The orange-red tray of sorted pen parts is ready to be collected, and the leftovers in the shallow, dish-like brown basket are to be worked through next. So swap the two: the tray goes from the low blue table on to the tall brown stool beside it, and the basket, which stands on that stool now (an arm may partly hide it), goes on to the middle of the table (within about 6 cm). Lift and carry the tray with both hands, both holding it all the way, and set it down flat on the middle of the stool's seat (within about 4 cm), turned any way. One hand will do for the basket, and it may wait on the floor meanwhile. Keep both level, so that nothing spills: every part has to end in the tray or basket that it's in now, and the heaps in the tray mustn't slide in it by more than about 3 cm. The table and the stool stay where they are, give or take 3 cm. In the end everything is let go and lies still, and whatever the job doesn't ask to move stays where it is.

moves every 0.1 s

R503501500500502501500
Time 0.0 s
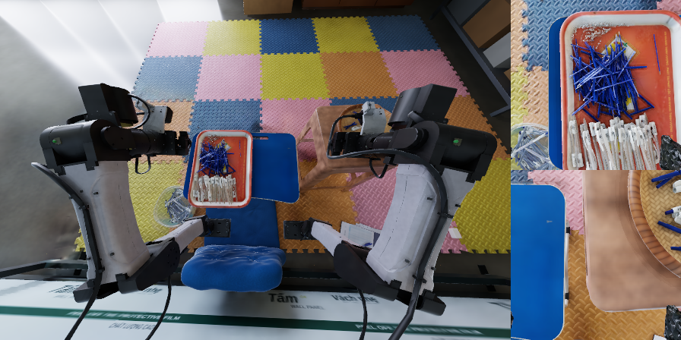C572 R571600302502588547600500495094 L433600306500588548600502496094

R506501500501504502500
R514502499501508504494
R520504499502512506494
R526504500504517508491
R528505502506519510494
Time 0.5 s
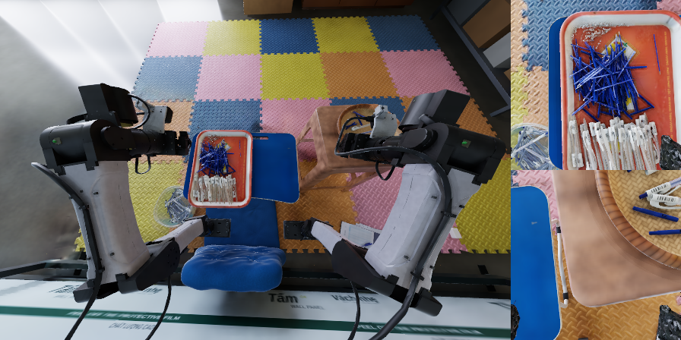C572 R579602300506589545598504480085 L433600306500588548600502496094

R530503504507521511490
R531501505509522511493
R531500506509522511490
R532503507508522512494
R533503508508522512491
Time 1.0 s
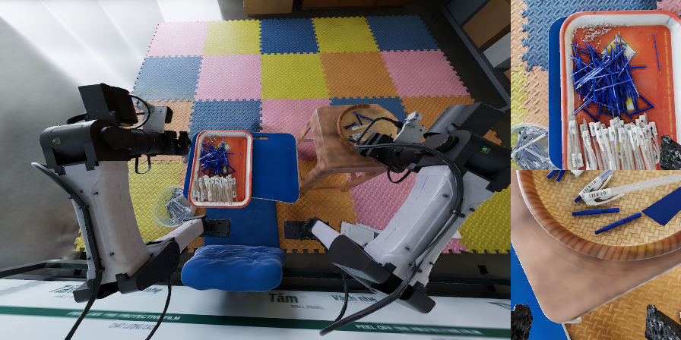C572 R593604299510587548586516451070 L433600306500588548600502496094

R533504508508522512493
R533504507508522512490
R533504507508522512493
R534504507509522511491
R534503507509522511494
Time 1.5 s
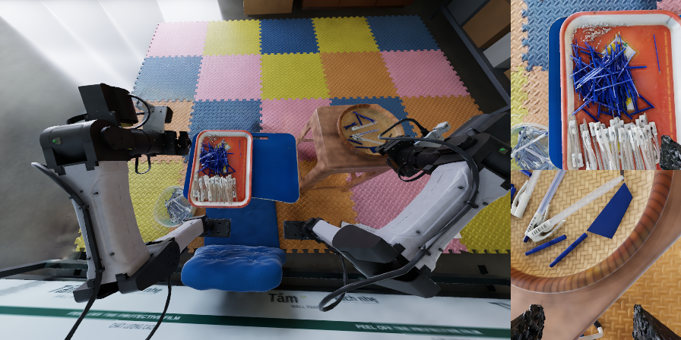C572 R607608298514586548564529429055 L433600306500588548600502496094

R535502507509523510490
R535502507509522510493
R525499508508516507500
R523497509508514506494
R521496510508513505494
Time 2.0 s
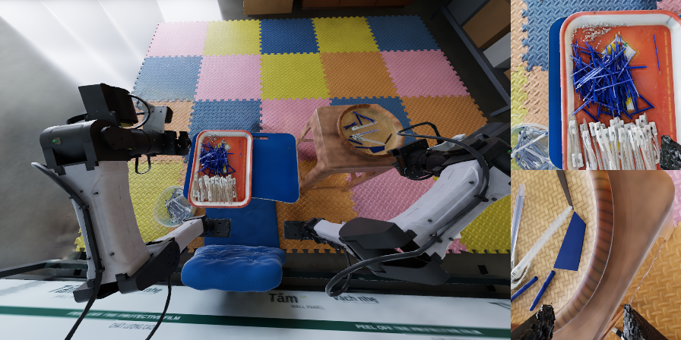C572 R618612297516587547541538417043 L433600306500588548600502496094

R522496510508513504500
R518494509507510502500
R515494510507508501500
R513495510506506501500
R513497509506506501500
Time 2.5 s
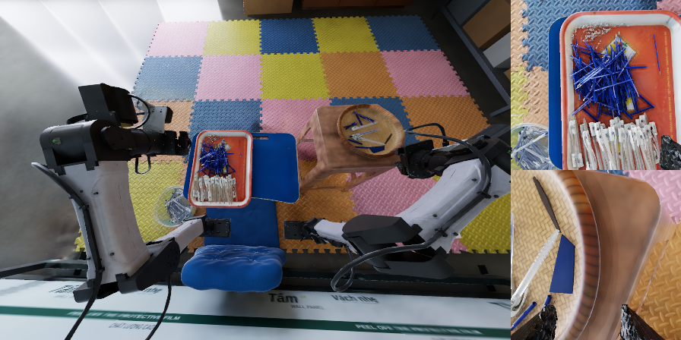C572 R622614298518586548530542414041 L433600306500588548600502496094

R513499509505506501500
R511498508505505501500
R510500509504504501500
R509503509504504501500
R507502508504503500500
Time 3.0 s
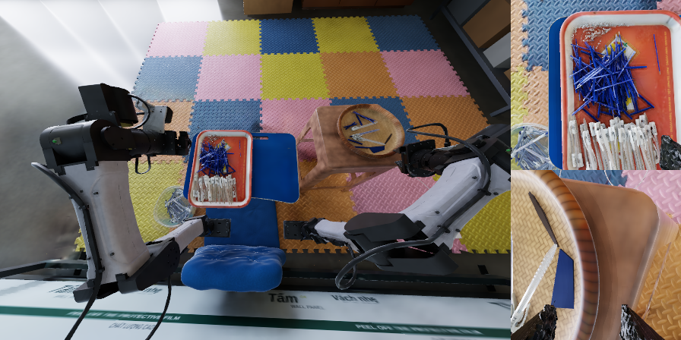C572 R625614299519585549524544413041 L433600306500588548600502496094

R505501506503502500500
R504500505
R503499505
R503499505
R503499505
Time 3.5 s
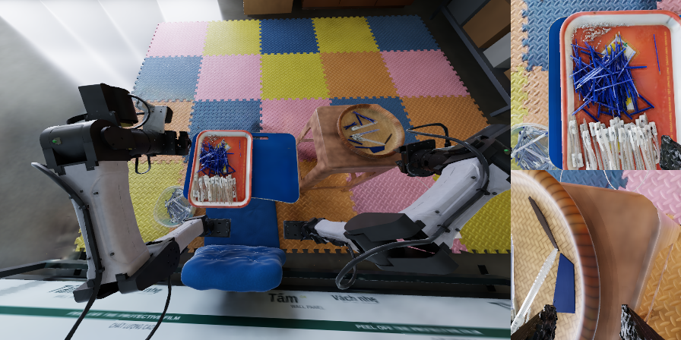C572 R626615300520585549523545414041 L433600306500588548600502496094

R503499504
R502500503
R501500502
R500499502
hold
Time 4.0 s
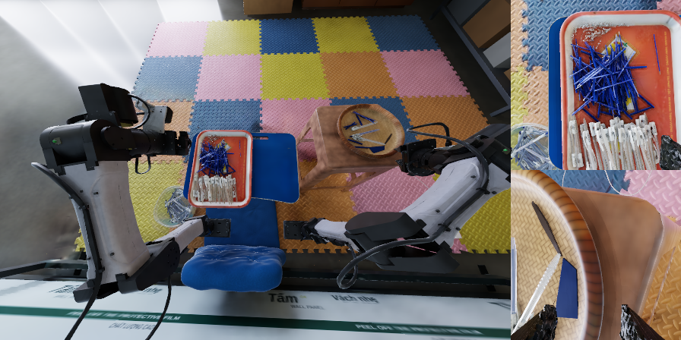C572 R626615301520584550523545414041 L433600306500588548600502496094

hold
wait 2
R499501501
R499503502
R499508505
R498513506
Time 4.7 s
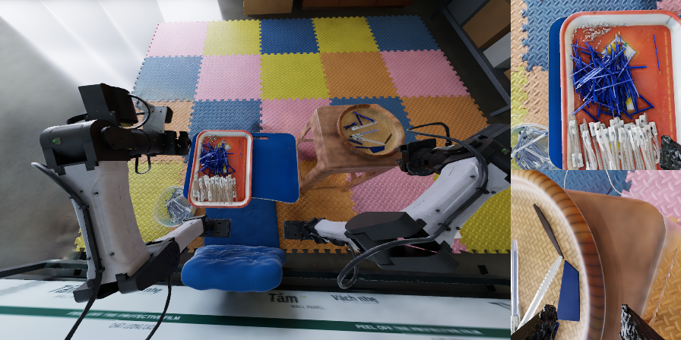C572 R627616301520584551523546414041 L433600306500588548600502496094

R497517508
R496517510
R497516510
R499516509
R499515507
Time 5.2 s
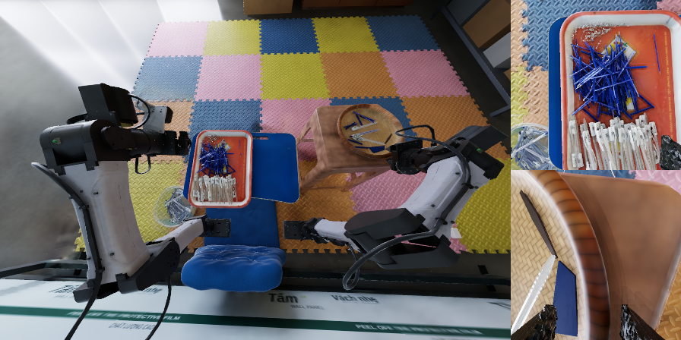C572 R625622305518584551522547415041 L433600306500588548600502496094

R500513507
R500510505
R501508503
R501506501
R501506499
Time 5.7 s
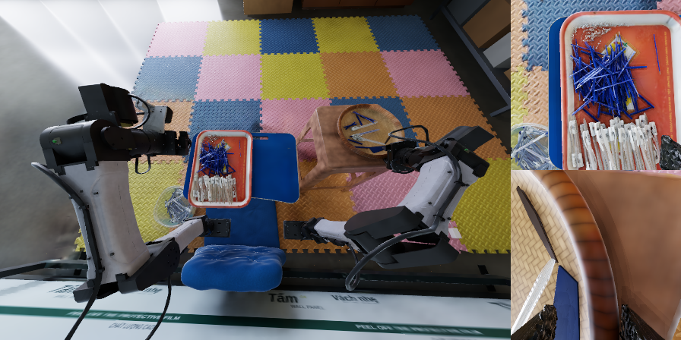C572 R625625307518583552523548415041 L433600306500588548600502496094

R500504499
R500504499
R499504498
R499504498
R500503498498500499495
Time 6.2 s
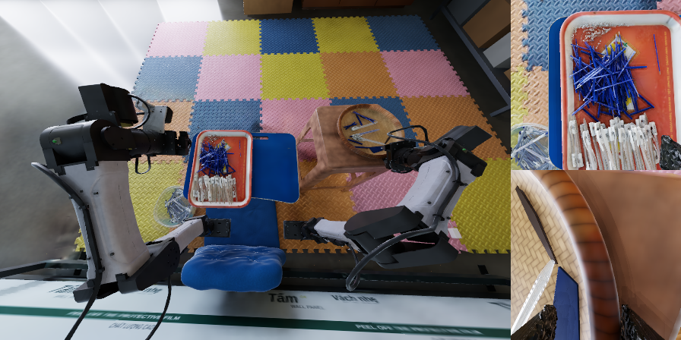C572 R625625307519583552523548415040 L433600306500588548600502496094

R500502498499500499495
R500502498499500499491
R500501498499500499491
R499500498499500500491
R498499499500500500491
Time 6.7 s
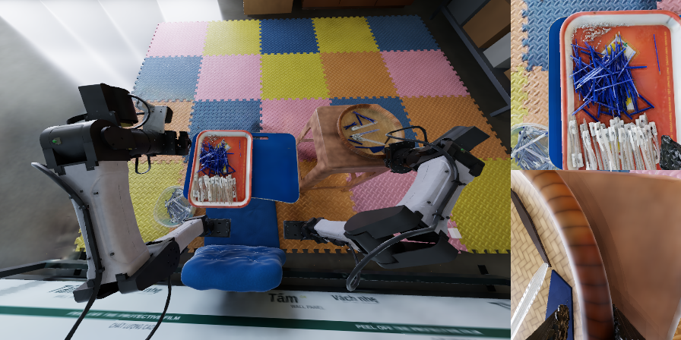C572 R625626307520584551523546414025 L433600306500588548600502496094

R498499499500500500491
R498499499500500500491
R499497500500500500491
R499497500501500500493
R499497500501500500494
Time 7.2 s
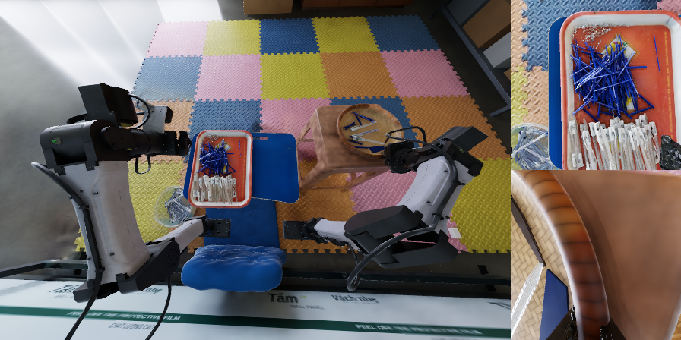C572 R625627307520584550522546414012 L433600306500588548600502496094

R499497500501499500495
R499494500501500500495
R499491500501500500495
R500483499500500500506
R500475500
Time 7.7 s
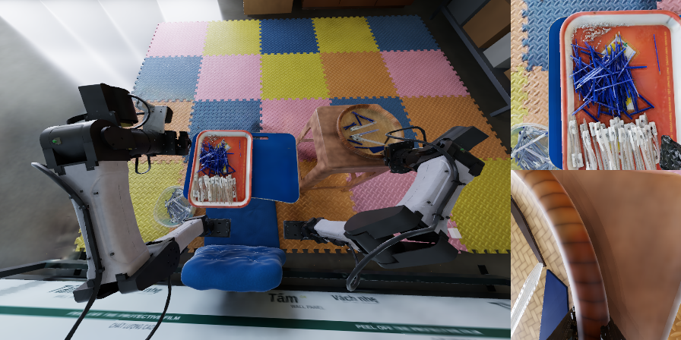C572 R625626306520585549522545413012 L433600306500588548600502496094

R500467501
R502465503
R502474504
R501483504
R501493503
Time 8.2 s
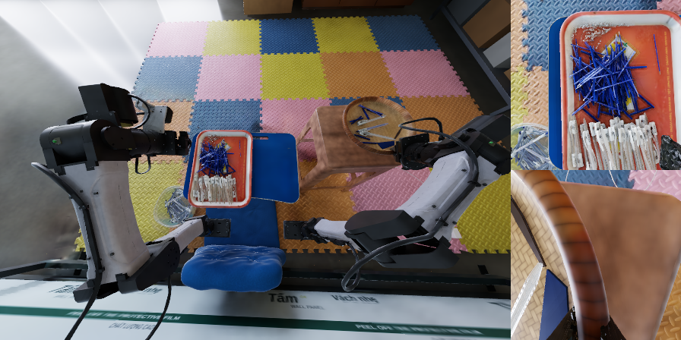C572 R624616306521584549522545413012 L433600306500588548600502496094

R502496504
R503495505
R504494506
R505493507503499499500
R505493507503499499500
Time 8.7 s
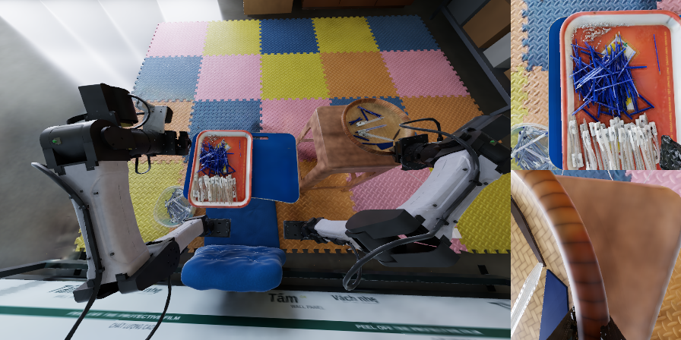C572 R624616305520585548522544413012 L433600306500588548600502496094

R504493506503499499500
R503495505
R501497504
R501498503
R500499502
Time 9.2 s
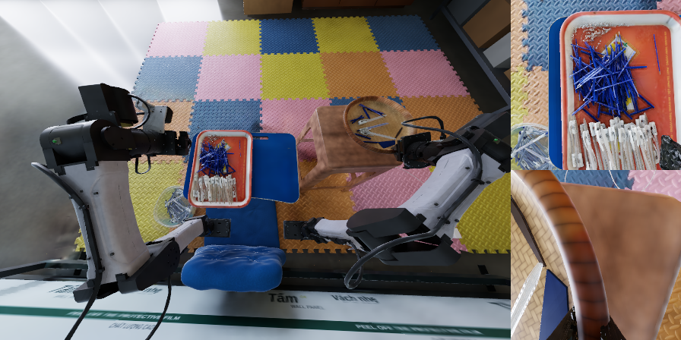C572 R625615306521585549522545413012 L433600306500588548600502496094

R500499502
R500499502
hold
hold
hold
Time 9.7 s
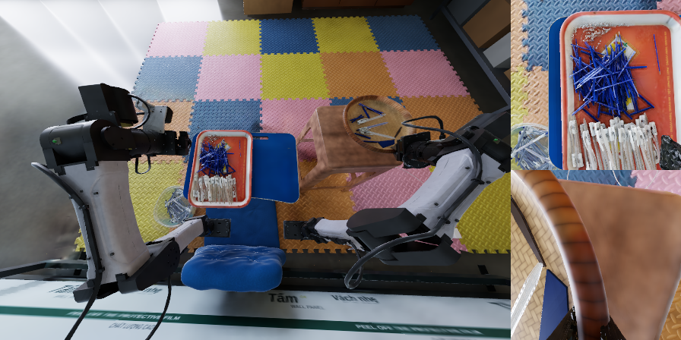C572 R624615307520584550522546414012 L433600306500588548600502496094

hold
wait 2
R499499500
R496500500
R488500499
R481501499
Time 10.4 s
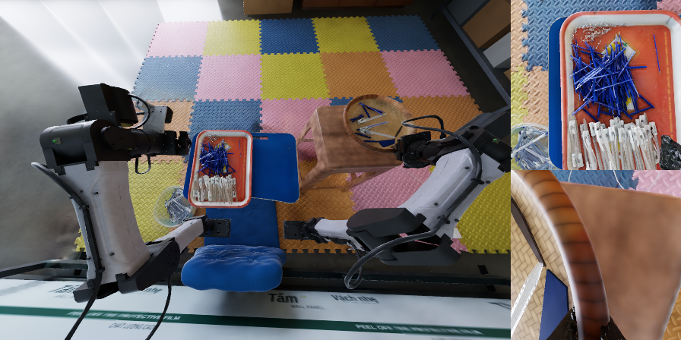C572 R624615307520584550523546414012 L433600306500588548600502496094

R470501498
R463498496
R461494494501503498500
R462493492501505498500
R464496492500506498500
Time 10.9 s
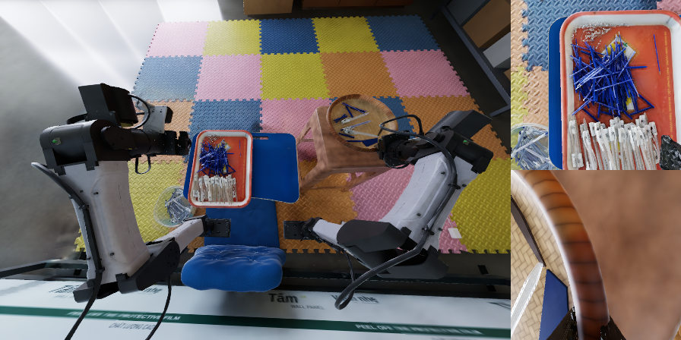C572 R609615309516584552527547416012 L433600306500588548600502496094

R465498492499506498500
R466500492499507498500
R467501491499507498500
R469500490499508498500
R470499490500508498500
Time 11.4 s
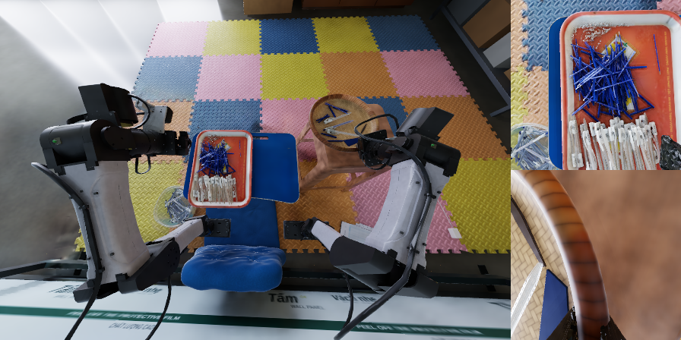C572 R592615309515584552528547416012 L433600306500588548600502496094

R470500490500508498500
R470501490499508498500
R471501490499509497500
R472502489499509497500
R473503487498510497500
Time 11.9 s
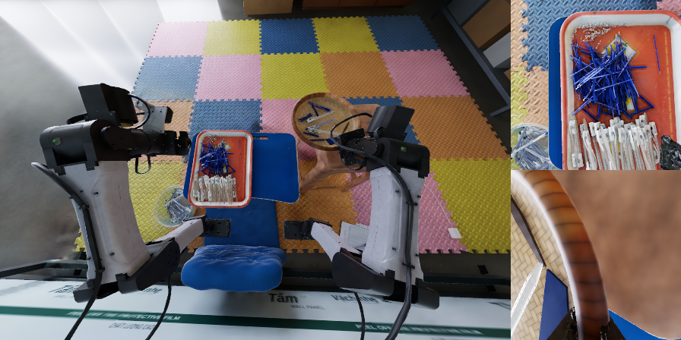C572 R576615310514584553530548417012 L433600306500588548600502496094

R474503486498510497500
R475503486498511497500
R476505484498511497500
R478505483497511497500
R479505483497511496500
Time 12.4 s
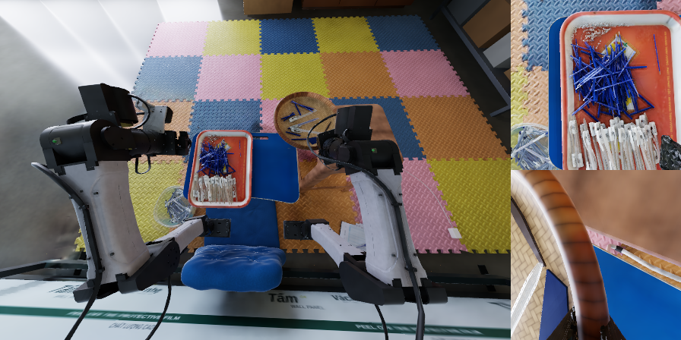C572 R559615311512584553530548418012 L433600306500588548600502496094

R480505484497511495500
R481504486498511495500
R483506488498512494500
R484507491498512494500
R486511492499512493500
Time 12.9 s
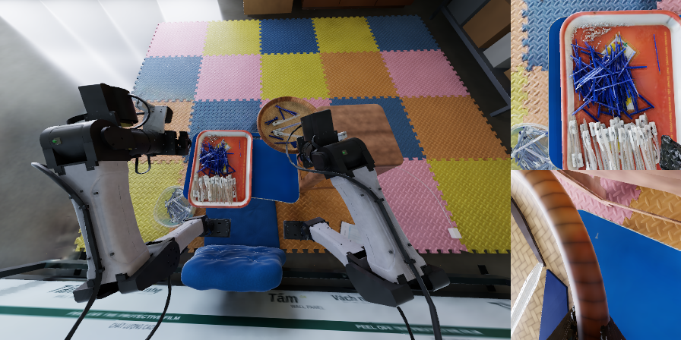C572 R543618309511585551529546416012 L433600306500588548600502496094

R487511494500511493500
R492516494501511493500
R496522495501511493500
R502530497501510492500
R504535499502509492500
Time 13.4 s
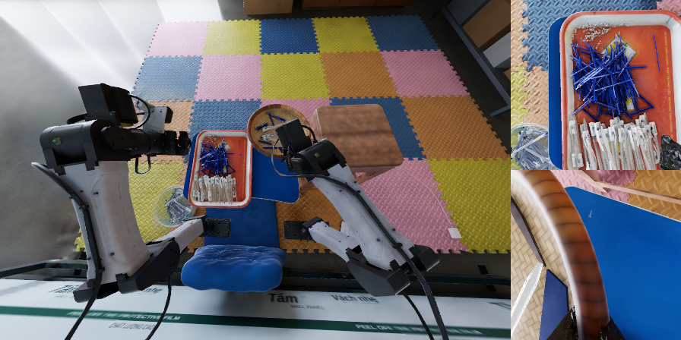C572 R534626307512587548527544414012 L433600306500588548600502496094

R508536501503508492500
R511536503504508493500
R514535504505507493500
R515534505506507493500
R517534505506506493500
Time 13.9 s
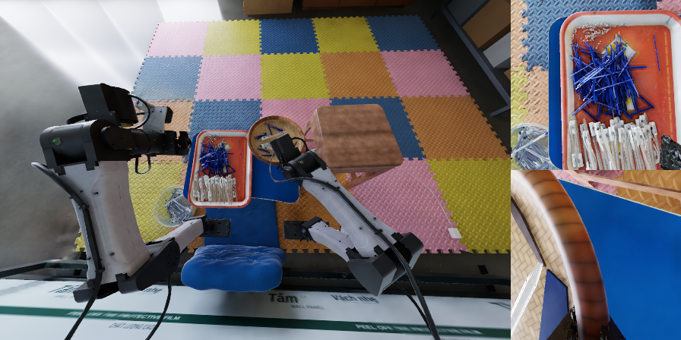C572 R533642306514587547526542413012 L433600306500588548600502496094

R518533505506506494500
R519533506506506494500
R518534505506506493500
R519534505505506493500
R519535505505505493500
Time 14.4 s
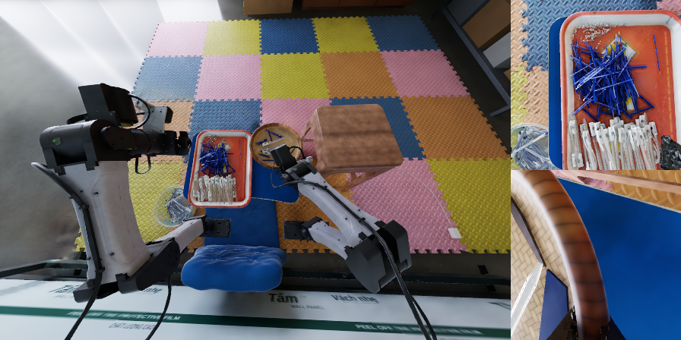C572 R534657306514587548525543413012 L433600306500588548600502496094

R520532505505505493500
R519529504505504493500
R517519504504504493500
R516516503504504494500
R515514503504504494500
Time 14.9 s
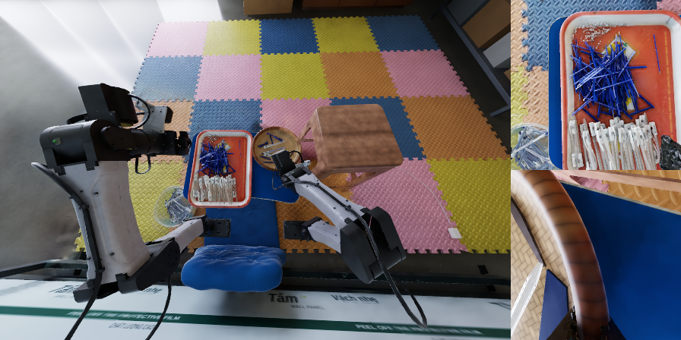C572 R536666307514586549524545414012 L433600306500588548600502496094

R516515500503503493500
R516515498501503492500
R516513497501503493500
R516510497501504493500
R516509496501504493500
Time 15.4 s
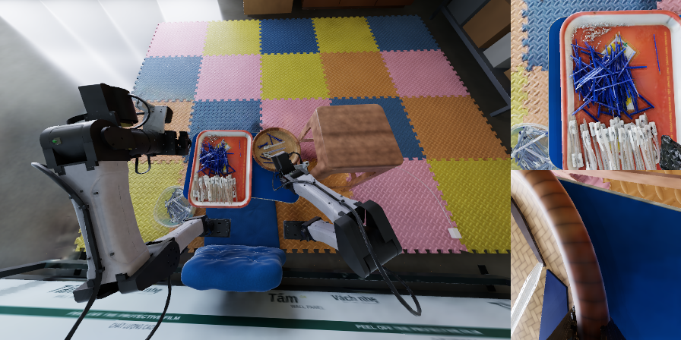C572 R536670308514585550524546415012 L433600306500588548600502496094

R516508496501504493500
R516507495500504493500
R516507494500504492500
R517506494500504492500
R517505494500504492500
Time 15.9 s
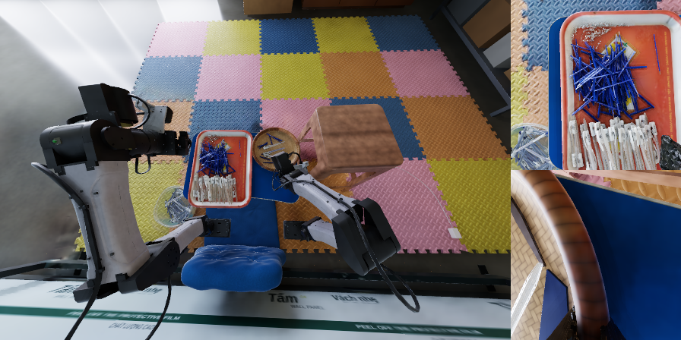C572 R536671308514585551524547415012 L433600306500588548600502496094

R517505494500504492500
R517505494500504492500
R516503495500504493514
R513500497501503494500
R510497499501503495512
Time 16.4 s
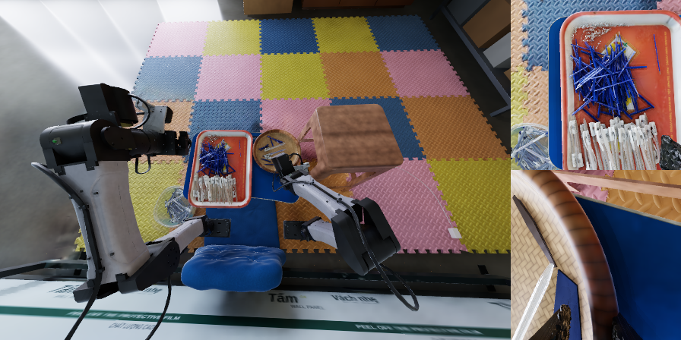C572 R538671308518584552524547415026 L433600306500588548600502496094

R508497496499502496500
R505497495498501498511
R503496495498500499510
R503497495498500499505
R502497495
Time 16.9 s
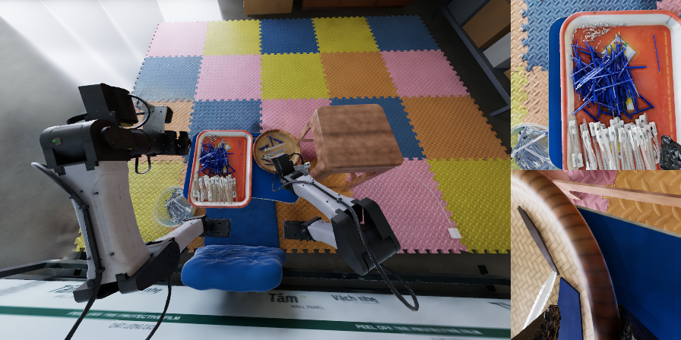C572 R539671308521583552524547415037 L433600306500588548600502496094

R502497494
R502497494
R502497494
R501497494
R501498494497500500500
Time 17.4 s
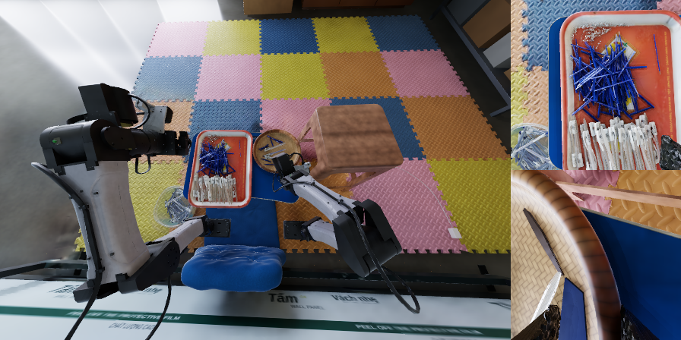C572 R539670308521582553524548416037 L433600306500588548600502496094

R501500495497500500500
R500501496
hold
R498499501
R498498502
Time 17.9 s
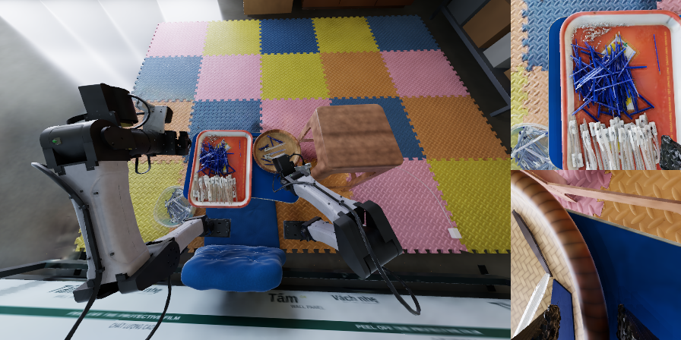C572 R540670306522583551525545414037 L433600306500588548600502496094

R497498502
R498498502
R498499502
hold
hold
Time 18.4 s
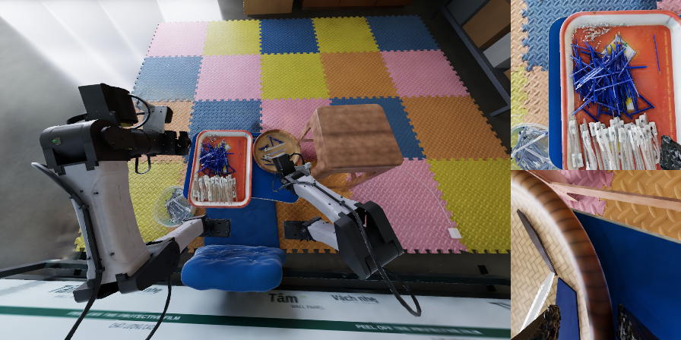C572 R540670307521583551524546415037 L433600306500588548600502496094

hold
hold
hold
R500499499 L499502500
R501498498 L498504500501500499500
R501493496 L495508501502499498500
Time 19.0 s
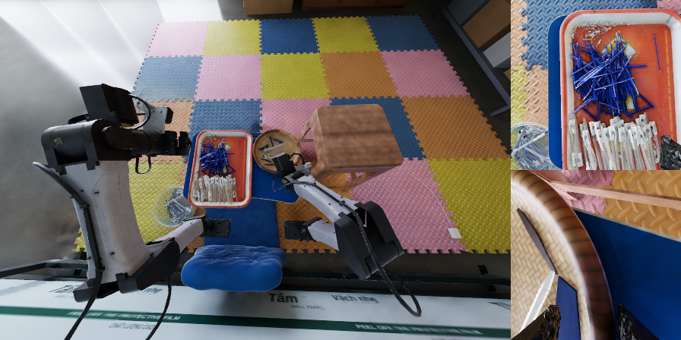C572 R540670307521583551524546415037 L433601306500588547600502496094

R502488494 L493511502503499497500
R501480491500499500500 L491513503507500495491
R500475489500498499500 L491513505510501494491
R496473488500494497500 L489517507512501493488
R493474487500492496500 L489517510513502492493
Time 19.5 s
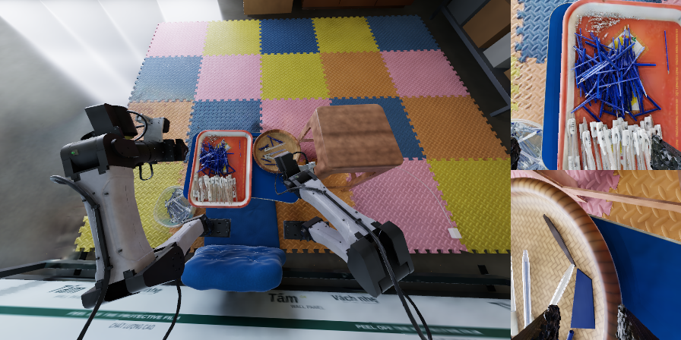C572 R540660305519582554524549416037 L427611304504588548600494502081

R486480488501487494500 L489519512514502492490
R483485491502484492500 L488518513515503492493
R480492495504481490500 L489518513516503492489
R479494499506479489500 L488516514516503493493
R478496502508478489500 L488516514517503493490
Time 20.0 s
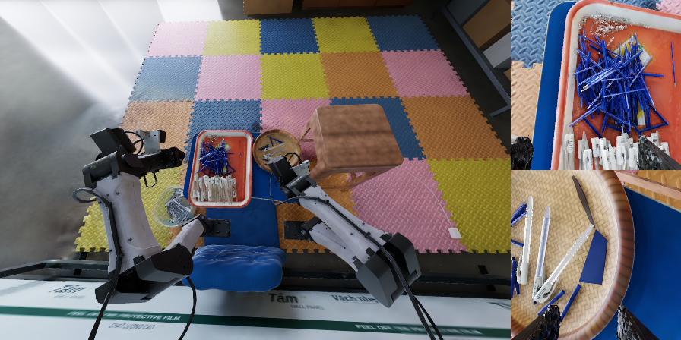C572 R531655302510580559544549425037 L420625305512582555598482506065

R476498505510478489500 L488515514517503493493
R475501506510478490500 L487516513517503493489
R474502506511478490500 L487516514516503493493
R473502507511478490500 L486518514516503493490
R472503507511478490500 L486521514515503492493
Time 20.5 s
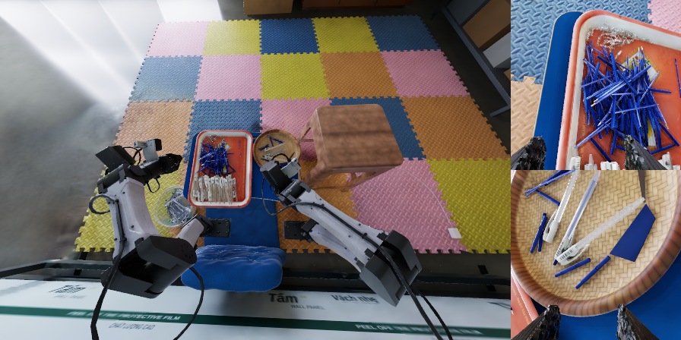C572 R520654302499574567566551444037 L413635307518573566595470507050

R472504507511478490500 L487523513514503492490
R472506507511478491500 L487522513514503493493
R471506506511477491500 L489522512514502494491
R471505506510478492500 L491520511514502495494
R475504504508482494500 L494512509512503496500
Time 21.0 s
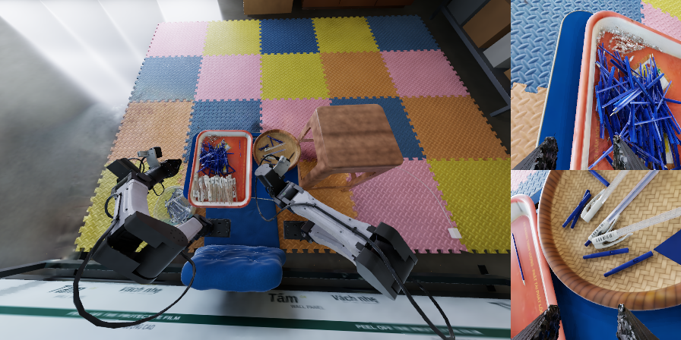C572 R511654304488568572581548467037 L408648308524565572591460506037

R476505503507483495500 L496508509511503497495
R477506502507483495500 L497507508510503498500
R477507500506484495500 L500510506508503497500
R481507499505487496500 L501508504507502497500
R483506499505488497500 L501505503506502498500
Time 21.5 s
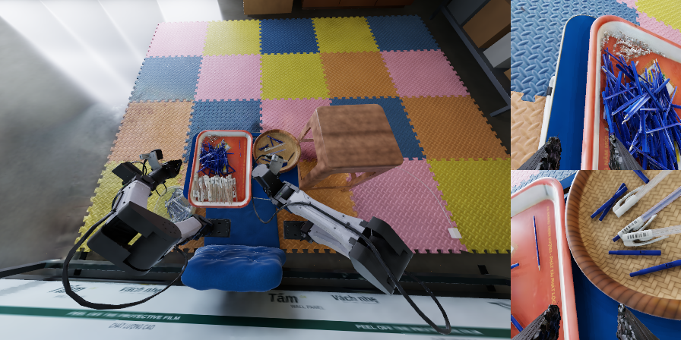C572 R505654305481565573587546482037 L407652310525560576591458504033

R484506500504489498500 L502504503506502498500
R484507500504489498500 L502506503505502497500
R484508499504489497500 L503507502504502497500
R485507498504489498500 L504507501504501497500
R485507498504490498500 L504505501504501497500
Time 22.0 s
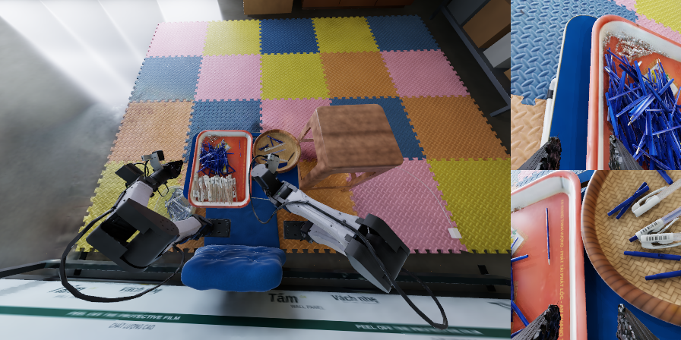C572 R502654306476564573589544491037 L407655310525558577591458502033

R488507498503492498500 L504503501503501497500
R490507498503493499500 L503501501503501497500
R492506498502495499500 L504500501503501497500
R492506498502495500500 L504501501503501496500
R493506498502496500500 L505501500502501496500
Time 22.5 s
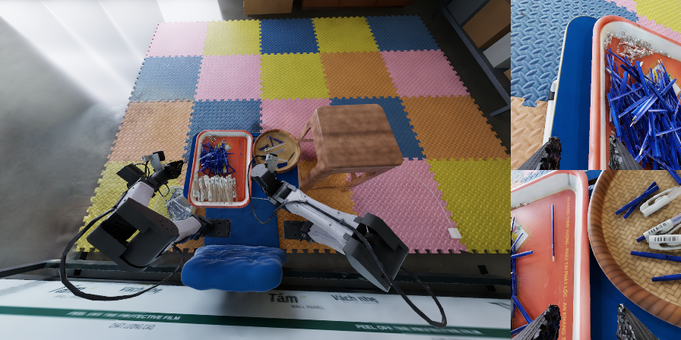C572 R501655306474564572590543494037 L407655311525557578591459502033

R494506498502496500500 L505500500502501496500
R495505498502497500500 L504500500501501496500
R496502499 L502500500501501497500
R496499501
R498499501
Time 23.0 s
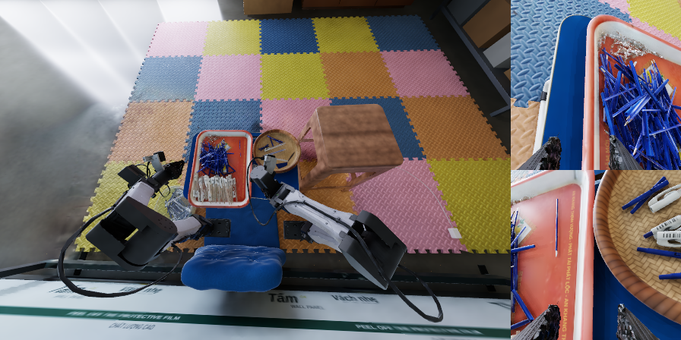C572 R499656305472563573590543498037 L408656310528555579589455500033

hold
hold
hold
hold
R499504500 L501502500
R498506500 L502505500
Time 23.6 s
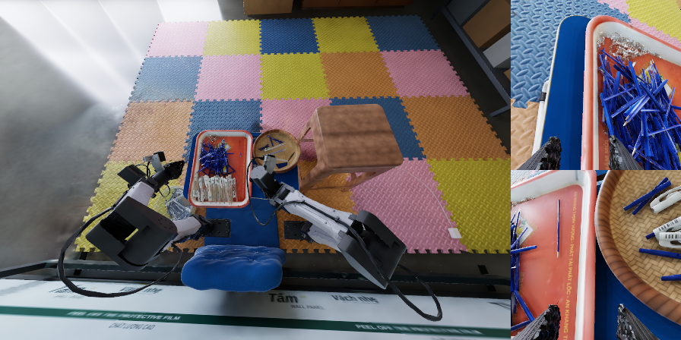C572 R499656305471562573590543498037 L408656311528555579589455500033

R494513500 L506513500
R490517501 L510521499
R487521502 L513527499
R487521504 L513528501
R488517505502503503500 L511525503
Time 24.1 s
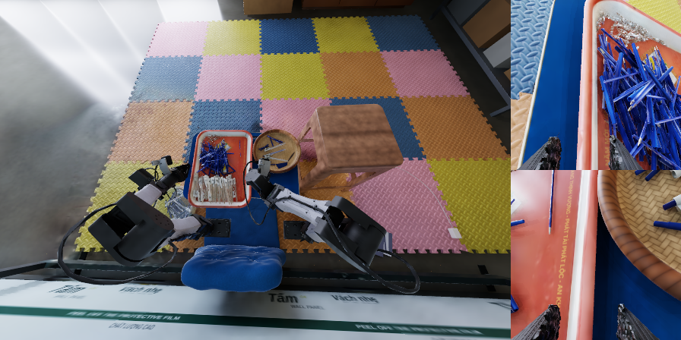C572 R494667304471566569592540501037 L413664309530555578588452500033

R489514507503504503500 L508522504501499504500
R491510507504504504500 L504519505501498505500
R493508507504505504500 L502517505501498505500
R496502507503505504500 L499512504500498505500
R497501507503505503500 L499510503500498504500
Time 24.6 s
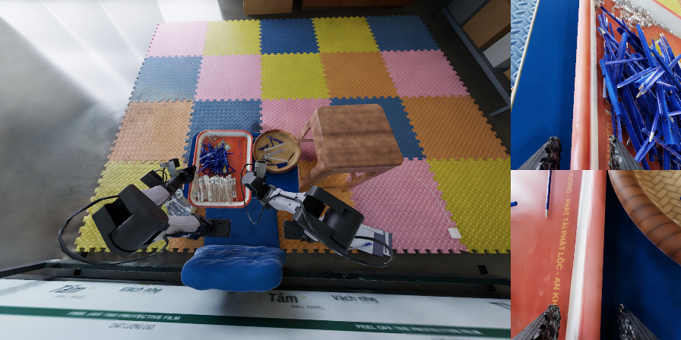C572 R490673304469565570591541502037 L416671309530554579588453499033

R498502506503505503500 L500509503500498504500
R498504506502505502500 L502512501499498503500
R500504505501505501500 L501511501498499503500
R501506503500504500500 L500509501498498503500
R502508502499504499500 L499508501499498504500
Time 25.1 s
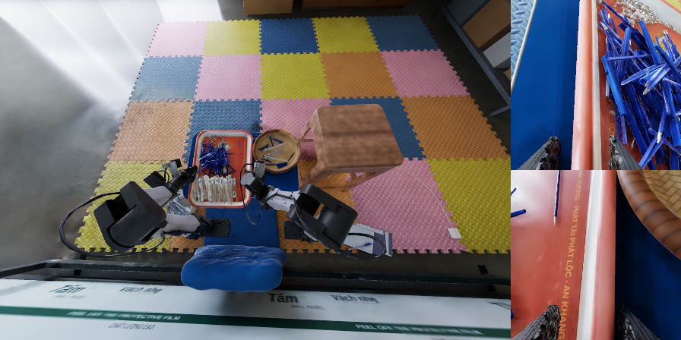C572 R488673305468561573590544503037 L417673310529553579588453499033

R502509502498504499500 L500508501499499503500
R503509501498504499500 L500507500498499503500
R504509500497503498500 L500507499497499502500
R505508500497503498500 L500507499497498502500
R505509499496503498500 L500507499497498502500
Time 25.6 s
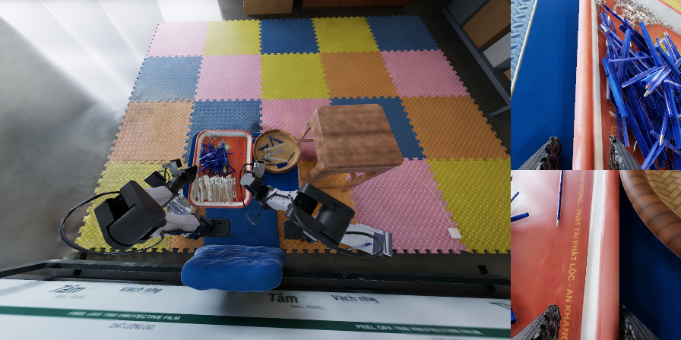C572 R488673306468560574590545503037 L417673310529552580589454498032

R505509499496503498500 L500507499497499502500
R505509499497503498490 L500507498497499501491
R505508499497502497490 L500506497497499500491
R505508498497501497486 L501506497497499500488
R503507498497500497491 L502506497497499500492
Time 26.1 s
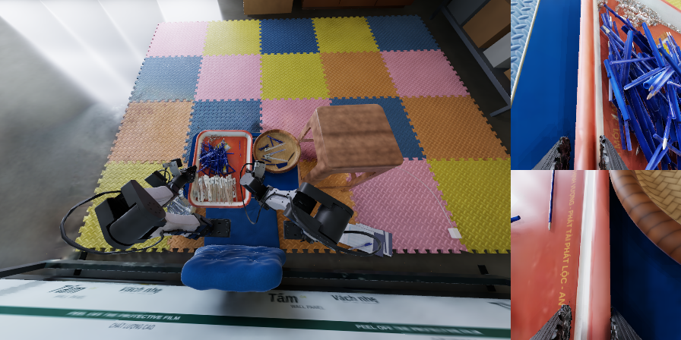C572 R489674306471560574590544499022 L417673311528553580589455498019

R501505498497499498487 L502505497497499500489
R500504498498499499491 L500505496497499500492
R499503498498498500485 L500506495497499500485
R499503498498498499485 L501506495497500500487
R499503498498498499486 L501505495497500500488
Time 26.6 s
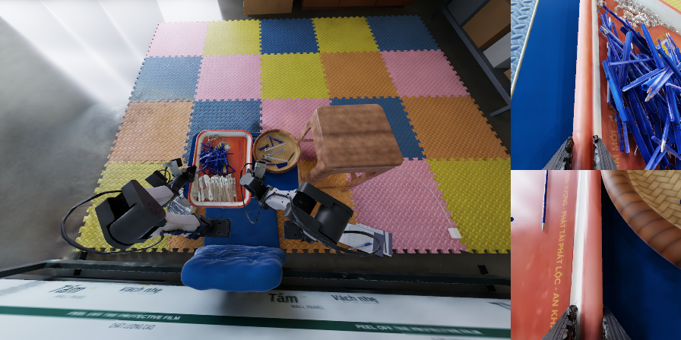C572 R490674306472561574590544497016 L417673311528553580589455499013

R499503498 L501505495497500500488
R499502498 L500504496
R498502498499497499490 L501504496
R498502498499497498490 L501504496
R498502498499497498490 L501504496
R499502498499497498490 L501504496
R498502498499497498490 L501504496
R498502498499497498490 L501504496
R498502498499497498490 L501504496
R498502498499497499490 L501504496
R498502498499497499490 L501504496
R498502498499497498490 L501504496
R499502498499497498490 L501504496
R499502498499497498490 L501504496
R499502498499497498490 L502505496498500500514
R499502498499497498490 L502505496
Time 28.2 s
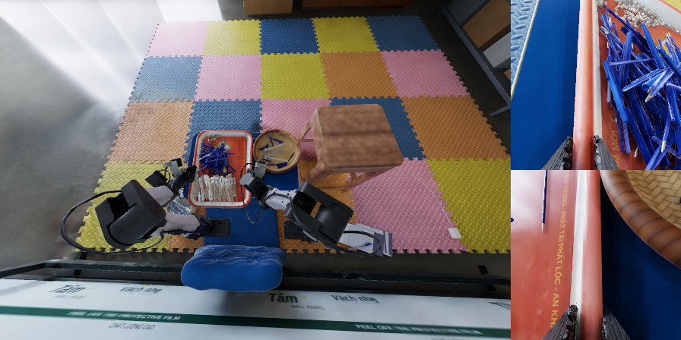C572 R490674306472561574589544497015 L416673311527553580590456499019

R499502498499497498490 L502506496498500500506
R499502498499497498490 L504505497
R498502498499497498490 L505507497
R498502498499497498490 L505508497
R498501498500497498490 L504508497498500498500
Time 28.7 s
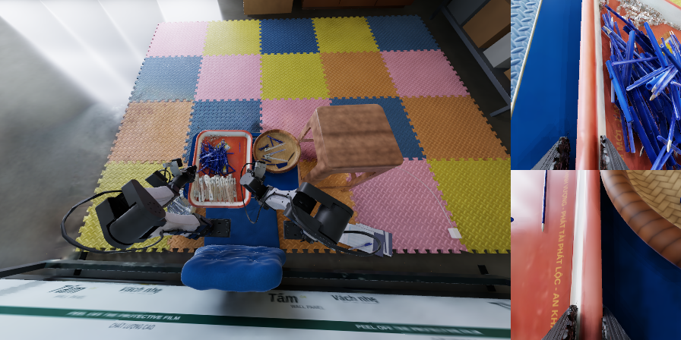C572 R490674306472561574589545497015 L416674311526553581591458499022

R498502498500497498490 L505508496497500497500
R498501498500497498490 L505507496497500497500
R499502498500497498490 L506507495497500497500
R499502498500497498490 L506507495497500497500
R499501498 L506507495497500497500
R499501498 L506507495497500497493
R499501499 L506507495497500497493
R499501498 L505507495497499497490
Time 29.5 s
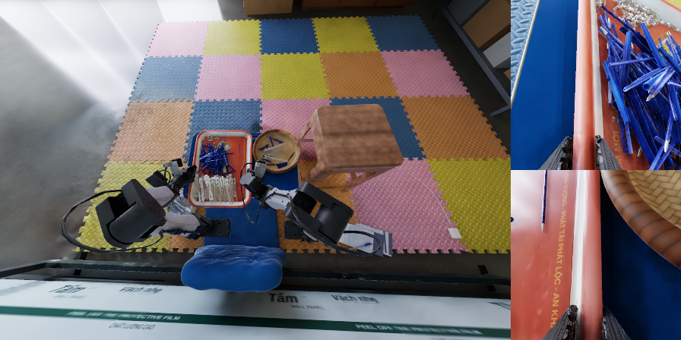C572 R490674307472561574589545497015 L416673311527552581590457497015

R499501498 L504508495496499497493
R499501498 L503509495496499498487
R499501498 L503508495496499498487
R499501498 L503509495496499498487
R499501498 L503509495496499498490
R499501498 L503509495496499498490
R499501498 L503509495496499498490
R500501498 L503509495496499498490
R499501498 L503509495496499498490
R500501498 L503509495496499498490
L503509495496499498490
R500501498 L503509495496499498490
L503509495496499498490
L503509495496499498490
L503509495496499498490
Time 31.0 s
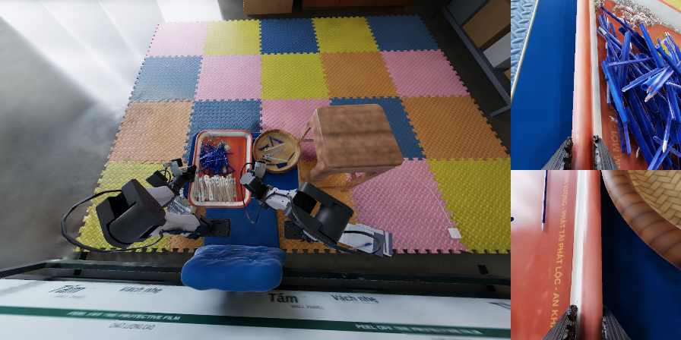C572 R489674307472561574590544497015 L417673311527552581590457498014

L503509495496499498490
L503509495496499498490
L503509495496499498490
R499499499500500500490 L500503498498499499490
R498498500 L498497500500500500490
R496493500 L496493500
R494490500 L494489500
R492482500 L493482500
R490476500 L491475501
R492471501 L492470504503502502490
R493468502501503502490 L493464508506504504490
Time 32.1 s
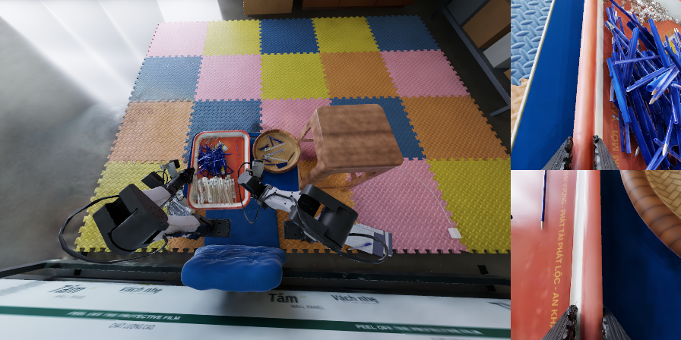C572 R488672305472564572591541500016 L415673308526558577588452507013

R494470504502504504490 L494462512509505506490
R494471505503504505490 L494461514510506506490
R494474507504505505490 L494463516512506507490
R494475508504505505490 L494464518513506507490
R494476508505505506490 L494465518514506507490
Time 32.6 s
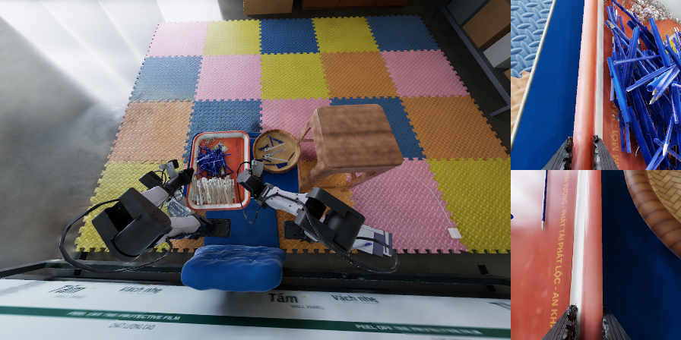C572 R488670305472566570592540500016 L415672306526561575587451509013

R494477508505505506490 L494465518514506507490
R494477508505505506490 L494465518514506507490
R494477508505505506490 L494465518514506507490
R494478508505505506490 L494466518514506507490
R494481508505505505490 L494468519514506507490
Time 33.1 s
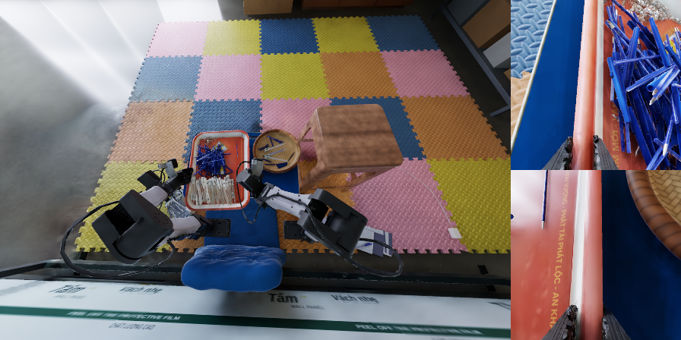C572 R487668305472565570592540500016 L414670307526561575587452508013

R495485507504505505490 L495472518514506507490
R497489505503504505490 L497478515512505506490
R499492504502504504490 L499482512511505505490
R499492504502504504490 L499483512511505505490
R499493504502503504490 L499484512510505505490
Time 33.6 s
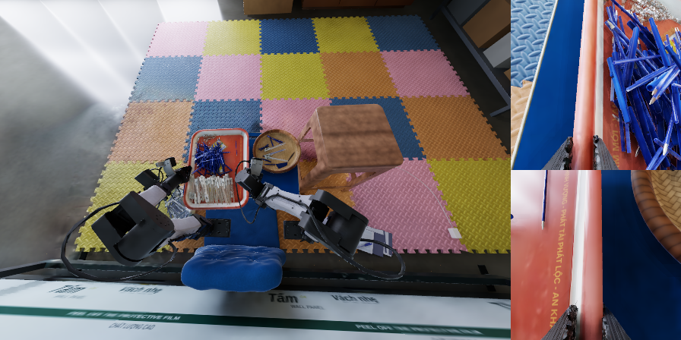C572 R486666305472564572592540500016 L413668308526559576588453507013

R498494504501503504490 L499484512510504505490
R498494504501503504490 L499484512510504505490
R498494504501503504490 L498485511510504505490
R498495504501503504490 L498486510509504504490
R499496503501502503490 L498489508507503504490
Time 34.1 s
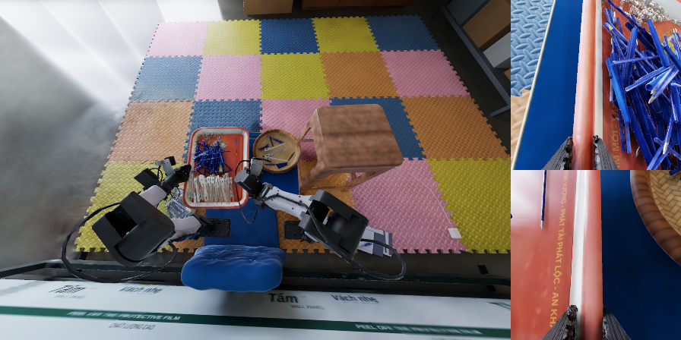C572 R486665306473563573591541499016 L413666309526556578589454503013

R499497502500501503490 L499492506505502503490
R499498502 L499494504504502502490
R499499501 L498496503503501501490
L498498501
hold
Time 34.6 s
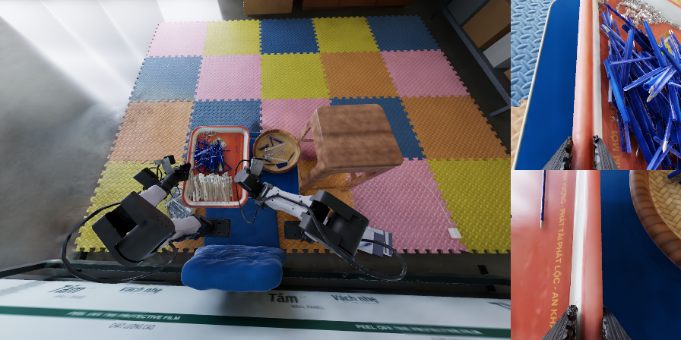C572 R486664306473562574591542498016 L413664311527553580590456499013

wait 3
R500497501 L499497500
R500493500 L499494500
R502484501 L501485500
R503476501 L502477500
R509466501 L508469499497499499490
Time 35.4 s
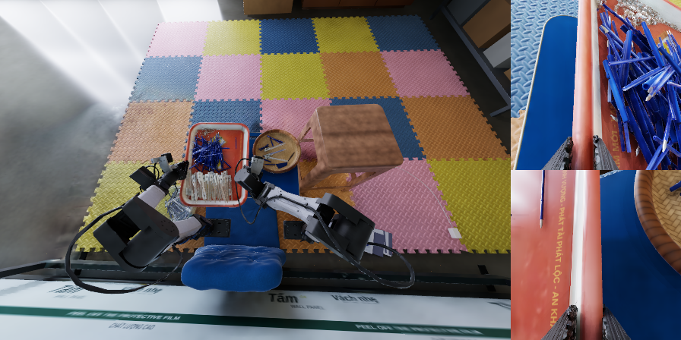C572 R486659307472560575589545498016 L413657312527550582591458496013

R514462500 L513466499495499499490
R522457500498500497490 L520465498493498498490
R527455501498500496490 L525466497491497496490
R533456501497500495490 L530470497489497495490
R536458501497500495490 L534473497488496495490
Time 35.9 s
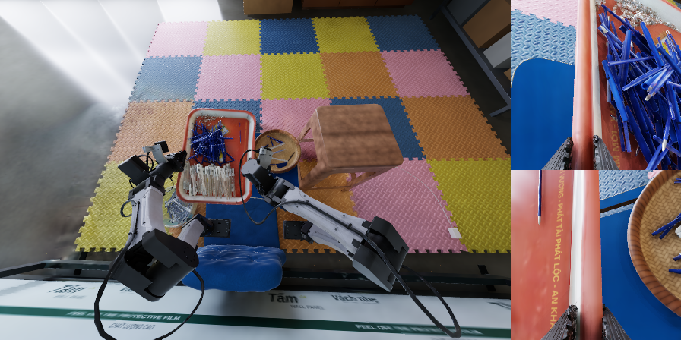C572 R495640308471559575588547496016 L422635315529546584591460490013

R539459501497500495490 L536475498488496496490
R541460502497499495490 L537475497487496496490
R540461502497499495490 L537476498488496496490
R539462503498499496490 L536476498488495497490
R539467503498499495490 L535481498488495497490
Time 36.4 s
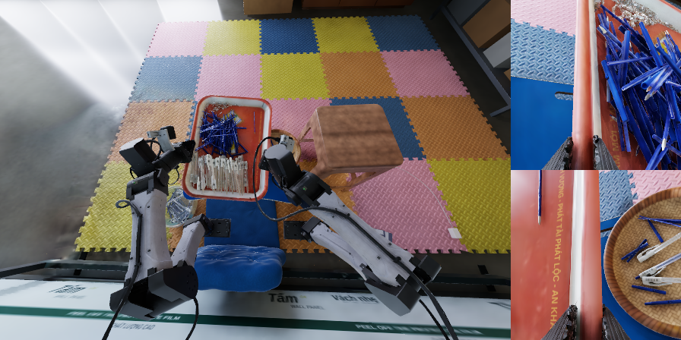C572 R511622308474562574588547493016 L438618318532548582591460488013

R538470503499499496490 L534484498489495498490
R536476503499499496490 L532490498489494498490
R535479504500498496490 L532493498490494498490
R534484505500498496490 L530498499490494498490
R532487506501498497490 L529500500491494499490
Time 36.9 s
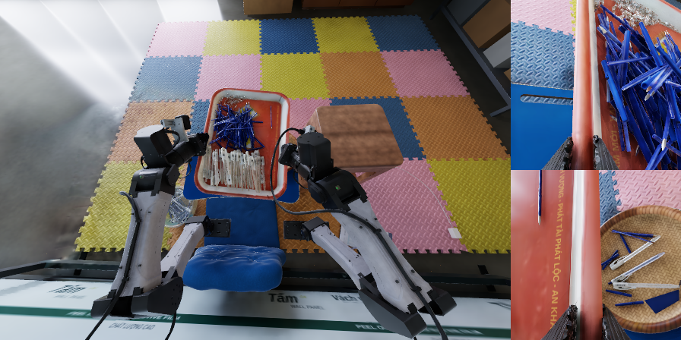C572 R526614308476564573588546489016 L454611320534551579590459488013

R532491507502498497490 L528503502492494499490
R533493508502499497490 L529505504493494499490
R534494510503499497490 L531507506493495499490
R535494511503499497490 L532507509494495499490
R538492512505499497490 L536505511495495499490
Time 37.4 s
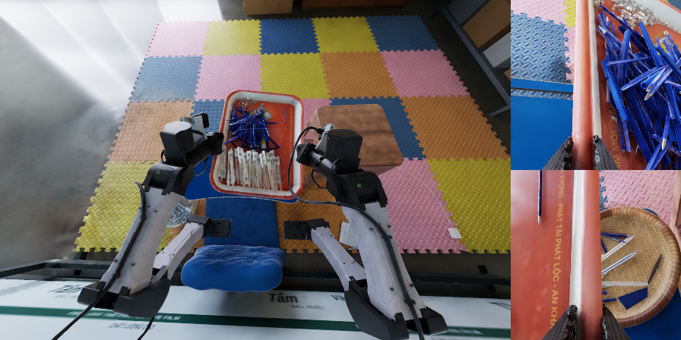C572 R540615308476568569588546486016 L468611320535555576590459489013

R541490514506499497490 L539504513497495499490
R543488516507499496490 L540502514498495499490
R533487516508499496490 L529501513499494499490
R532487518508498496490 L529501513499494500490
R536487519508498496490 L532501514500494500490
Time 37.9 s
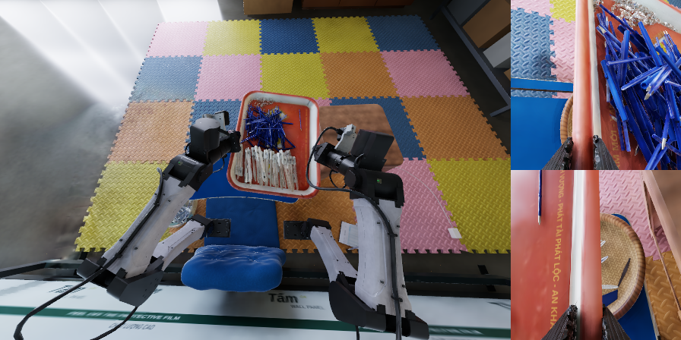C572 R555616308477569569587546483016 L483612322537556574590459487013

R543487519508499496490 L540502516500494500490
R535487518509499496490 L532502514500494500490
R535487517509498496490 L532502513500494500490
R538486517508498496490 L534502513500493500490
R545485518508499496490 L542502514500494500490
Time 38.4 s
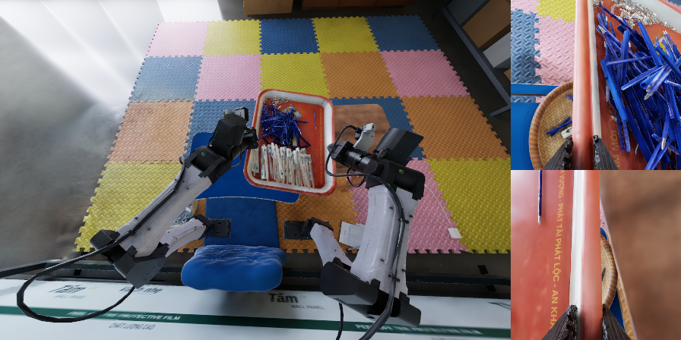C572 R570616310478569569586547481016 L499613326538557573590459485013

R537486517508498496490 L533504513500493500490
R536488516508498496490 L532505512499493500490
R538488515508498496490 L535505511499493500490
R545488515508499496490 L541505512499494500490
R536488514507498496490 L533507510499493500490
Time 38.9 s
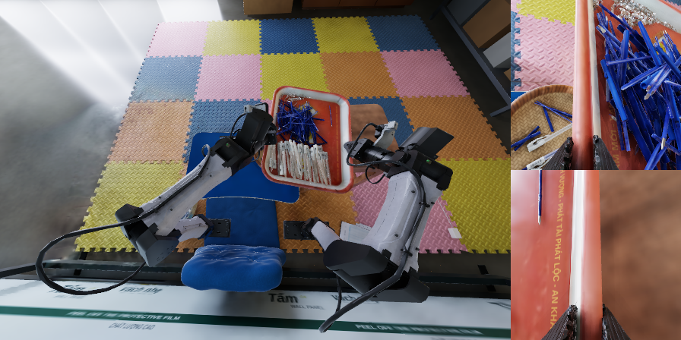C572 R585616312480568570586547479016 L514612329541556572589458482013

R534489514507498496490 L530508509499493500490
R534488513507498496490 L529508509499492501490
R538488513507498496490 L534507510499493501490
R539490513506498496490 L536509509499493501490
R538493512506498496490 L534511508498492502490
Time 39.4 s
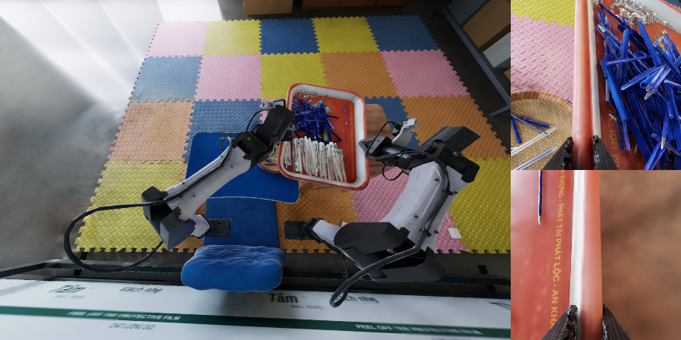C572 R599615314482568571586546478016 L528612332543555571588457480013

R538494511505498497490 L534512507498492502490
R538494510505498497490 L534513507498492502490
R538494511505497497490 L534513506498492502490
R537496510504497497490 L533515505498492503490
R536498510504497497490 L532516505498492503490
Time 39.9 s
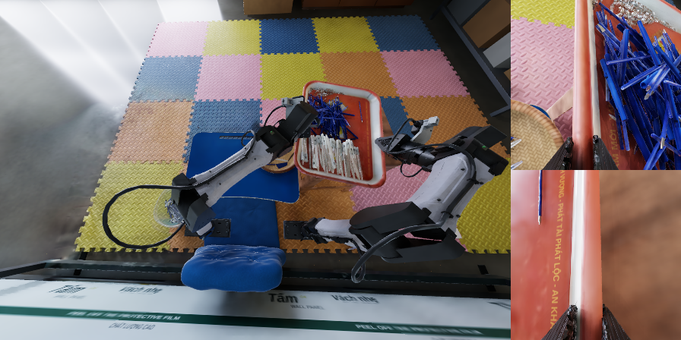C572 R614615315484567572586546477016 L544613336545555570587456478013

R535500509504497498490 L531518505498491504490
R535502508504497498490 L531520504498491504490
R535505509504497498490 L530523504498491504490
R534507509504497498490 L529526503498491504490
R530509509504496498490 L526528502498490504490
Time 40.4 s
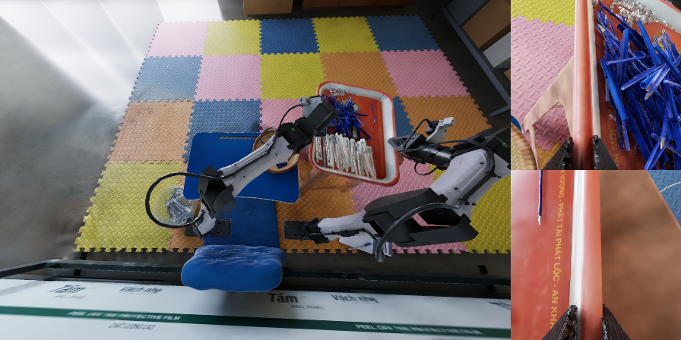C572 R628618317485568572586546475016 L558616338547555569587456477013

R528511509504496498490 L523530502498490504490
R523512508504496498490 L518531501499490504490
R520513508505496498490 L514532501499490504490
R515512508505496498490 L509531500499490504490
R512511509505496497490 L507529501500490504490
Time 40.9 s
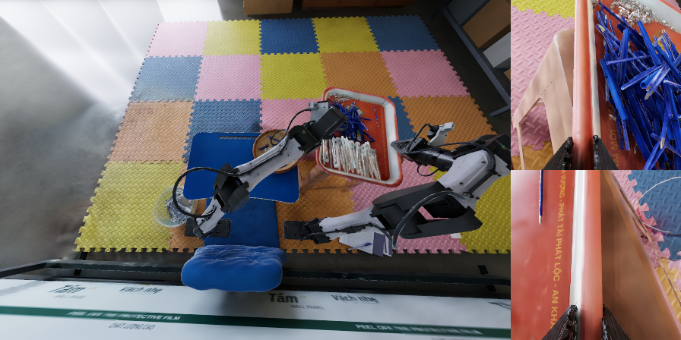C572 R636625317484568571585546475016 L566622339547557568587456477013

R509507509506496497490 L503526501501489504490
R507506509506496497490 L502525501501490504490
R507506508506496497490 L501525501501490504490
R506507508505497498490 L501525501501490504490
R505507508505497498490 L500525500501490504490
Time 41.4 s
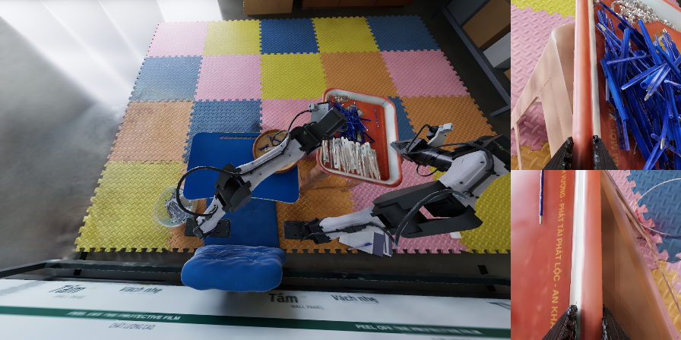C572 R637626317484568572586545475016 L567624339547557568587455478013

R505507508505497498490 L499525500501490504490
R504507508505497498490 L499524500501490504490
R504506507505497498490 L499524500501490504490
R505506507505497498514 L499524500501490504514
R505505507504497498507 L498524500501490504509
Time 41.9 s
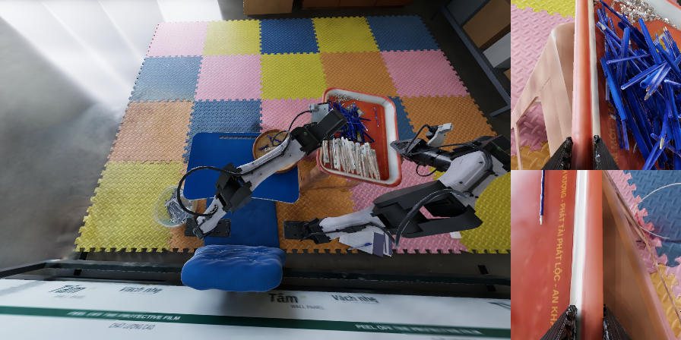C572 R638626318485566573588542480021 L568624338547556568587456477019

R505504506503498499515 L496522501501490504518
R502507500500502506507 L488519507500489504509
R498506498498503509521 L484519510499489504514
R498507497497504510516 L480520513499489505509
R501504495496505510508 L477518514498489505505
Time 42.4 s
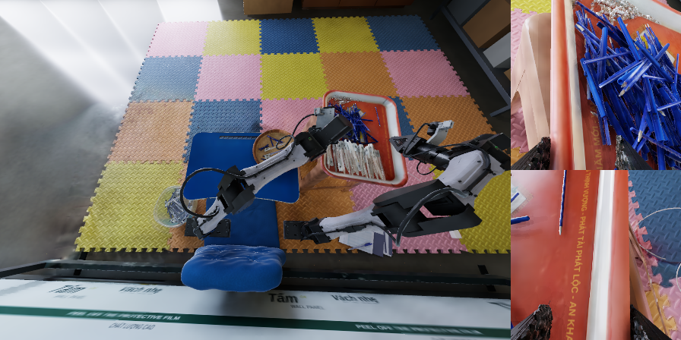C572 R639625321484563576592538488047 L572624335549553569585454475041

R505502493495506509500 L473516515498488506500
R508498491494507510500 L470511515497488507500
R508496489493507511500 L467505516497488507500
R509495487492508512500 L464499516497488507500
R508495484492508513500 L461493517497488507500
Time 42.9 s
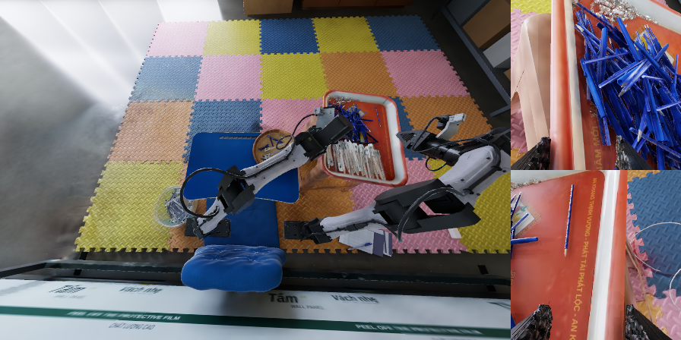C572 R641618323485561578593535491047 L572623335549553569585454475041

R505503484491508514500 L462493517498488507500
R502510483491508514500 L462495517498488507500
R501516483490508515500 L463497516498488507500
R502516483491509514500 L463498516498488507500
R503516484491509513500 L463498517498488507500
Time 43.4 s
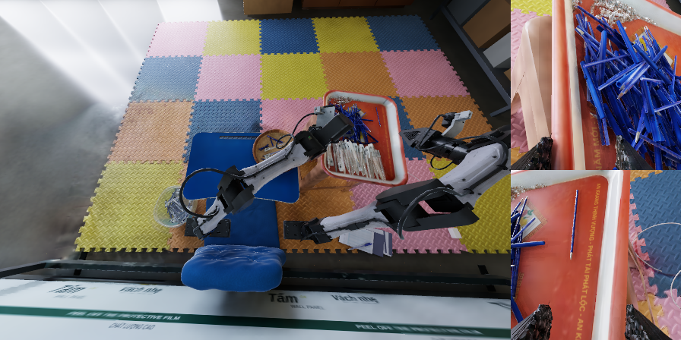C572 R641616323484561577593536491047 L572622335549554568585454475041

R504514485492509512500 L463498516498488507500
R503513487492508512500 L466499513498489506500
R501511490493507510500 L468504510497490507500
R500507494495505507500 L473513506496491509500
R499502497497503503500 L480524502495493510500
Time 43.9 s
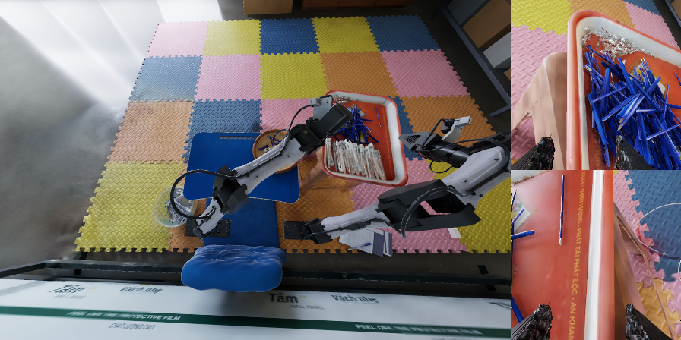C572 R642620320482564575588544483047 L567614339546550573585452479041

L487530498494496511500
L492528497495498509500
L495524497496499507500
L499519498497500505500
R500498500 L501517498497500504500
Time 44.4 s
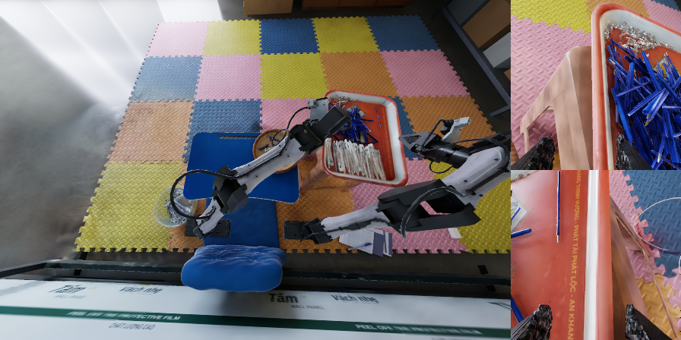C572 R642620319483565574587545481047 L563618339540555573589457483041

R500498500 L502515498498501503500
R500498500 L503513499
L504511500
L503510501
L503509501
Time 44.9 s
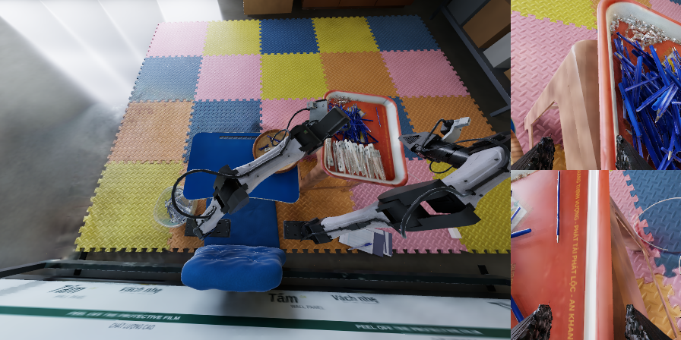C572 R642620319483565574587545481047 L563620339539557572590459484041

L503506500
L502501500
L502498500
L502497500
L502497500
L502497500
L502497501
L502497500
L502497500
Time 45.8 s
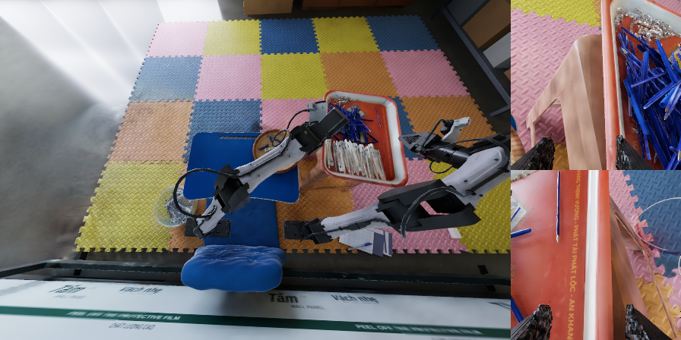C572 R642620319483565574587545481047 L563622339539558572590459484041

L502498500
L501498500
hold
hold
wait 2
R500497498 L497499499
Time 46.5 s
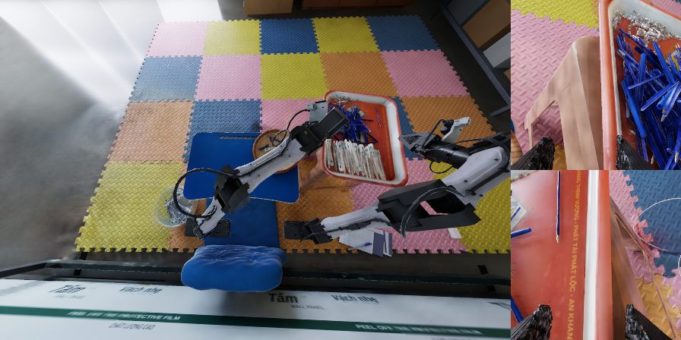C572 R642620319483565574588545482047 L563622339539557572590459484041

R500496496501501500500 L494497499
R501492490503502499500 L486495498
R502488485504502499500 L479487498
R502481479506502498500 L468485496501500498500
R503476477509502497500 L461484495500499498500
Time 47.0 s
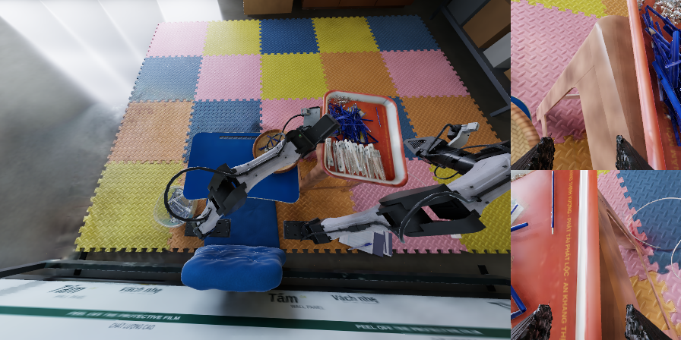C572 R644618313486564576587544479047 L557629337537562570591463485041

R500476475510502499500 L461477496501497495500
R499476476510501499500 L463469496503496492500
R499478480510501499500 L466470493502495491500
R497481483509500500500 L466476491501494491500
R495486489507499501500 L468482490499492490500
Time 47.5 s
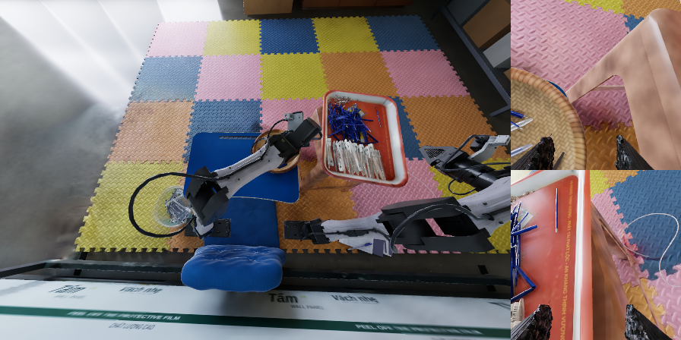C572 R647610302493557582588543478047 L543631334534564569592462490041

R494489494506499501500 L468487489497490490500
R493492498504498501500 L468489489496488490500
R493493501504498501500 L468490489495487490500
R494494502503498501500 L467491488495486490500
R495494502503499501500 L466492488495485490500
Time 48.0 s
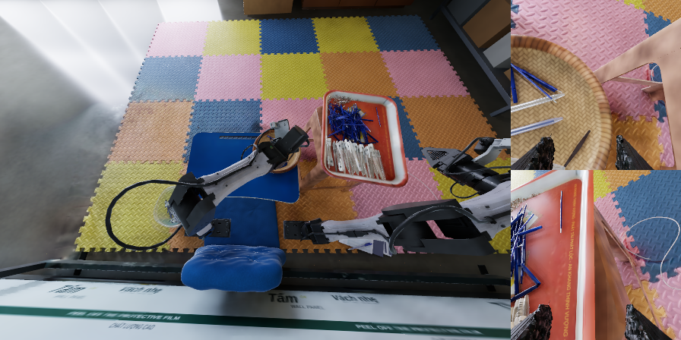C572 R647609301492555583588543480047 L532636328529569567591458503041

R495495501 L465495487495485491500
R496495501 L464496487494485492500
R496496501 L464497487494484492500
R498497501 L463498487494484493500
L462501485493484494500
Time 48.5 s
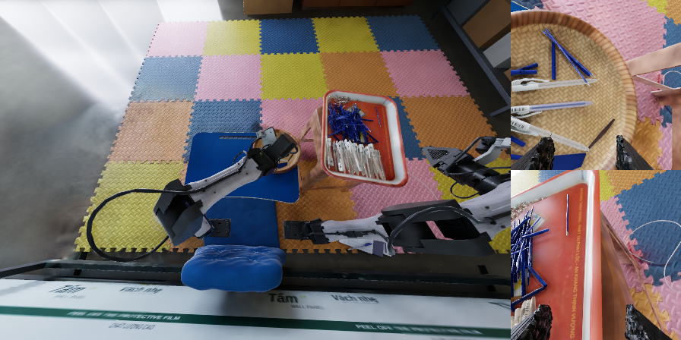C572 R646608301491553584588544481047 L522641322524573564586453520041

L461503484493485495500
L460505483492485496500
L459507482491485496500
L460507481491485496500
L461509480491485496500
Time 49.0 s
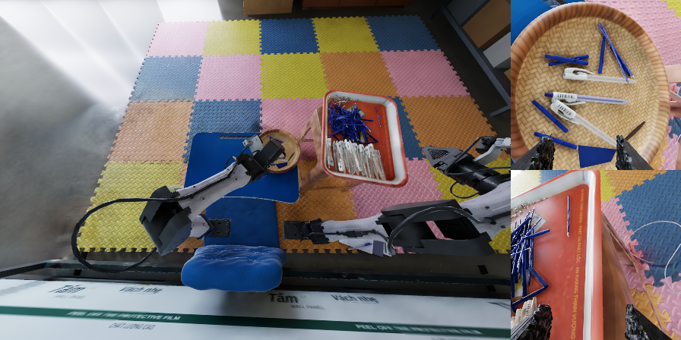C572 R646608302491553585588544482047 L509647317518577561580453537041

L463511480490486496500
L465513481490487496500
L473508486493490497500
L479509488494491498500
L484509491495492498500
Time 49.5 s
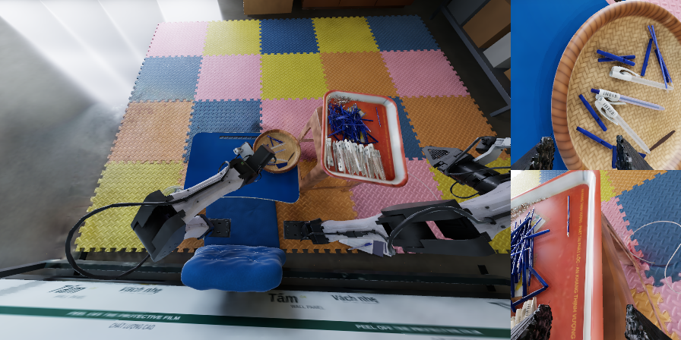C572 R646608302491553585588544482047 L501654313514582556574454549041

L485510492495492498500
L487505495497493498500
L492503498498494497500
L494503500499495497500
L495505501499495497500
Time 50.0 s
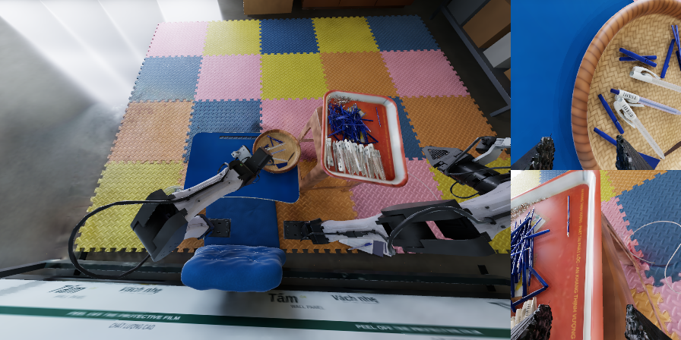C572 R646608302491553585588544482047 L499658311512584553572455554041

L495506501499495498500
L496507501499496499500
L496508502498496499500
L496509502498496500500
L496507501498496500500
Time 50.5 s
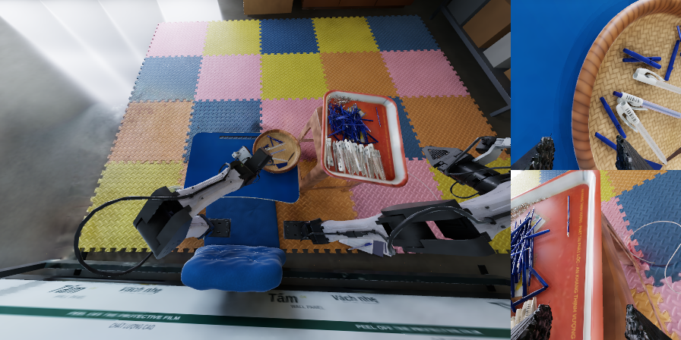C572 R646608302491553585588544482047 L499661312513584553571455555041

L495504500499496500500
L495502500499496500500
L495501499499497500500
L494501499499497500500
L494501499499497500500
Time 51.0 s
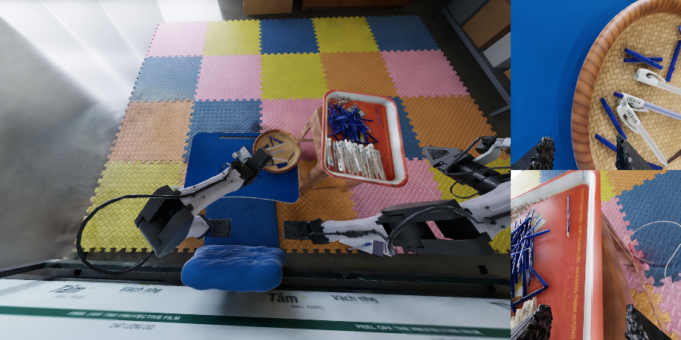C572 R646608302491553585588544482047 L499661312513584553570454555041

L494501499499497500500
L496500500
L496500499
L497499499
L497500499
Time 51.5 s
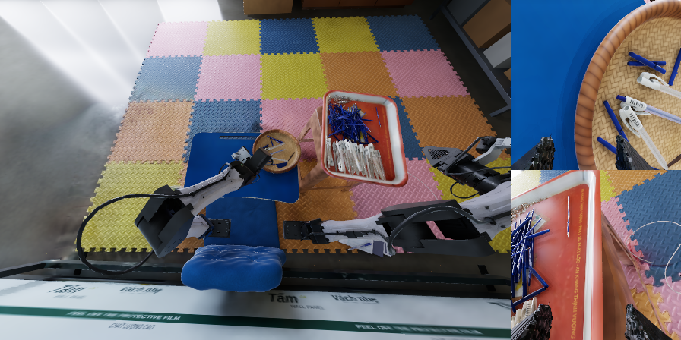C572 R646608302491553585588544482047 L498662312512584553568454557041

L498499499
L498499499
L498499499
L498499499
L498499499
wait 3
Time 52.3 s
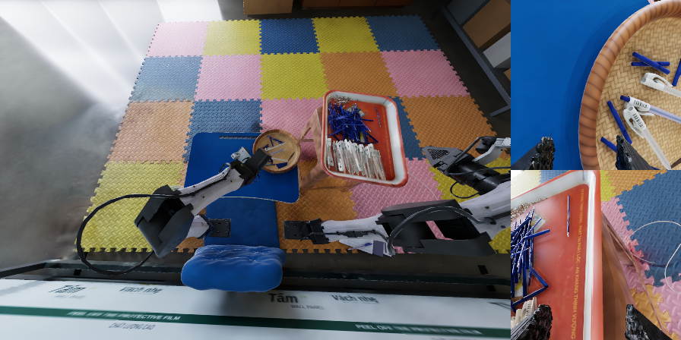C572 R646608302491553585588544482047 L498662312511584552569455557041

L500498500
L500498500
L502500502
L503502502
L505507504
L508512506
L511517508
L513522510
L515522512
L516519513
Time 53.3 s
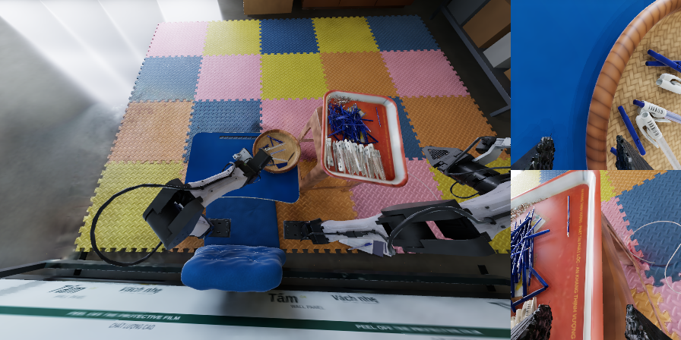C572 R646608302491553585588544482047 L499668313509586550569458558041

L516516513503500498500
L516515512503500498500
L515511512503500498500
L514508511503500497500
L513504511504500497500
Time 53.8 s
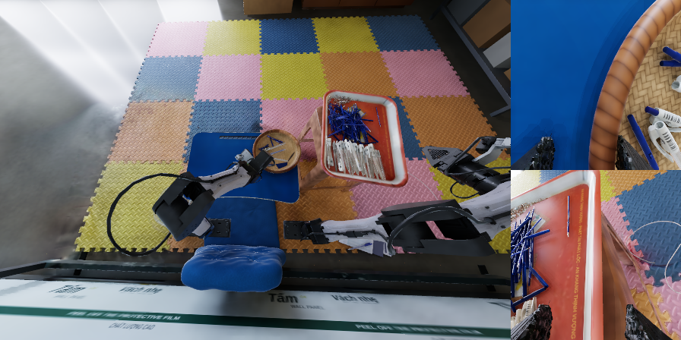C572 R646608302491553585588544482047 L500673314509586550570459559041

L513502510504500497500
L512503509503500498500
L510503508503500498500
L510503508503500498500
L510503508503500498500
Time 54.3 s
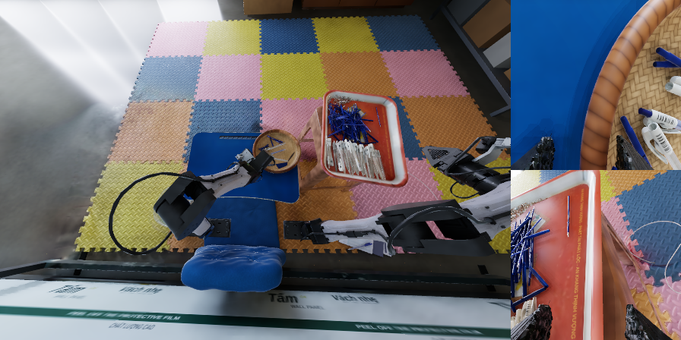C572 R646608302491553585588544482047 L501673315510585551569457558041

L508502507502500499495
L507500504501500499495
L504500501500500499491
L502500500500500500491
L502500500500500500491
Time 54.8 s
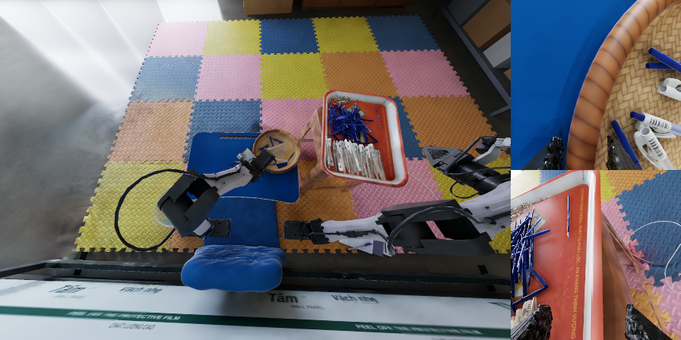C572 R646608302491553585588544482047 L502674316511585552568456558029

L501499500500500500491
L501499500500500500491
L500498501500500500491
L500498500500500500491
L499499500500500500492
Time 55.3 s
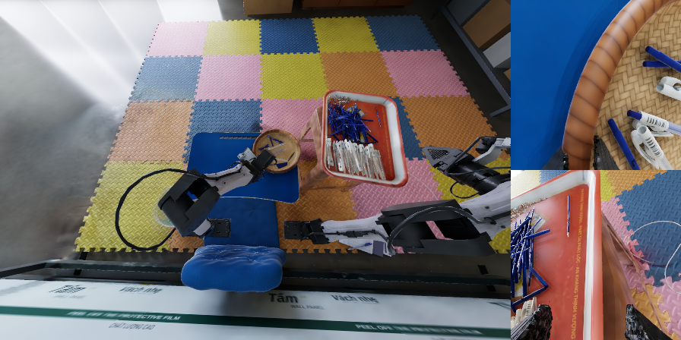C572 R646608302491553585588544482047 L503673317511584553568455558013

L499500499500500500494
L499500499500500500495
L499497499500501500495
L499494499500501500495
L499486499500501500506
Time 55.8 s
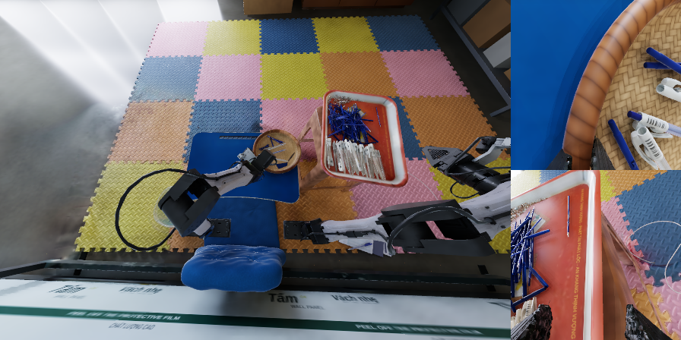C572 R646608302491553585588544482047 L503673317511584553568455558011

L499478499
L499470499
L499464499
L500464500
L502466502503501498500
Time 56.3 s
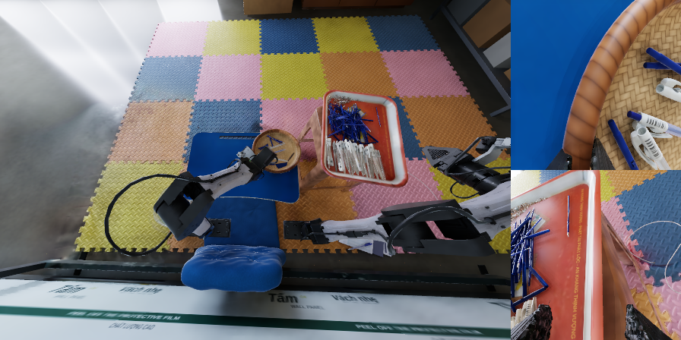C572 R646608302491553585588544482047 L502668316508586550569459559011

L503473503503501497500
L503478503503501497500
L504480503503501497500
L505479504504501496500
L506478505504501496500
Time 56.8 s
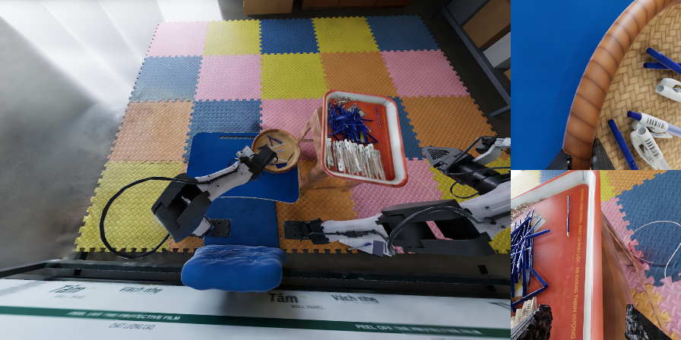C572 R646608302491553585588544482047 L501667315508586550569460560011

L506480505504501496500
L505486504503501497500
L502495501
hold
L500503499
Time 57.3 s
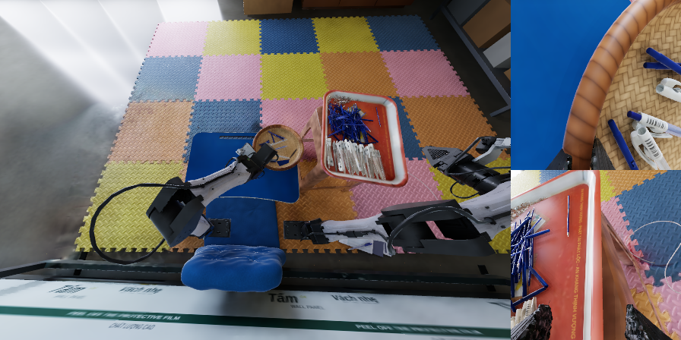C572 R646608302491553585588544482047 L503662317511584553568455558011

L500503499
L500503499
L500503499
L500503499
L500503499
L500503499
L500503499
L500503499
L498503499
L496503498
L489503496
L484503494
L477500492
L473495495502499498500
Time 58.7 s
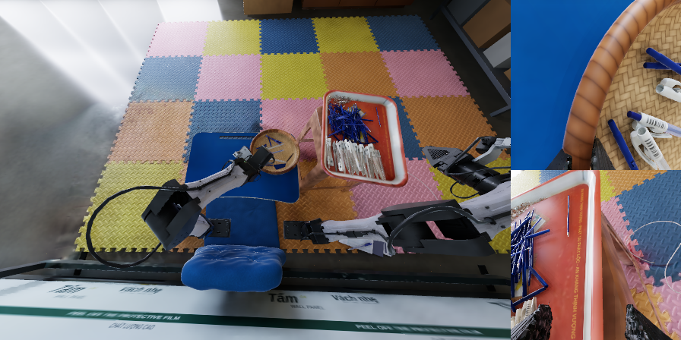C572 R646608302491553585588544482047 L498664313509586550570459558011

L470493495503499497500
L470494495503499497500
L470496494503500497500
L470497493503501498500
L470497493503501498500
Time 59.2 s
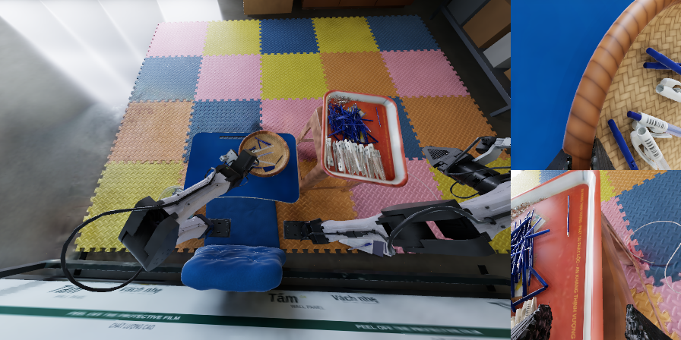C572 R646608302491553585588544482047 L484663309509586551569458559011

L471497493502501498500
L471497494502501498500
L471498493502502498500
L470500491501502498500
L471501490501503498500
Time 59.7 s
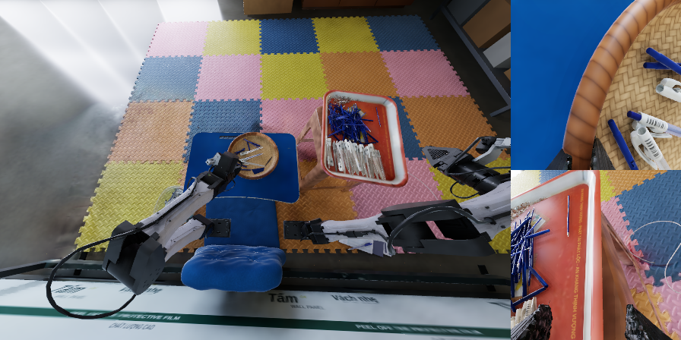C572 R646608302491553585588544482047 L470662305509585552567456560011

L472503489501503499500
L473505488500504499500
L476508488499504499500
L479510489499504499500
L489510490498504499500
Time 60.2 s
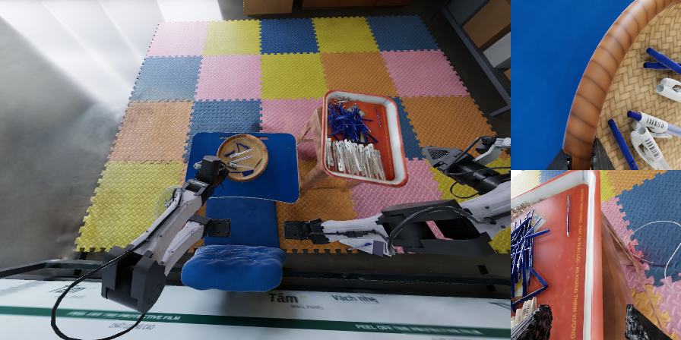C572 R646608302491553585588544482047 L458664302508584554567455560011

L494512492499504499500
L496511495499504498500
L496510496500503498500
L498508501502502498500
L502506503503502497500
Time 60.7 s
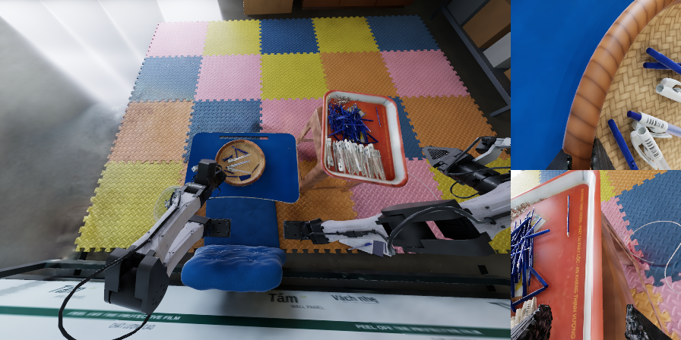C572 R646608302491553585588544482047 L455669299509586550569458560011

L502507504503502497500
L502505504503501497500
L502506504502501497500
L502508504502501497500
L502508504501501497500
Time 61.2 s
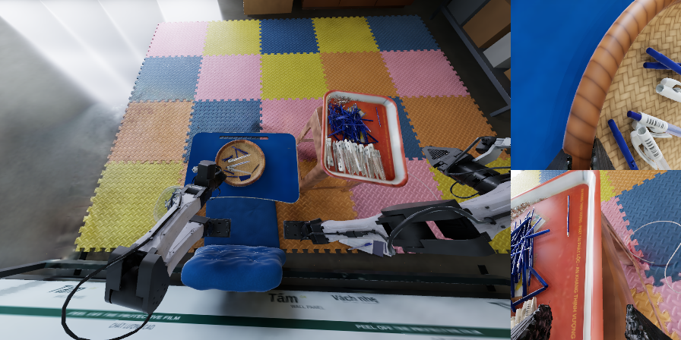C572 R646608302491553585588544482047 L454670299509585552569457558011

L502508503
L503506503
L503504503501501497500
L503504502
L503504502
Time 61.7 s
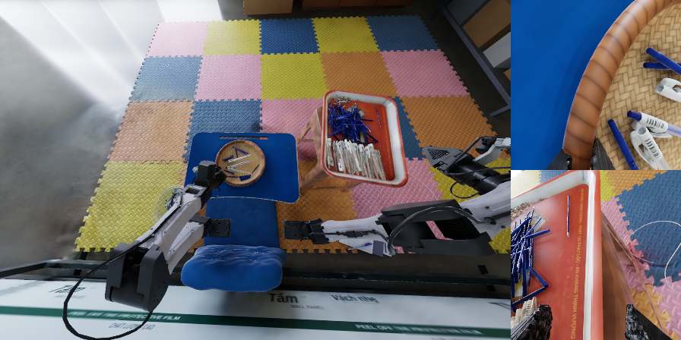C572 R646608302491553585588544482047 L454671300510585552569456558011

L502504501
L502504501
L502503501
L502501501
L502500501
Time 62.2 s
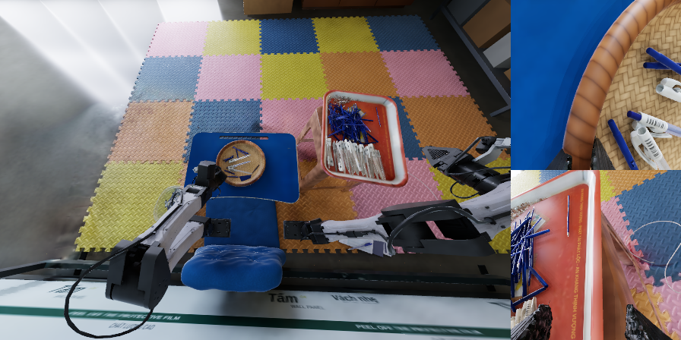C572 R646608302491553585588544482047 L455672300512585552568455558011

hold
hold
hold
L499500500500499501514
L499499500500499501505
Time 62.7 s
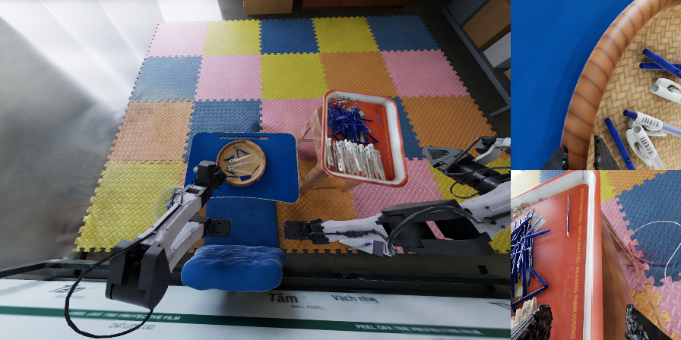C572 R646608302491553585588544482047 L455672300512584553568454557017

L499499499500499501514
L499499496498499501509
L499498496498499501516
L499497495498499501510
L498495495498499501506
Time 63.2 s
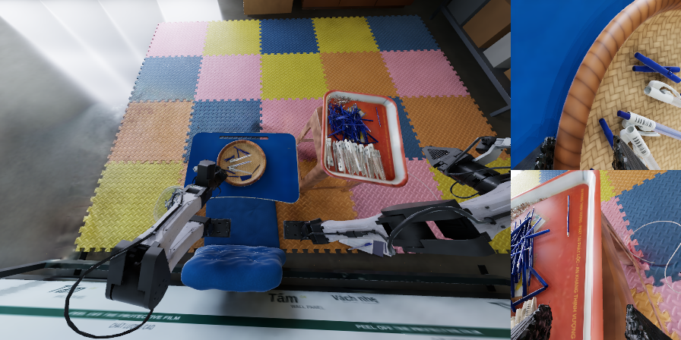C572 R646608302491553585588544482047 L455671301513583555568452556037

L497494494
L495492491496499501500
L493490489495499501500
L489484486495499502500
L488481483494500502500
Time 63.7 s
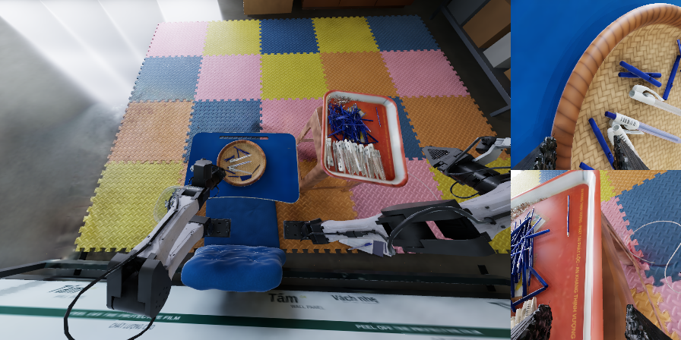C572 R646608302491553585588544482047 L454665302513580558566449555037

L484474478493501503500
L482469473492502503500
L482468469491502503500
L483470466490503503500
L489482467488503502500
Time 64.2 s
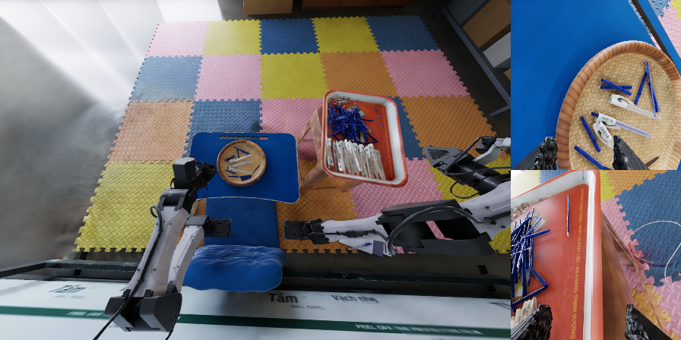C572 R646608302491553585588544482047 L446649299511578561565448555037

L493490469488503502500
L498500473488504501500
L500503478490503501500
L501503482492502501500
L501502485493502501500
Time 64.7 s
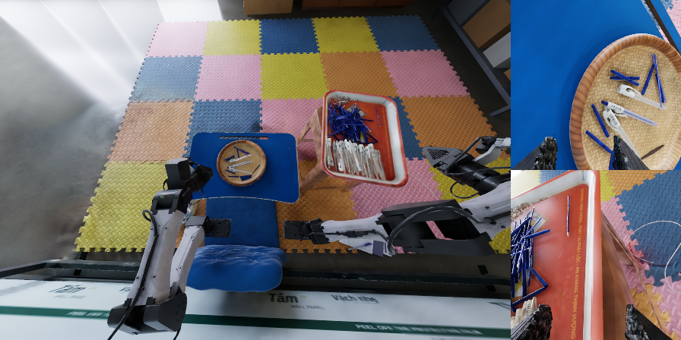C572 R646608302491553585588544482047 L445648295512581557567451556037

L501501486494502501500
L501500487495501501500
L500500489495501501500
L500502490495500501500
L500504492496500500500
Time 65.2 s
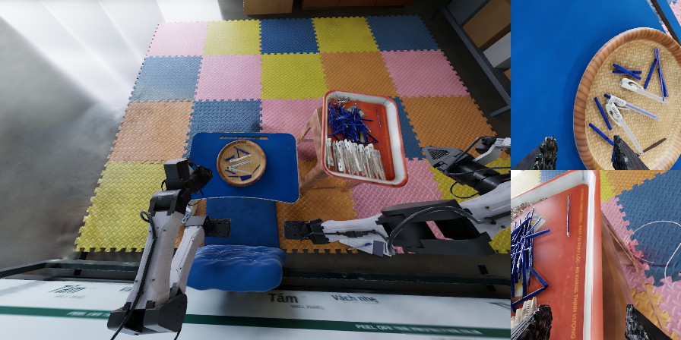C572 R646608302491553585588544482047 L445647293512583554568453557037

L500505494497500500500
L499503497
L500502499
hold
hold
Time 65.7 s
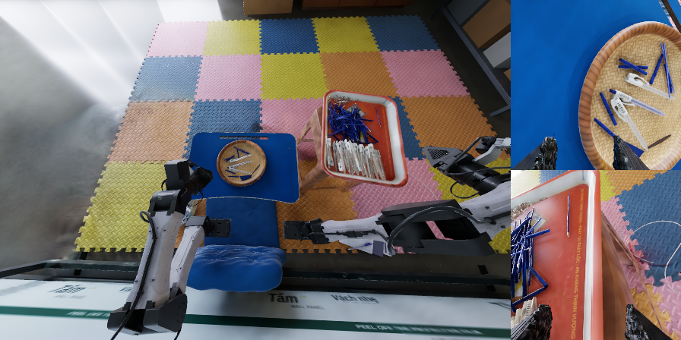C572 R646608302491553585588544482047 L445647292512584553568454557037

hold
hold
hold
hold
hold
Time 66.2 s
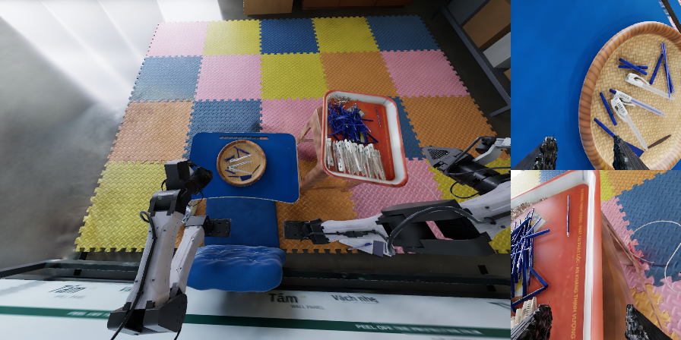C572 R646608302491553585588544482047 L445647292512584553568454557037

hold
hold
hold
hold
hold
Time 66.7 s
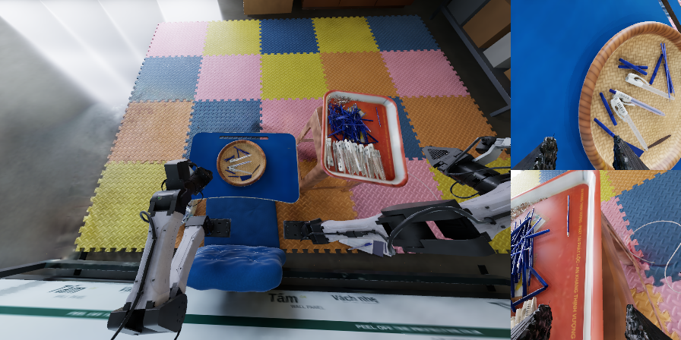C572 R646608302491553585588544482047 L445647292512584553568454557037

done
